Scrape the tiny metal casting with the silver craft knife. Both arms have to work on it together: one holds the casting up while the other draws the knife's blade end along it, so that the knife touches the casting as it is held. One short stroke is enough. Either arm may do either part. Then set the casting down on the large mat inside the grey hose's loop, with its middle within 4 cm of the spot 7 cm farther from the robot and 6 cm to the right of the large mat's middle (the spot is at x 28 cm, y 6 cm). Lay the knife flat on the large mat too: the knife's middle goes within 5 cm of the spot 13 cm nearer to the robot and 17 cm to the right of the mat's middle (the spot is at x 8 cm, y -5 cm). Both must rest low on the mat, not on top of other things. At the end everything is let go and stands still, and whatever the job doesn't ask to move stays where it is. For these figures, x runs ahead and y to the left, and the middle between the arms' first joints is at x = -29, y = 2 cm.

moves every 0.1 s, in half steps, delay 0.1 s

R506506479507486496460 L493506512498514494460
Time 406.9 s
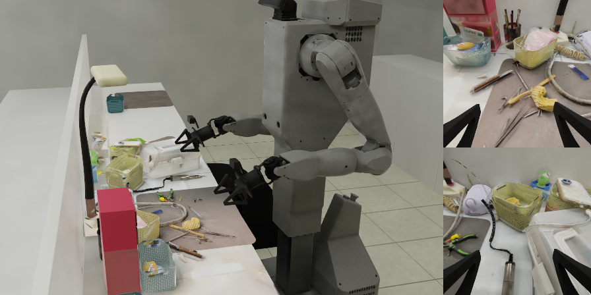C520 R453682752412535469467499594087e605672800 L497687633413537467465502594089e644672693

R516514456514472492460 L482508524497528489460
R517514447518464490460 L478508525493534485460
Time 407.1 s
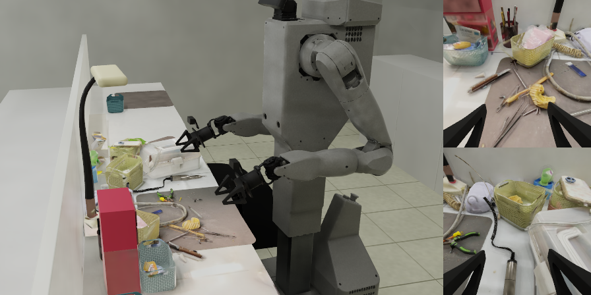C520 R454683749414538466462498593065e604673802 L497688635413540472471503596064e645672690

R513512454520466492467 L476504524492534488469
R513512454520466492483 L475504526492534488485
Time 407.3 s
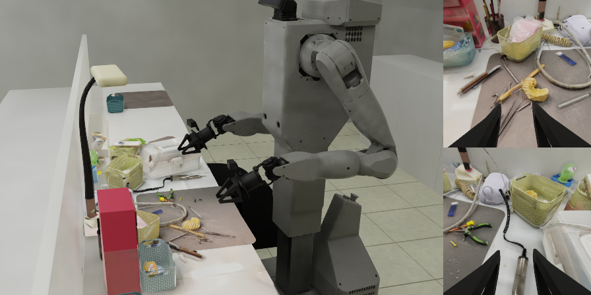C520 R456685743420544458451495587034e599673808 L496689638412544482483505598033e646672681

R514512450518466490493 L476506526492534486500
R513514452518466490500 L477508521492532486500
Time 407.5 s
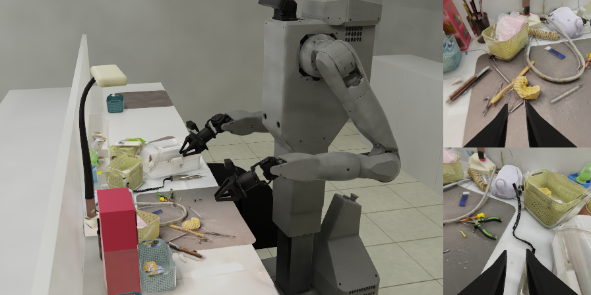C520 R458686738428549452441491580023e593673814 L494691641413549492495508600022e646672672

R511514455520466492500 L477504521492532488500
R511512455520466492500 L477506521492534488500
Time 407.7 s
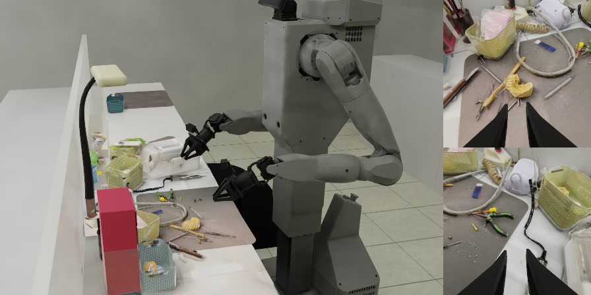C520 R460688732436555447432490572023e586673819 L492692644415553501507509599022e644672663

R511512455520466492500 L476506524492534488500
R510512455519466492500 L476506518492534488500
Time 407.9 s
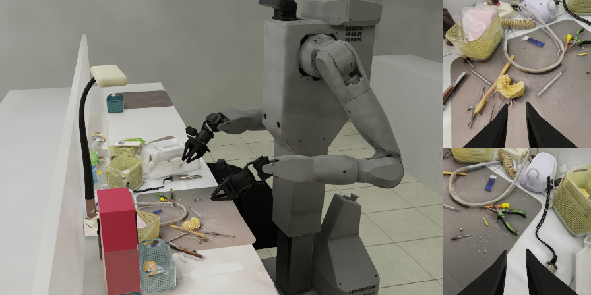C520 R462690727445561443423488563023e578673823 L491693647419557511520510598022e642671654

R508512458519468492500 L474504518492532488500
R507512460519468494500 L474506518492532486500
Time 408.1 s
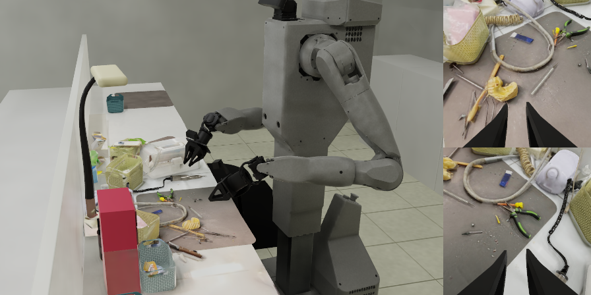C520 R463691723452565441417488555023e571673826 L490694649422561517529510595022e639670648

R506510458519466492500 L475504520492534488500
R504510459520468492500 L474502516492534488500
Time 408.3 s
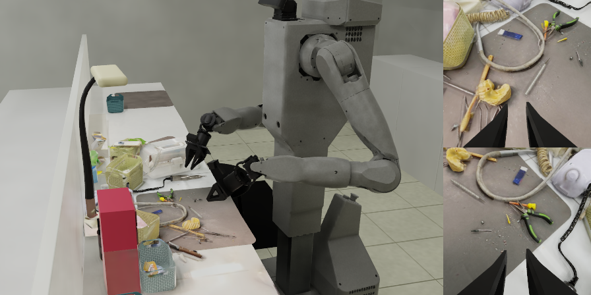C520 R466694716464571440410488541023e559671828 L488697653430566527544509589022e633668637

R502510460521468494500 L472502512490532488500
R505510455519466492500 L471502515490532488500
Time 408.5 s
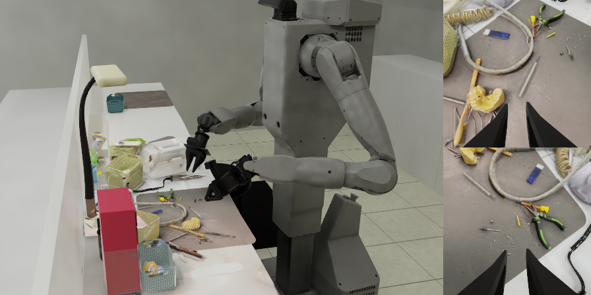C520 R468695712472576441405489530023e549670829 L486698656438570534555508583022e628666629

R507512454520464492500e388480482 L472502517493532490500
R505514453522464491500e412498451 L471502515493532490500
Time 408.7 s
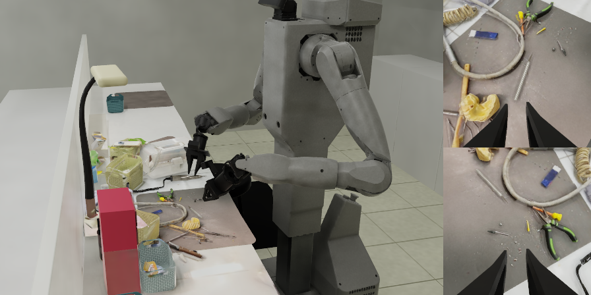C520 R470697707481580443402491519023e540669828 L485699659446574540565506576022e621664623

R505512448522462491500e419502439 L471500513493532490500
R509512441518464490500e409492442 L469500516493532490500
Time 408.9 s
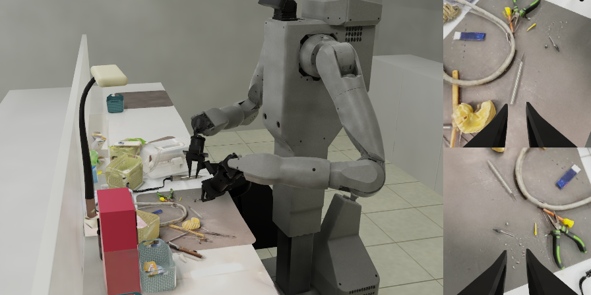C520 R471699704490585448400493507023e532668825 L484701661455577545573503568022e614663618

R514512442519462488500e398480447 L467502514493534490500
R499520461515474493500e426486455 L471512509494524495500
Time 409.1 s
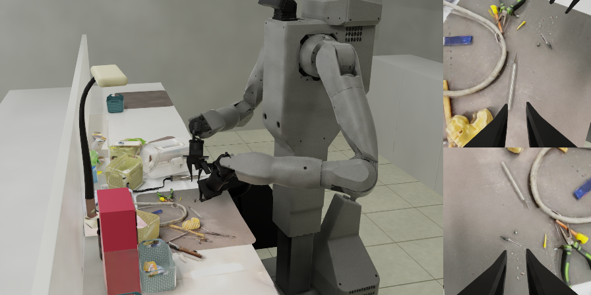C520 R474701699500588452400498495023e526668819 L483702664464580548581500559022e607661615

R489526472510482497500e457494463 L475518501496512499500
R493520483506492498500 L487518504
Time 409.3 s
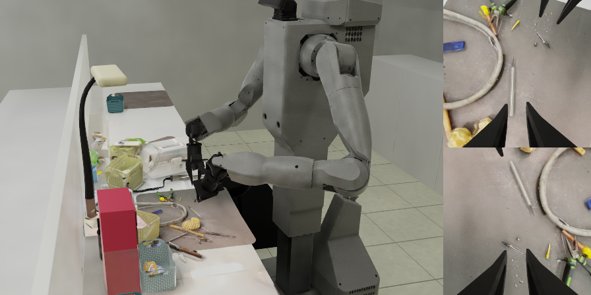C520 R474703696505590456401499488023e520667816 L481703664469581549585500553022e602660613

R505522494 L496520507
R508522500 L497518511
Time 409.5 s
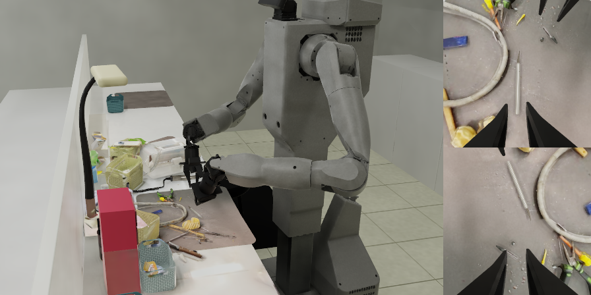C520 R472705693506590458401500485023e518667813 L479706663470582548585500553022e601660613

R505522503 L496514507
R505522503e526516490 L497516505
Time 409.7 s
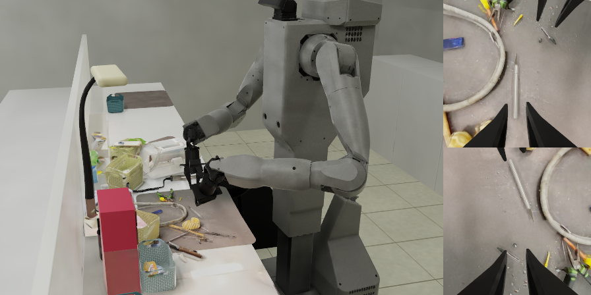C520 R473706693507590458401500485023e518667813 L479707664470582549585500553022e600660614

R503520503e529518487 L497514505
R512520498 L497514505
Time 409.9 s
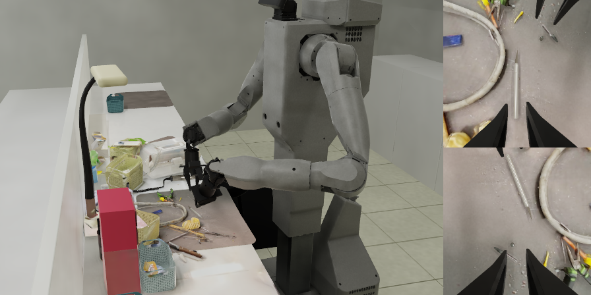C520 R471708694505591458401499485023e520669812 L479709663470582549585500553022e600661614

R515520500 L497516505
R507514504 L498510507
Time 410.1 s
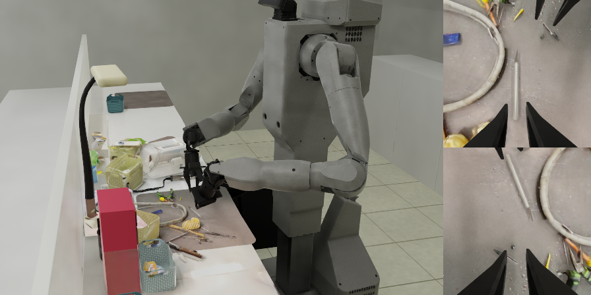C520 R472710693506590458401500485023e522670811 L479710663470582549585500553022e601661615

R506508505e515508495 L498504507
R505504503e515508495 L498500507
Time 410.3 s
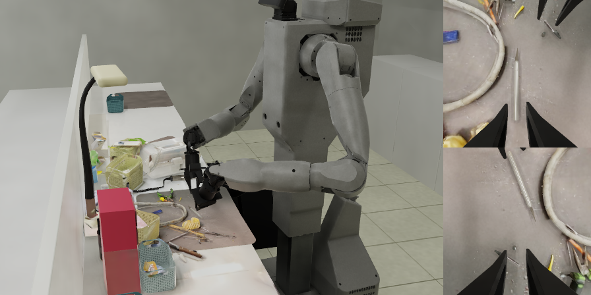C520 R472711693506591458401500485023e523670811 L479711663470582549585500553022e601661615

R510504499 L498498507
R508504500 L498498507
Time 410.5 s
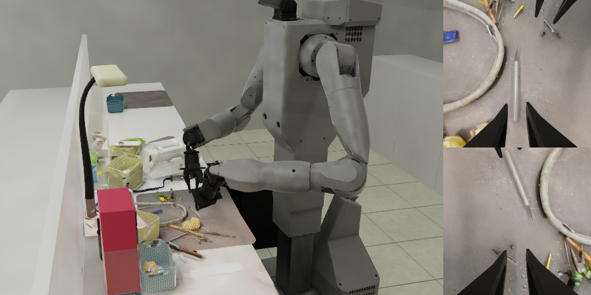C520 R472710693506590458401500485023e524671810 L479711663470582549585499553022e601661615

R507504502 L497498505
R503504503 L497500505
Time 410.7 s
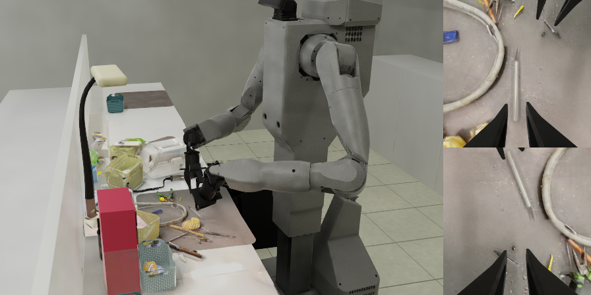C520 R473711693506590458401500485023e524671810 L479711663470582549585500553022e601661615

R502502501
R501502502
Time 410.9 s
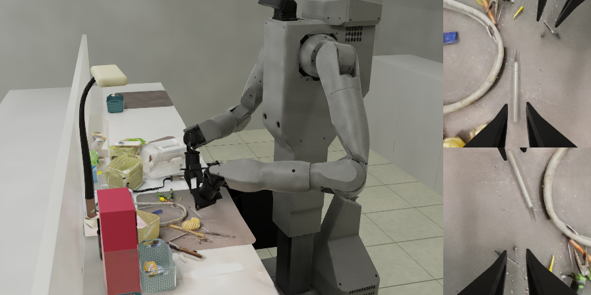C520 R473711693507590458401500484023e524671810 L479711664470582549585500552022e601662615

hold
hold
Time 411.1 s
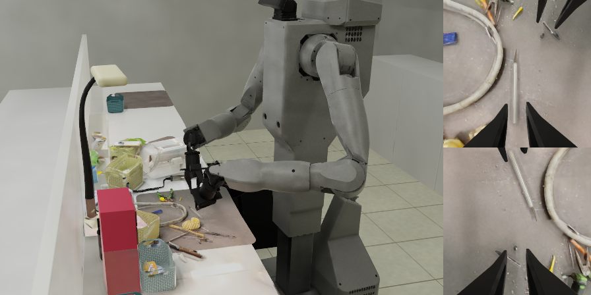C520 R473711693507590458401500484023e524671810 L479711664470582549585500552022e600662615

hold
R502512499 L498510499
R501522498 L496520501
R503526497 L497524503500502500500
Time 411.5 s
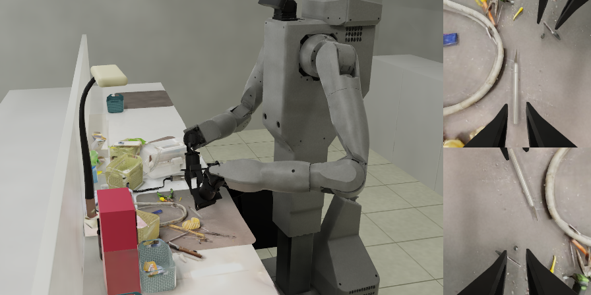C520 R473712694507591458401501484023e525671810 L479712664470582549585500552022e600662616

R503518495e525514484 L499520504
R501512496e526514484 L499514502
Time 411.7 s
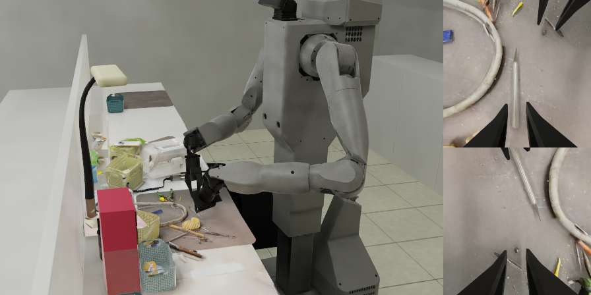C520 R473714694508591459401501484023e525672809 L479714664470582549586500552022e600662616

R507514494 L498514499
R507516496 L499514498
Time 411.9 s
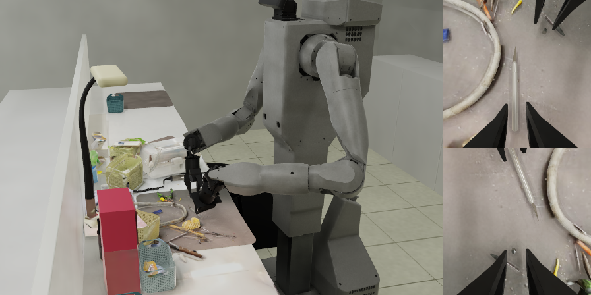C520 R473716693507591458401500485023e528673808 L479716665470582549586500551022e600663617

R501516498 L500516500
R499512498e521510485 L501512502
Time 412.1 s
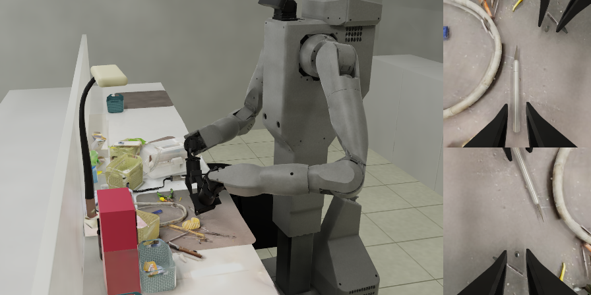C520 R474718693508591458401501484023e529674807 L478717664470582549586501551022e600663617

R499504496e519510486 L501508502
R507500494
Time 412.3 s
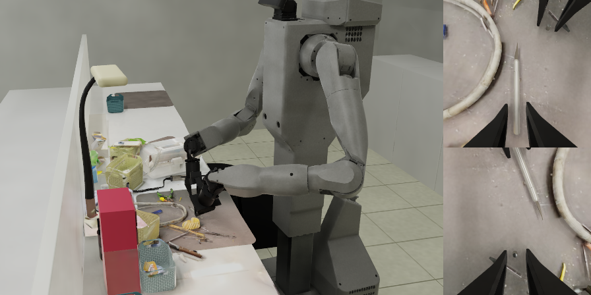C520 R473719694507591459401500484023e530675806 L478718665470582549586501551022e600663617

R507500496
hold
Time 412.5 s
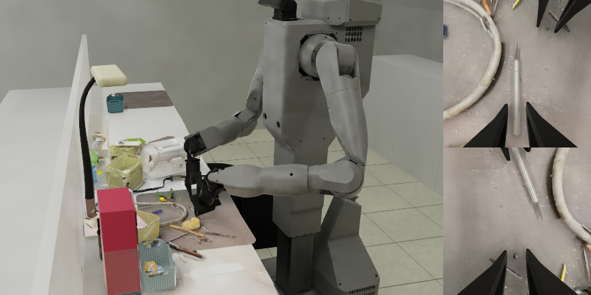C520 R473719693507591458401500485023e531675806 L478718665470582549586501551022e600663617

hold
hold
R500500500500500500477 L500502500499500498477
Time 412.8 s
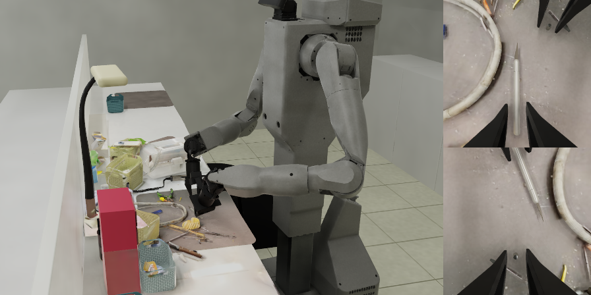C520 R473719693507591458401500484023e531675806 L478718665470582549586501551022e600663617

R500500500500500500477 L500500500499500498477
R498500499500500500490 L500498500500500500491
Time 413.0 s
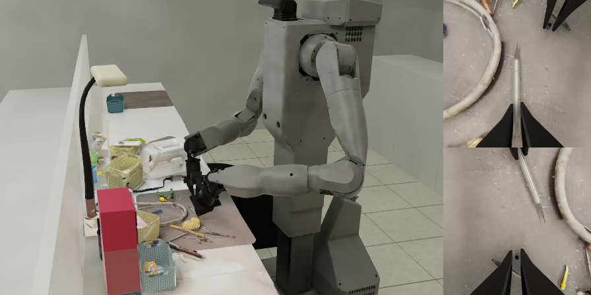C520 R474719693508591458401501484007e532675806 L478718665470582549586501551008e600663618

R498500501500500500495 L500500500500500500494
R498500501500500500495 L500500500500500500494
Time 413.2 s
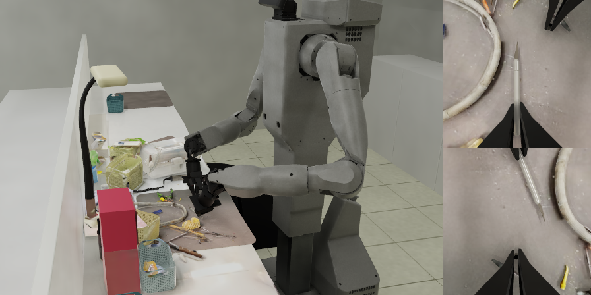C520 R474719693508591458401501484005e532675806 L478718665470582549586501551007e600663618

R498500501500500500495 L500498500500500500494
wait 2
R499482498498500501495 L500482500
R499464496496500501495 L498462501
R498458492484504509495 L495454506503494503494
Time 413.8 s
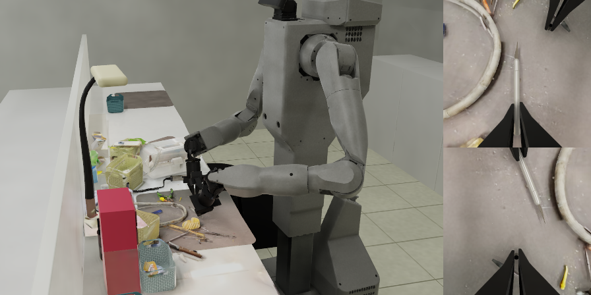C520 R474719693508591458401501484005e532675806 L478718665470582549586500552007e600663618

R497464490472510512495e577520498 L493456506506486507494
R506480492468510512495e601526495 L493464511509478510494
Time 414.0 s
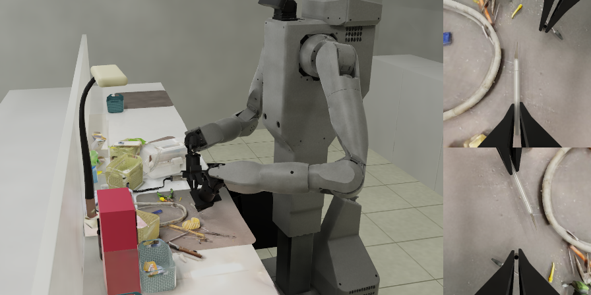C520 R471711692502587451401495487005e534676806 L477713665468582548584501554007e600663617

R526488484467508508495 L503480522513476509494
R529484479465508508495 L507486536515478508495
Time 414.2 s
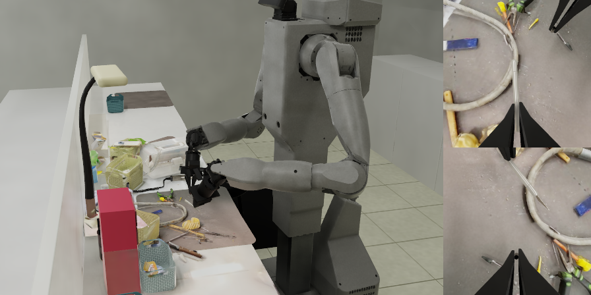C520 R470710692495581442401488491005e543678806 L475708663459579546579504561003e603664619

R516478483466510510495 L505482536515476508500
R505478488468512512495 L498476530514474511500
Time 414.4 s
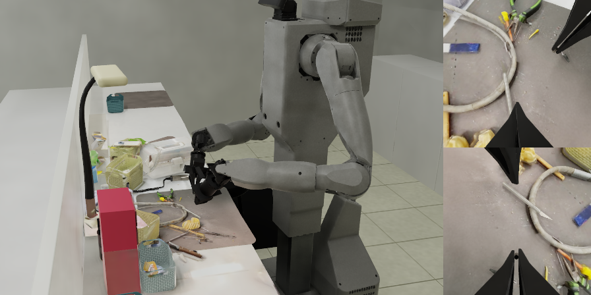C520 R472708689491573432401484496005e552680805 L476707667454575547574504568000e607667624

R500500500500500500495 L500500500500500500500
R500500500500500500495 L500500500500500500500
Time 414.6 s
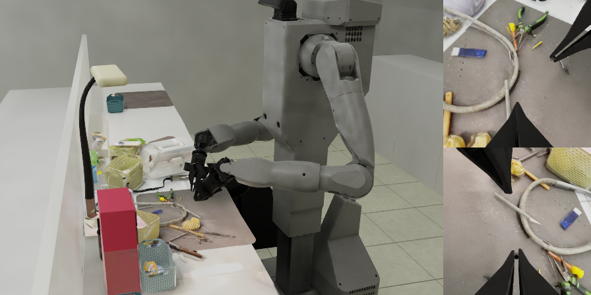C520 R472706689486567427402481501005e557680804 L475705670448572546569503572000e610669628

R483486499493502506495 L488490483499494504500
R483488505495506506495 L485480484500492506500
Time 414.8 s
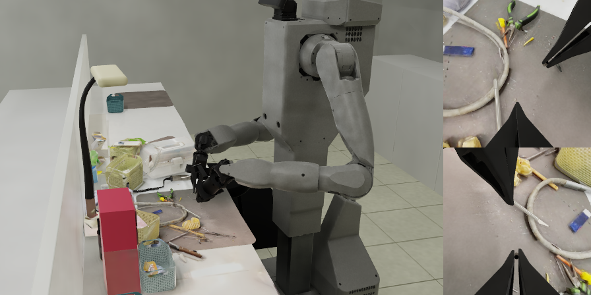C520 R471706688486567427402480500005e557680804 L475706668449573545569504572000e609669627

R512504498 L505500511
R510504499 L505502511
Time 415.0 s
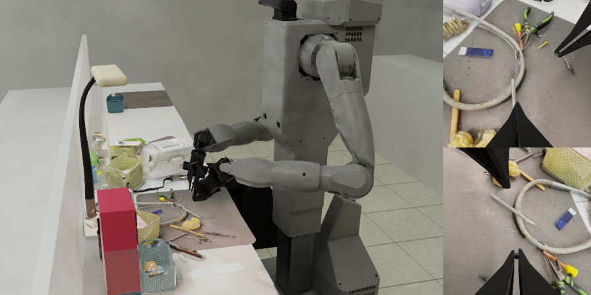C520 R470705689484566426402478502005e557680804 L474704667446572544567505574000e610669628

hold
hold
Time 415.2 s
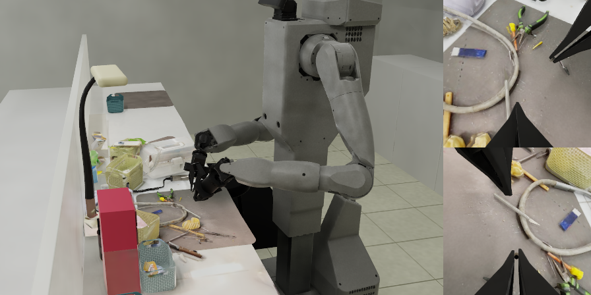C520 R471705689484566426402479501005e558680804 L475705668447572545568505573000e610669628

hold
hold
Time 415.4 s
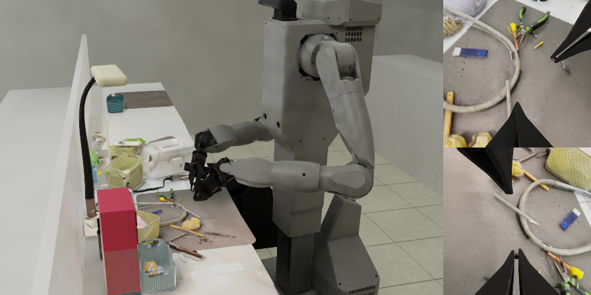C520 R471705689485566427402479501005e558680804 L474704668447572545568505573000e610669628

hold
L502522491496496493525
L501540481493492485525
L497528484495494489519
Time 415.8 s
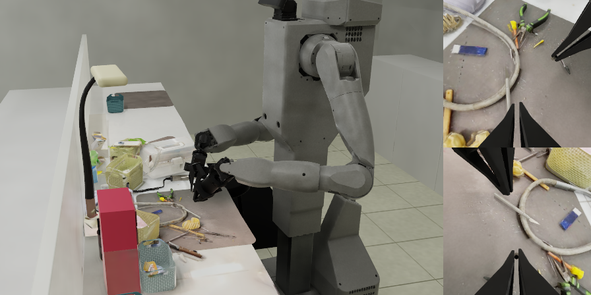C520 R471705689485566427402479501005e558680804 L475705668448573544567504574006e610669628

L494524487495494491500
L492522486493494492500
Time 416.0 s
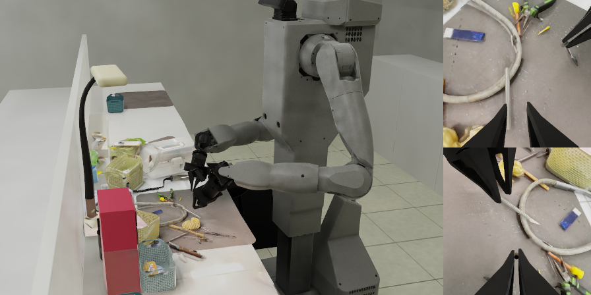C520 R471705689485566427402479501005e558680804 L476711666452577541565501576024e609670628

L491522484493494490500
L495514491496496495500
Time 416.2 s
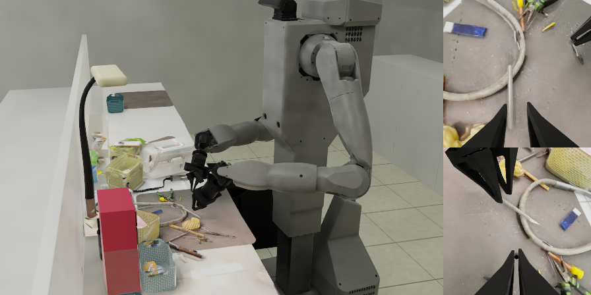C520 R471705689485566427402479501005e558680804 L476713665454580538564500577024e608670629

L494510493
L497514497
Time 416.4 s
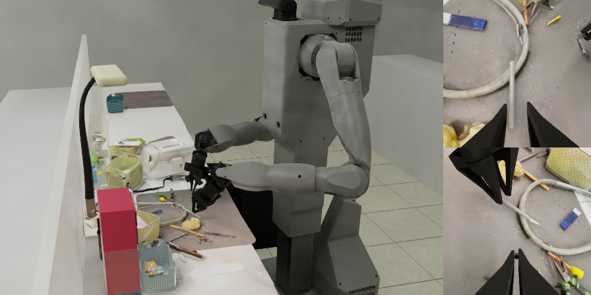C520 R471705689485566427402479501005e558680804 L475714664455581537563499578024e607670629

L497516497
L496512495
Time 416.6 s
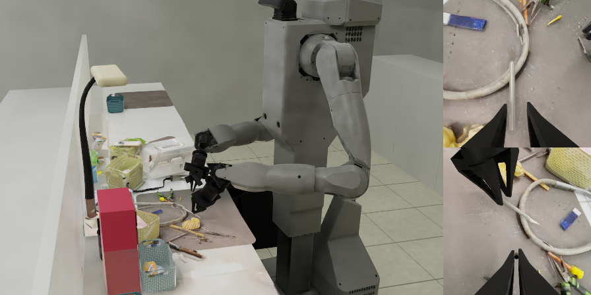C520 R471705689485566427402479501005e558680804 L475715664455581538563499578024e606670629

L495512497
L498514499
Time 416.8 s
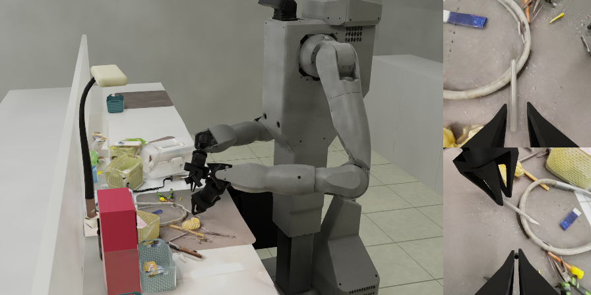C520 R471705689485566427402479501005e558680804 L475716664455581537563499578024e606670629

L498516499
L498512499
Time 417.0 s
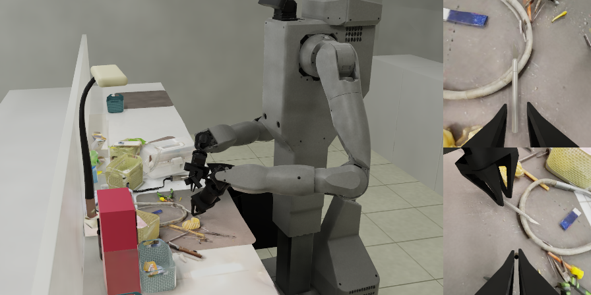C520 R471705689485566427402479501005e558680804 L475717664454581537563499578024e606670629

L498508499
L498502501
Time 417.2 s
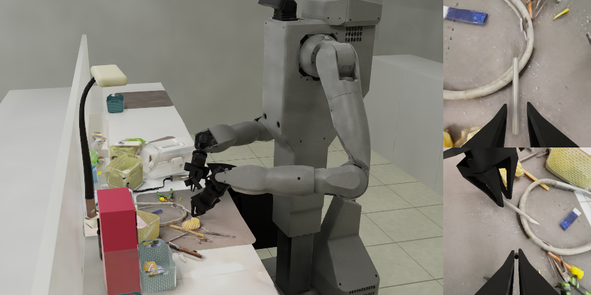C520 R471705689485566427402479501005e558680804 L475718663454581537563499578024e606671630

hold
hold
L499502498498500501475
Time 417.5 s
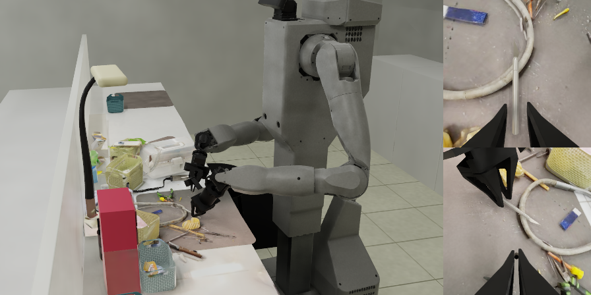C520 R471705689485566427402479501005e558680804 L475718663454581537563499578024e606671630

L500502500498500501475
L498500501500500500489
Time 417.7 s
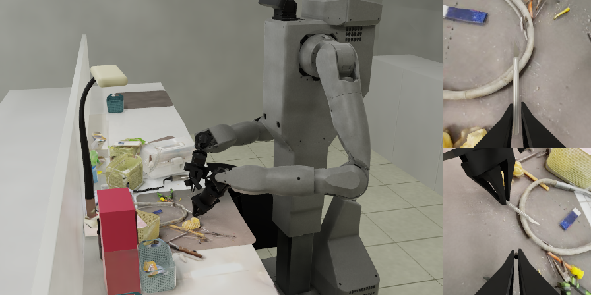C520 R471705689485566427402479501005e558680804 L475718663454581537563500578009e606671630

L500500500500500500494
L500500500500500500494
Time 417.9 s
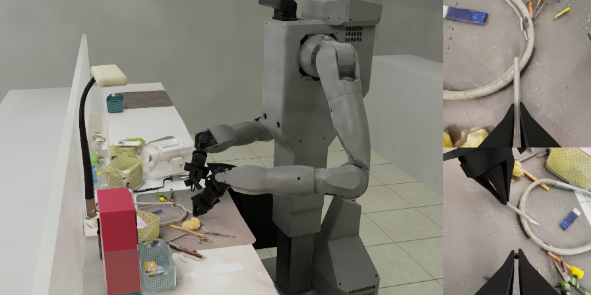C520 R471705689485566427402479501005e558680804 L475718663454581537563500578007e606671630

L500500500500500500494
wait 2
R500488494487502506495 L499478502
R501480489475506514495 L499456504
R506478486469508516495 L496442514504492507494
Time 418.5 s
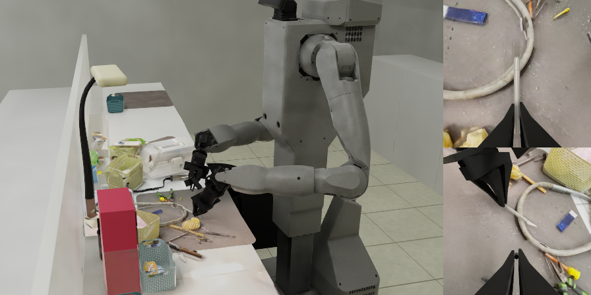C520 R470703689481561423403475504005e560680804 L475717664454581537562500578006e606671630

R516482483470506511495 L495438525508484514494
R512480484471508513495 L496442537514478519494
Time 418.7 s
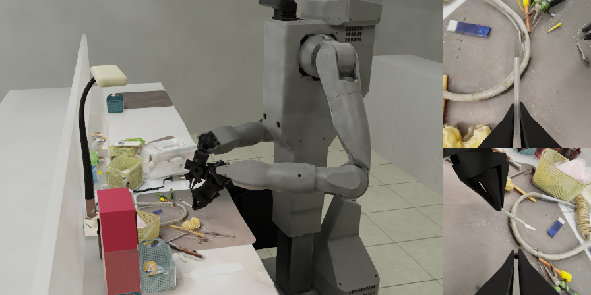C520 R471701687476552418405471509005e566680804 L473710664449579535559503580007e607671631

R505480488472508512495 L507458558517482516494
R504488493481506508495 L509478552513488509494
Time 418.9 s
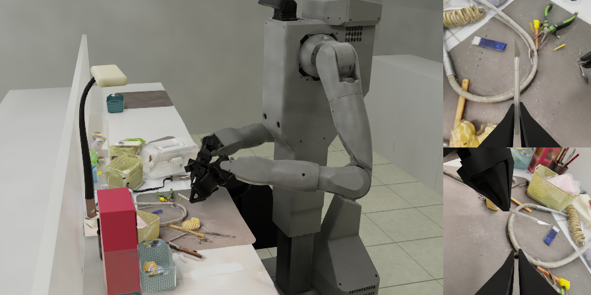C520 R471698686471541414407467515005e571680802 L472704666441574533553504585007e611674637

R504490493483504507495 L504478534511488509494
R500486492480506510495 L498470520510486512494
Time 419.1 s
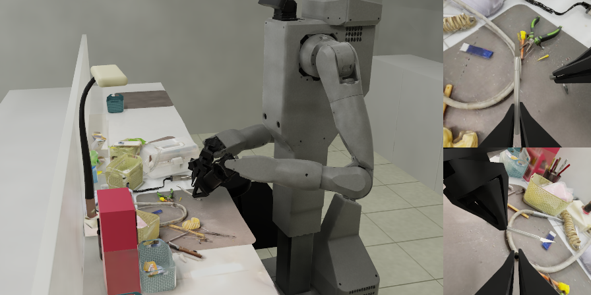C520 R472697685469535412408465519005e574680802 L474703673438571535550501587007e614676644

R502488491481506508495 L496468516508486512494
R505496494489502503495 L503482522509492508494
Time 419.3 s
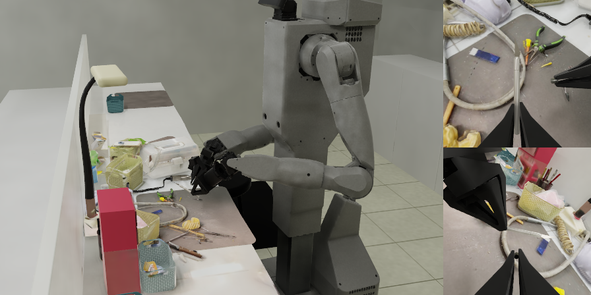C520 R471695685466529410410463522005e575680801 L472700672434568532545502589007e615677647

R504490493485504507495 L511492522507498502494
R500484492480506510495 L512496511
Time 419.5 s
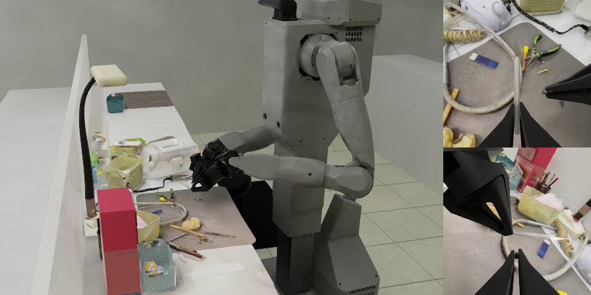C520 R472694684465523409411463525005e578680800 L473698675431565532543501590007e617678652

R503488491480506508495 L510492505
R504492493483504507495 L513496500
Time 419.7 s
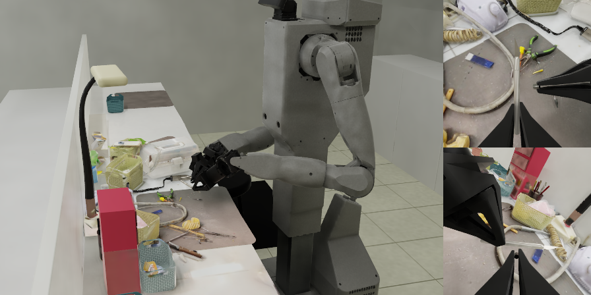C520 R471692684462515409413461530005e579680799 L473697677431564533543500590007e618678653

R502488491481504508495 L515500500
R502486491482506510495 L516504499
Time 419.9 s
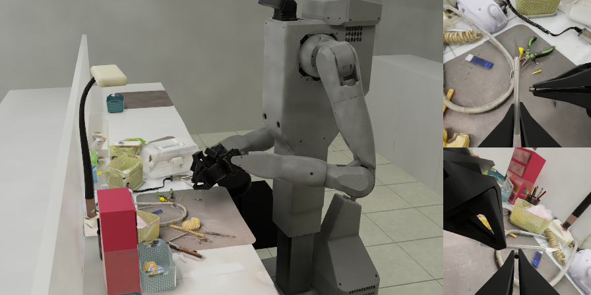C520 R472691683460508409415460533005e581680798 L474697677430564533543500590007e619678653

R502490493487504506495 L512502498
R503498495494502502495 L508500498
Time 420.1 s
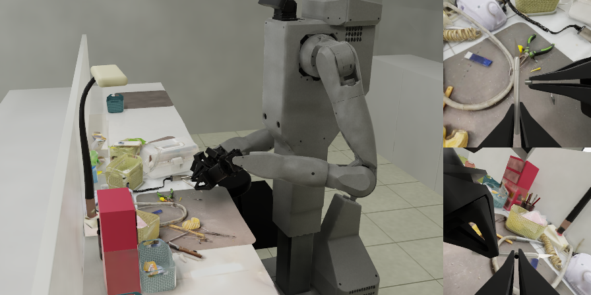C520 R472690682458502409416460537005e582680797 L476697677431564533543500590007e620678653

L503500497
hold
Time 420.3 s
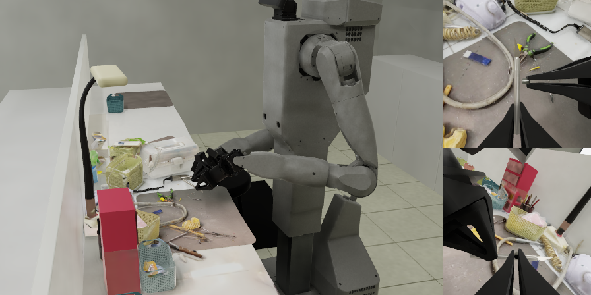C520 R472690682458501409417460538005e582680796 L476697677431564533543500590007e620678653

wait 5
L507496496
L511494495
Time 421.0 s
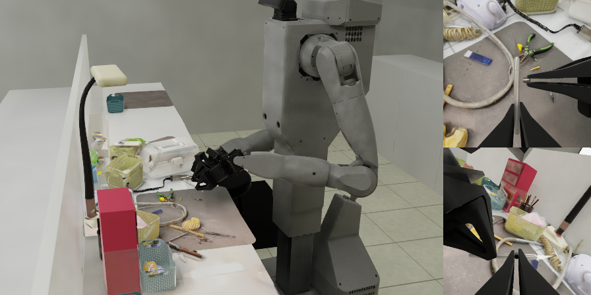C520 R472690682458500409417460539005e582680796 L476697677431564533543500590007e621677653

L511496495
L512500498
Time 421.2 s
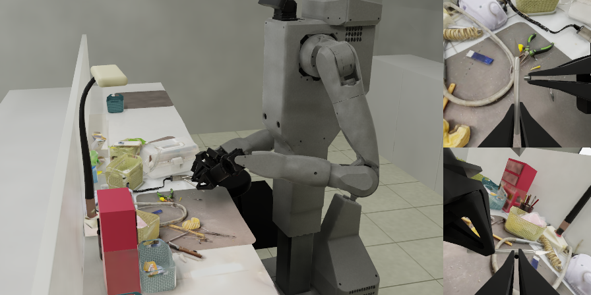C520 R472690682458500409417460539005e582680796 L477696676430564532543500591007e621677652

L515498500
L511500501
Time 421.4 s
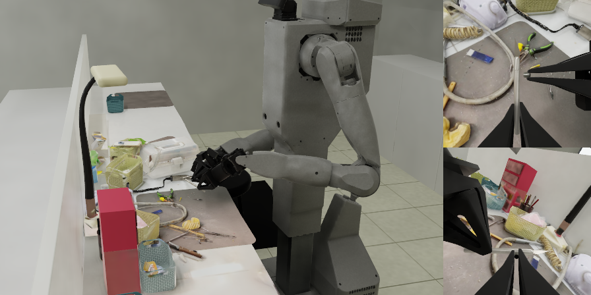C520 R472690682458500409417460539005e582680796 L478696676430564532542500591007e623677652

L511502503
L513502502
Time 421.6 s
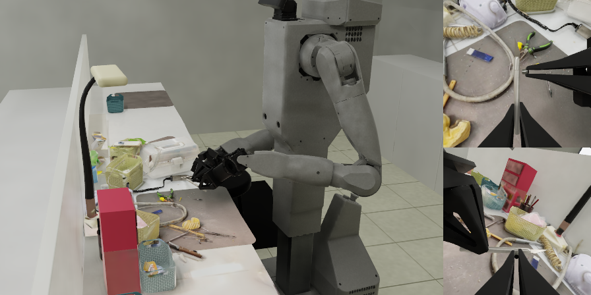C520 R472690682458500409417460539005e582680796 L479696676430564532543500591007e624677652

L511502501
L504502501
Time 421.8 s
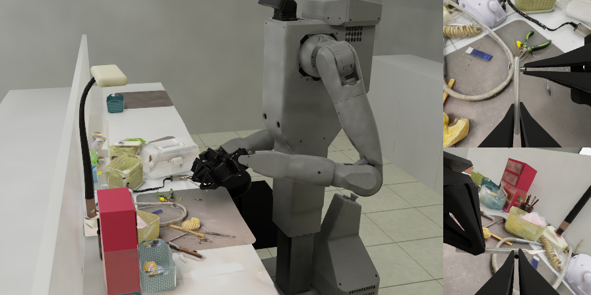C520 R472690682458500409417460539005e582680796 L481696676431564533543500590007e625676652

hold
hold
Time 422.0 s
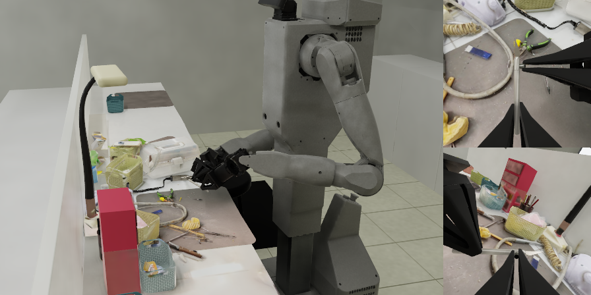C520 R472690682458500409417460539005e582680796 L481696676431565533543500590007e625676652

hold
L504500501
L509502502
L513502500
L517506501
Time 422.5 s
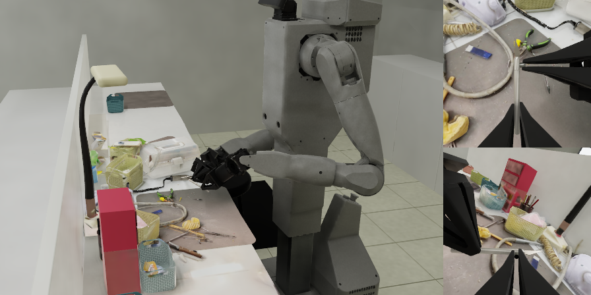C520 R472690682458500409417460539005e582680796 L482696676431564532542500591007e626676652

L516506499
L516508497
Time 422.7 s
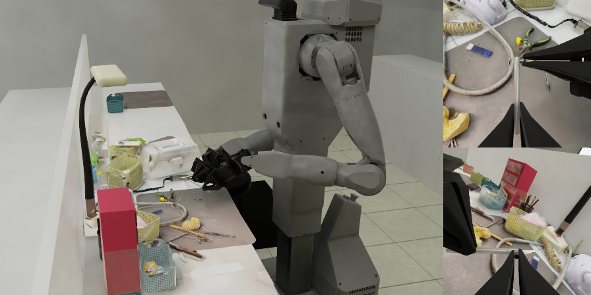C520 R472690682458500409417460539005e582680796 L483697675430564532542501591007e628676652

L512506498
L510506497
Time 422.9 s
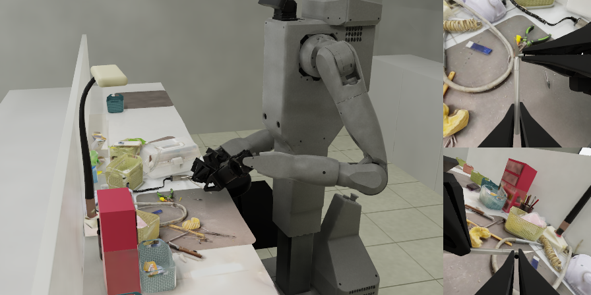C520 R472690682458500409417460539005e582680796 L484697675430565532542501591007e629675652

L509506495
L508506493
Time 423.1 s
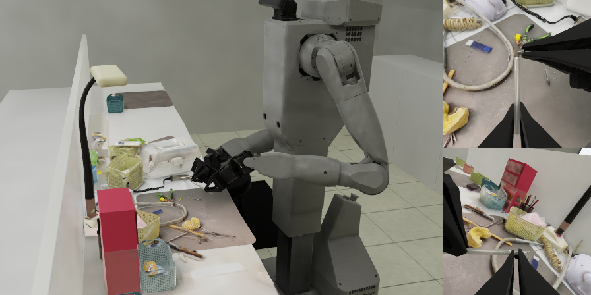C520 R472690682458500409417460539005e582680796 L485698674430564532542500591007e630675652

L508504498
L504504501
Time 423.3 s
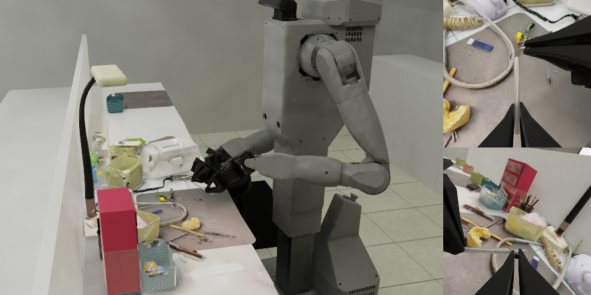C520 R472690682458500409417460539005e582680796 L486698673430564532542501591007e631674651

hold
hold
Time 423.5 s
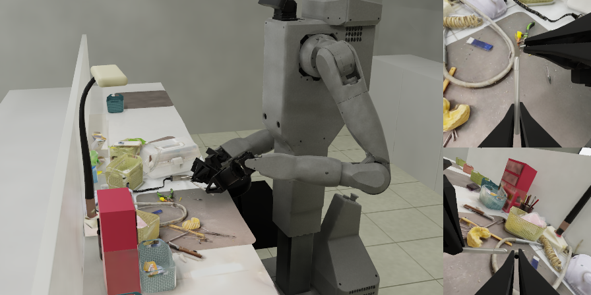C520 R472690682458500409417460539005e582680796 L486698673430564532542501591007e631674651

hold
L511512486
L518524470
R490508495513496494495 L523532458
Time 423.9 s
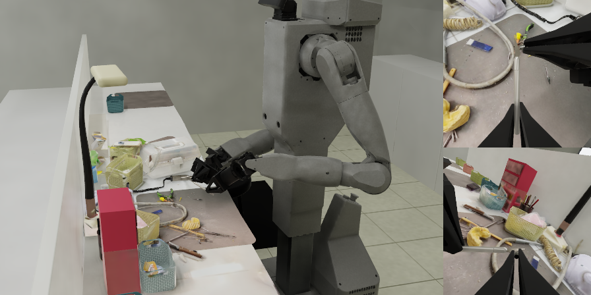C520 R472690682458500409417460539005e582680796 L487698672430563533543500590007e632674651

R478516488527492486495 L525538457
R468512485533490486495 L523530479499502498494
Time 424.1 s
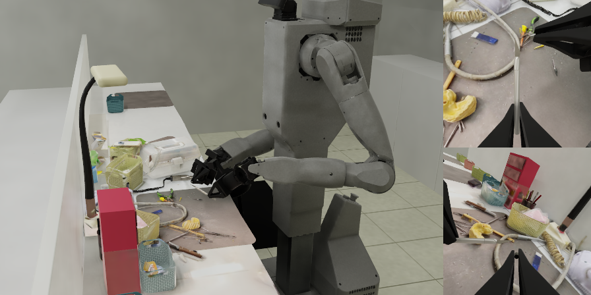C520 R472693681459508409414462535005e581680796 L489702667430564532542501591007e634672649

R461500487530490489495 L519526494497502497494
R463506488532490488495 L516518525493510490494
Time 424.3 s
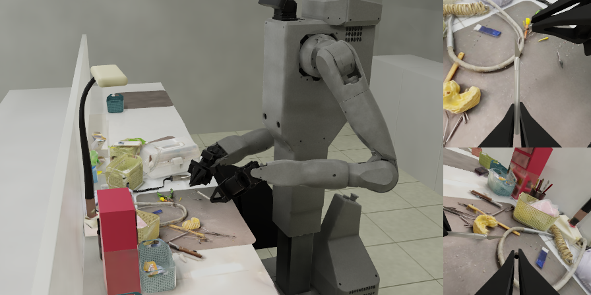C520 R470694679463518409412463529005e577681795 L490704665430564532542501591007e636672648

R465512488534490488495 L512512548488516483494
R464510486532490488495 L507502565486520481494
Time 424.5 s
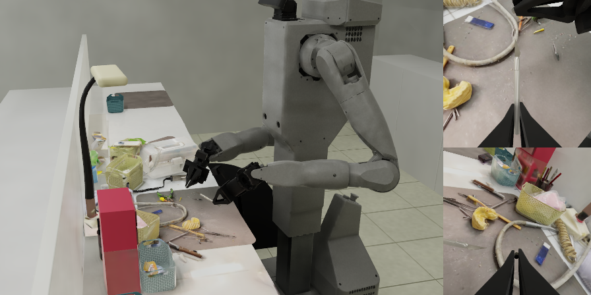C520 R466696678468533411408466520005e569682794 L494708669436569534546500589007e636671646

R461508487530490489495 L491486559486518488494
R471504494519494494495 L488486531489510493494
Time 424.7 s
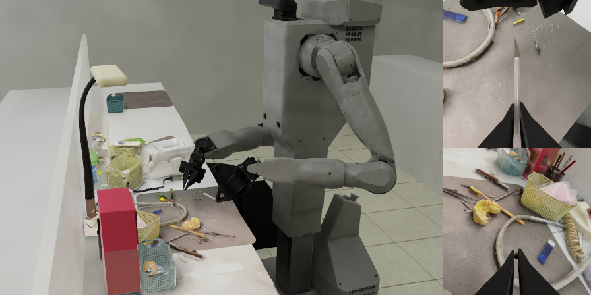C520 R463698676474544414406469513005e561682793 L495709677443575535552499585007e633671643

R471504494519496494495 L491492534489510491494
R475516493528494488495 L499498552487514485494
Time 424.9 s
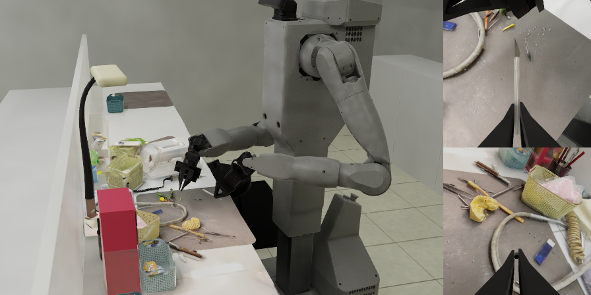C520 R461698675477551417405470509005e555682792 L494707680447577534555501583007e628672641

R481512493520494490495 L500496548493512490494
R465496494519494494495 L487488541492510494494
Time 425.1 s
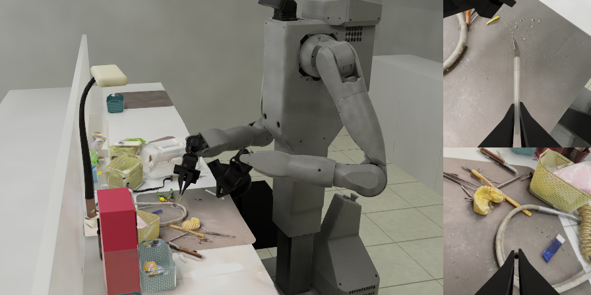C520 R460701673482560422403476503005e550682790 L496708686454582535561500579007e625673641

R465508496528492489495 L493494552486512489494e476552678
R476510497520494492495 L505502565492512486494e481542665
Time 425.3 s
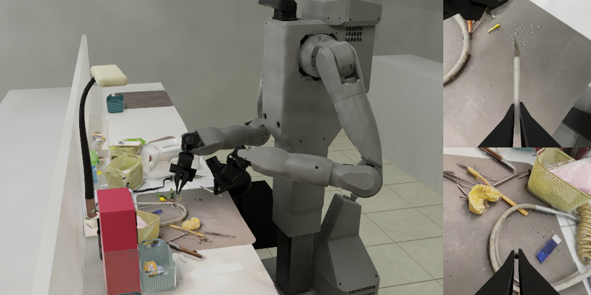C520 R458702673486566426402479499005e543681789 L494706685454583532562504578007e623675647

R463498494519496494495 L508508589492516480494e466536652
R469510493528494489495 L503512587489518478494e452530633
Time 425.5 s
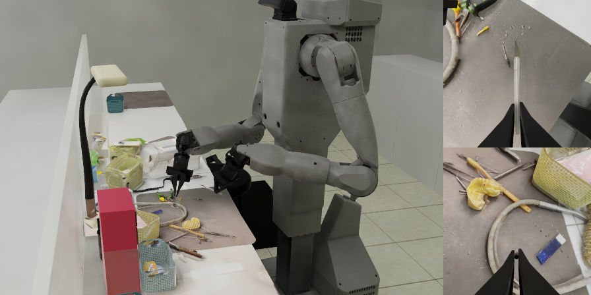C520 R456702672490571431402482496005e536679787 L495707691459585533566503575007e622678657

R468526491535490485495 L493526580491512484494e462520622
R458518492530492489495 L484532572496506493494e477510611
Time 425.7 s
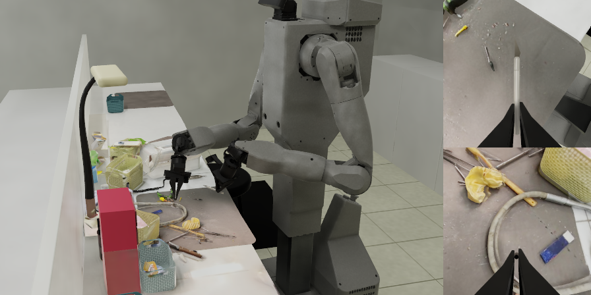C520 R456706671495577437401487492005e531678786 L496709695465588531569501573007e620680665

R466506498517496495495 L488522550e491504588
R478518503515498495495 L496518528
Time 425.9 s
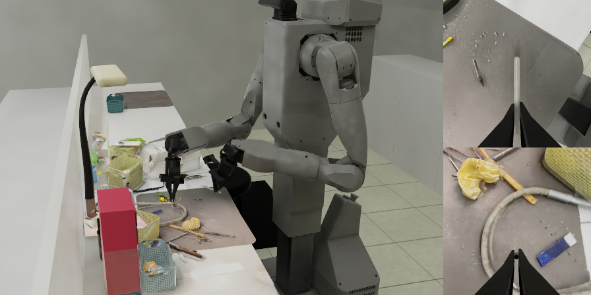C520 R452707670501584446401493487005e521674782 L494712703468590530571501571007e617681677

R497532503517496493495 L500524515
R499538504516496491495e486494475 L495522504e503496545
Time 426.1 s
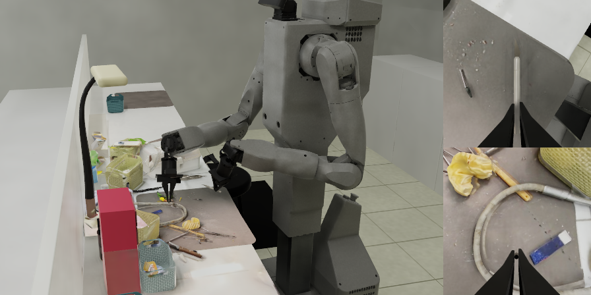C520 R451710670503587451401495485005e518673780 L494713707469590532571500570007e617681683

R493524504513498494495e491496476 L495518504e500498542
R494512495507498496495 L498510515
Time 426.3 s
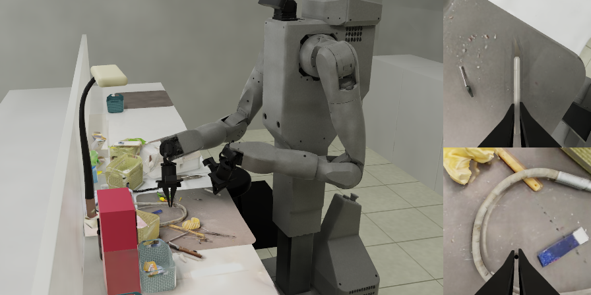C520 R451714671506590456401499484005e517672778 L493716705468590530571501571007e617681685

R498500494e495498489 L500504515e502500491
R498502499 L501506502
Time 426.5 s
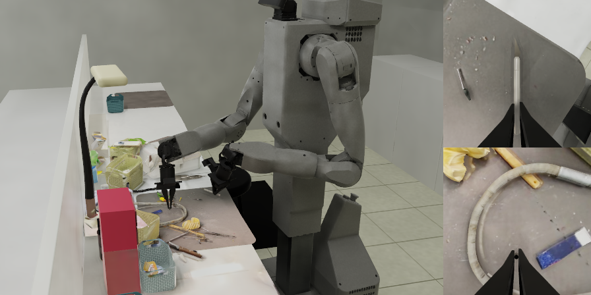C520 R450715671508591458401501484005e516672777 L493716707469590531571500571007e617681688

R500510500 L498510494
R501516502 L498512499
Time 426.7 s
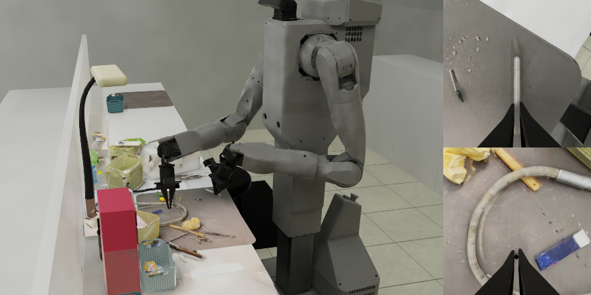C520 R450715670508590458401501483005e516672776 L494717707469590531571500570007e617681687

R501516502 L497510503
R501516502 L497510503
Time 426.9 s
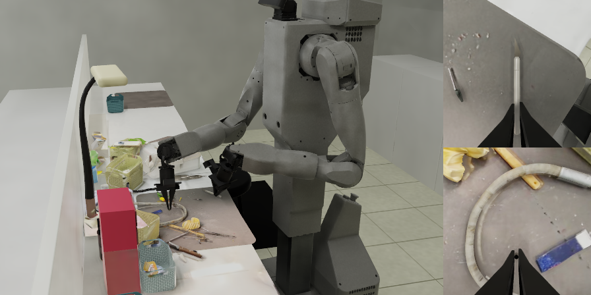C520 R450717670508591458401501483005e517672776 L494718707469590531571500570007e617681686

R500512500e517508488 L496508501
R500506500e516506489 L498508499
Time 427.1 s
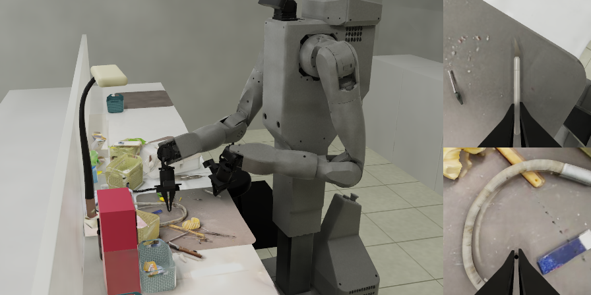C520 R450718671508591459401501483005e517672775 L493718708469590531571500570007e617681687

R507502496 L499506498
R510502497 L499506498
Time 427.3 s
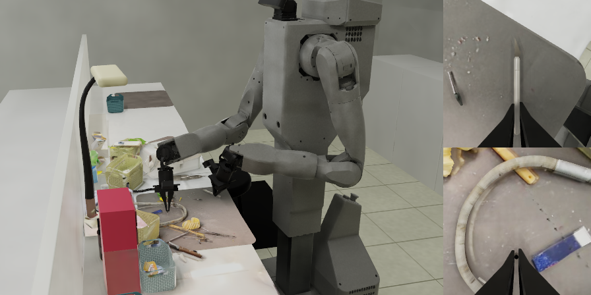C520 R449718671507591458401500484005e518673774 L493718708469590531571500570007e617681687

R504502501 L499506498
L499506498
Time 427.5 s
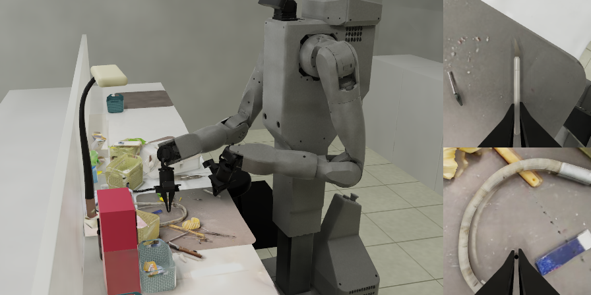C520 R450719670507591458401501484005e518673774 L493718708469590532571500570007e617681687

L499504498
L499504498
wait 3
R500492500500500500519 L499496498500500500520
R500486500500500500519 L500488500500500500520
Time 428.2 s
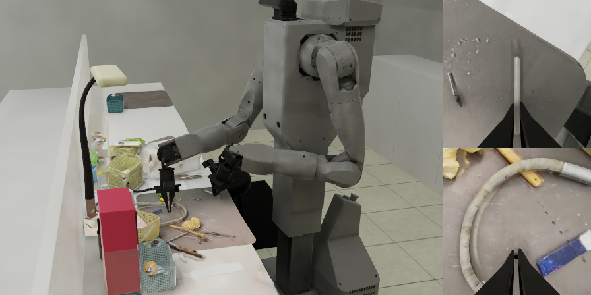C520 R450719670508590458401501483006e519673774 L493718708469589532571500570008e617681687

R497466503501500502516 L501468496500500500516
R494448508501502502505 L500448487
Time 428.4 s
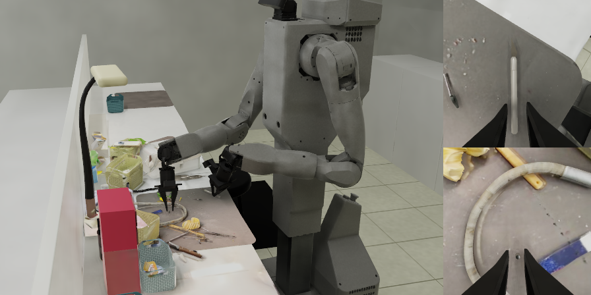C520 R451717670509590458402502483019e519673774 L494718709470590532571499570024e617681687

R489424526 L504418472e497500503
R485406540e481492535 L505394461e492500507
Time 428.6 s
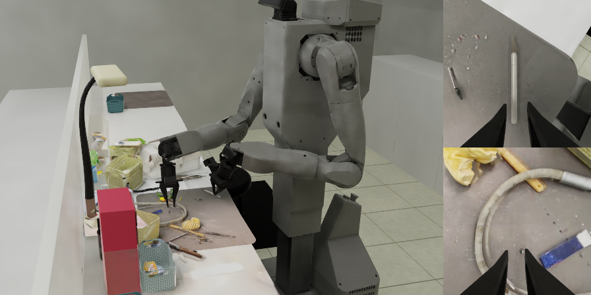C520 R452712671510590458402503483020e518673776 L495714707472591531571498570025e617681686

R483436532e488494522 L500424479502498506500
R483476513 L499466502
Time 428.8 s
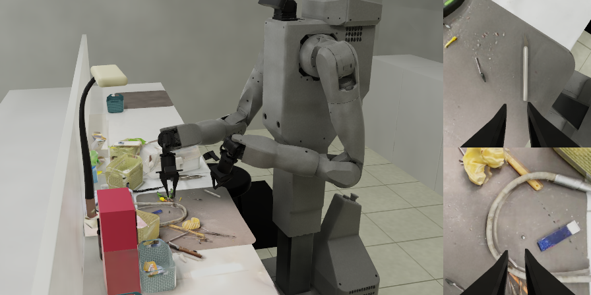C520 R451703675509590458402502483020e516672779 L495705701469590529570501571025e616681686

R496502501 L500494508
R501504498 L500494508
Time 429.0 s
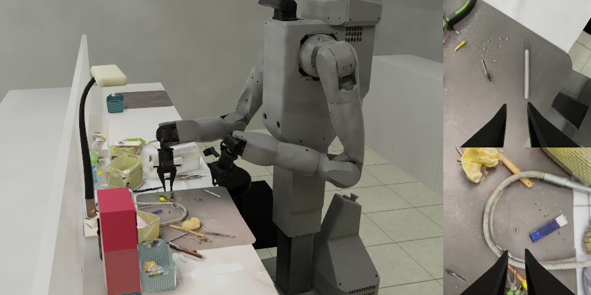C520 R449701676508590458401501483020e515672780 L495703701468590529570501571025e616681686

L502490506
L502490506
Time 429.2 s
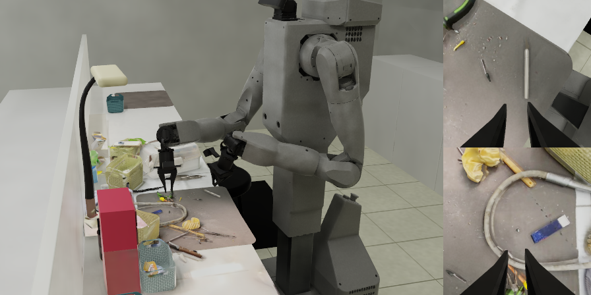C520 R450702676508591458401501483020e515672780 L495703701469590529570501571025e616681686

L501494504
L500494506
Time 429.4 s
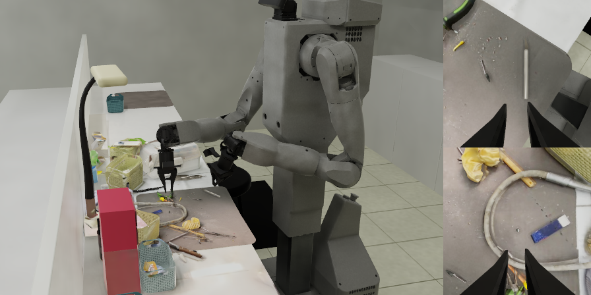C520 R450702676508591458401501483020e515672780 L495703701469590530570501571025e616681686

L500494506
L501494504
hold
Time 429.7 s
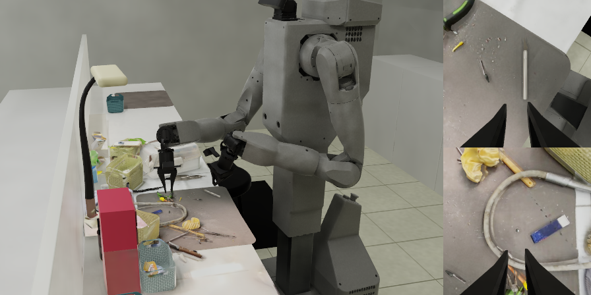C520 R449702676508591458401501483020e515672780 L495703701469590530570501571025e616681686

hold
hold
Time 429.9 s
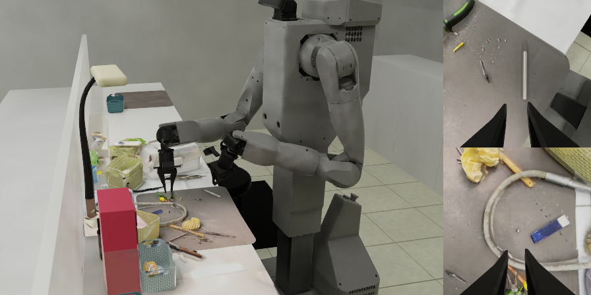C520 R449702676508591458401501484020e515672780 L495703702469590530570501571025e616681686

hold
hold
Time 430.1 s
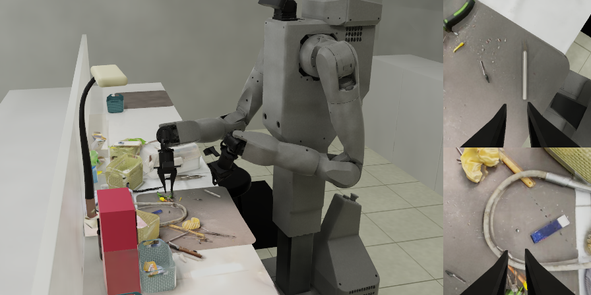C520 R449702676508591458401501484020e515672780 L495703702469590530570501571025e616681686

hold
hold
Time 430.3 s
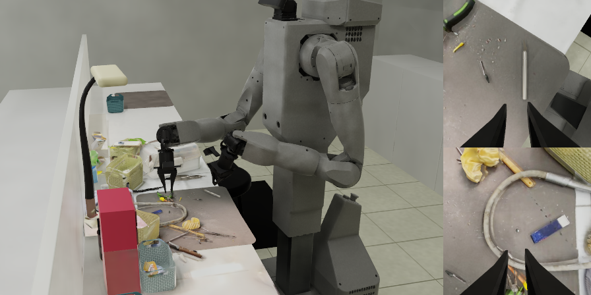C520 R449702676508591458401501484020e515672780 L495703702469590530570501571025e616681686

hold
hold
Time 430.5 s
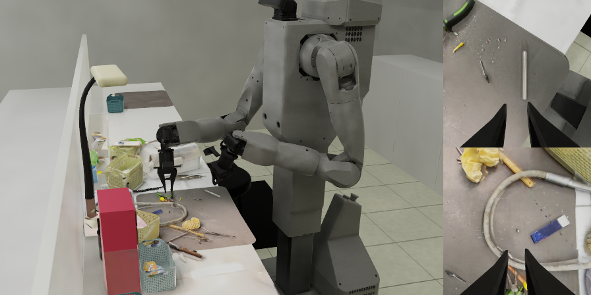C520 R449702676508591458401501484020e515672780 L495703702469590530570501571025e616681686

hold
hold
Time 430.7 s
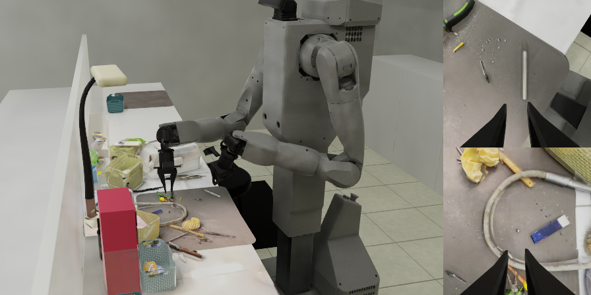C520 R449702676508591458401501483020e515672780 L495703702469590530570501571025e616681686

hold
hold
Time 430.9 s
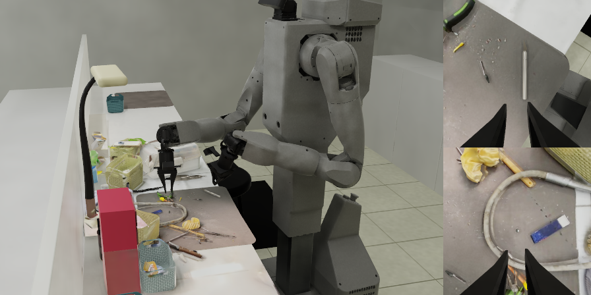C520 R449702676508591458401501483020e515672780 L495703702469590530570501571025e616681686

hold
hold
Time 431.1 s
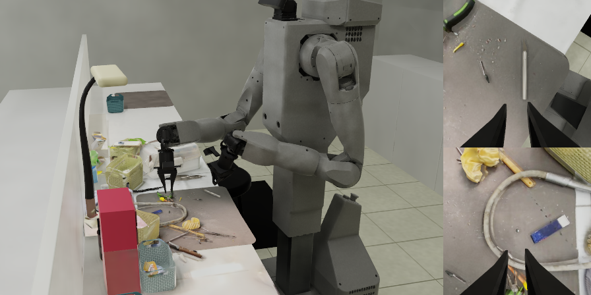C520 R449702676508591458401501483020e515672780 L495703702469590530570501571025e616681686

done
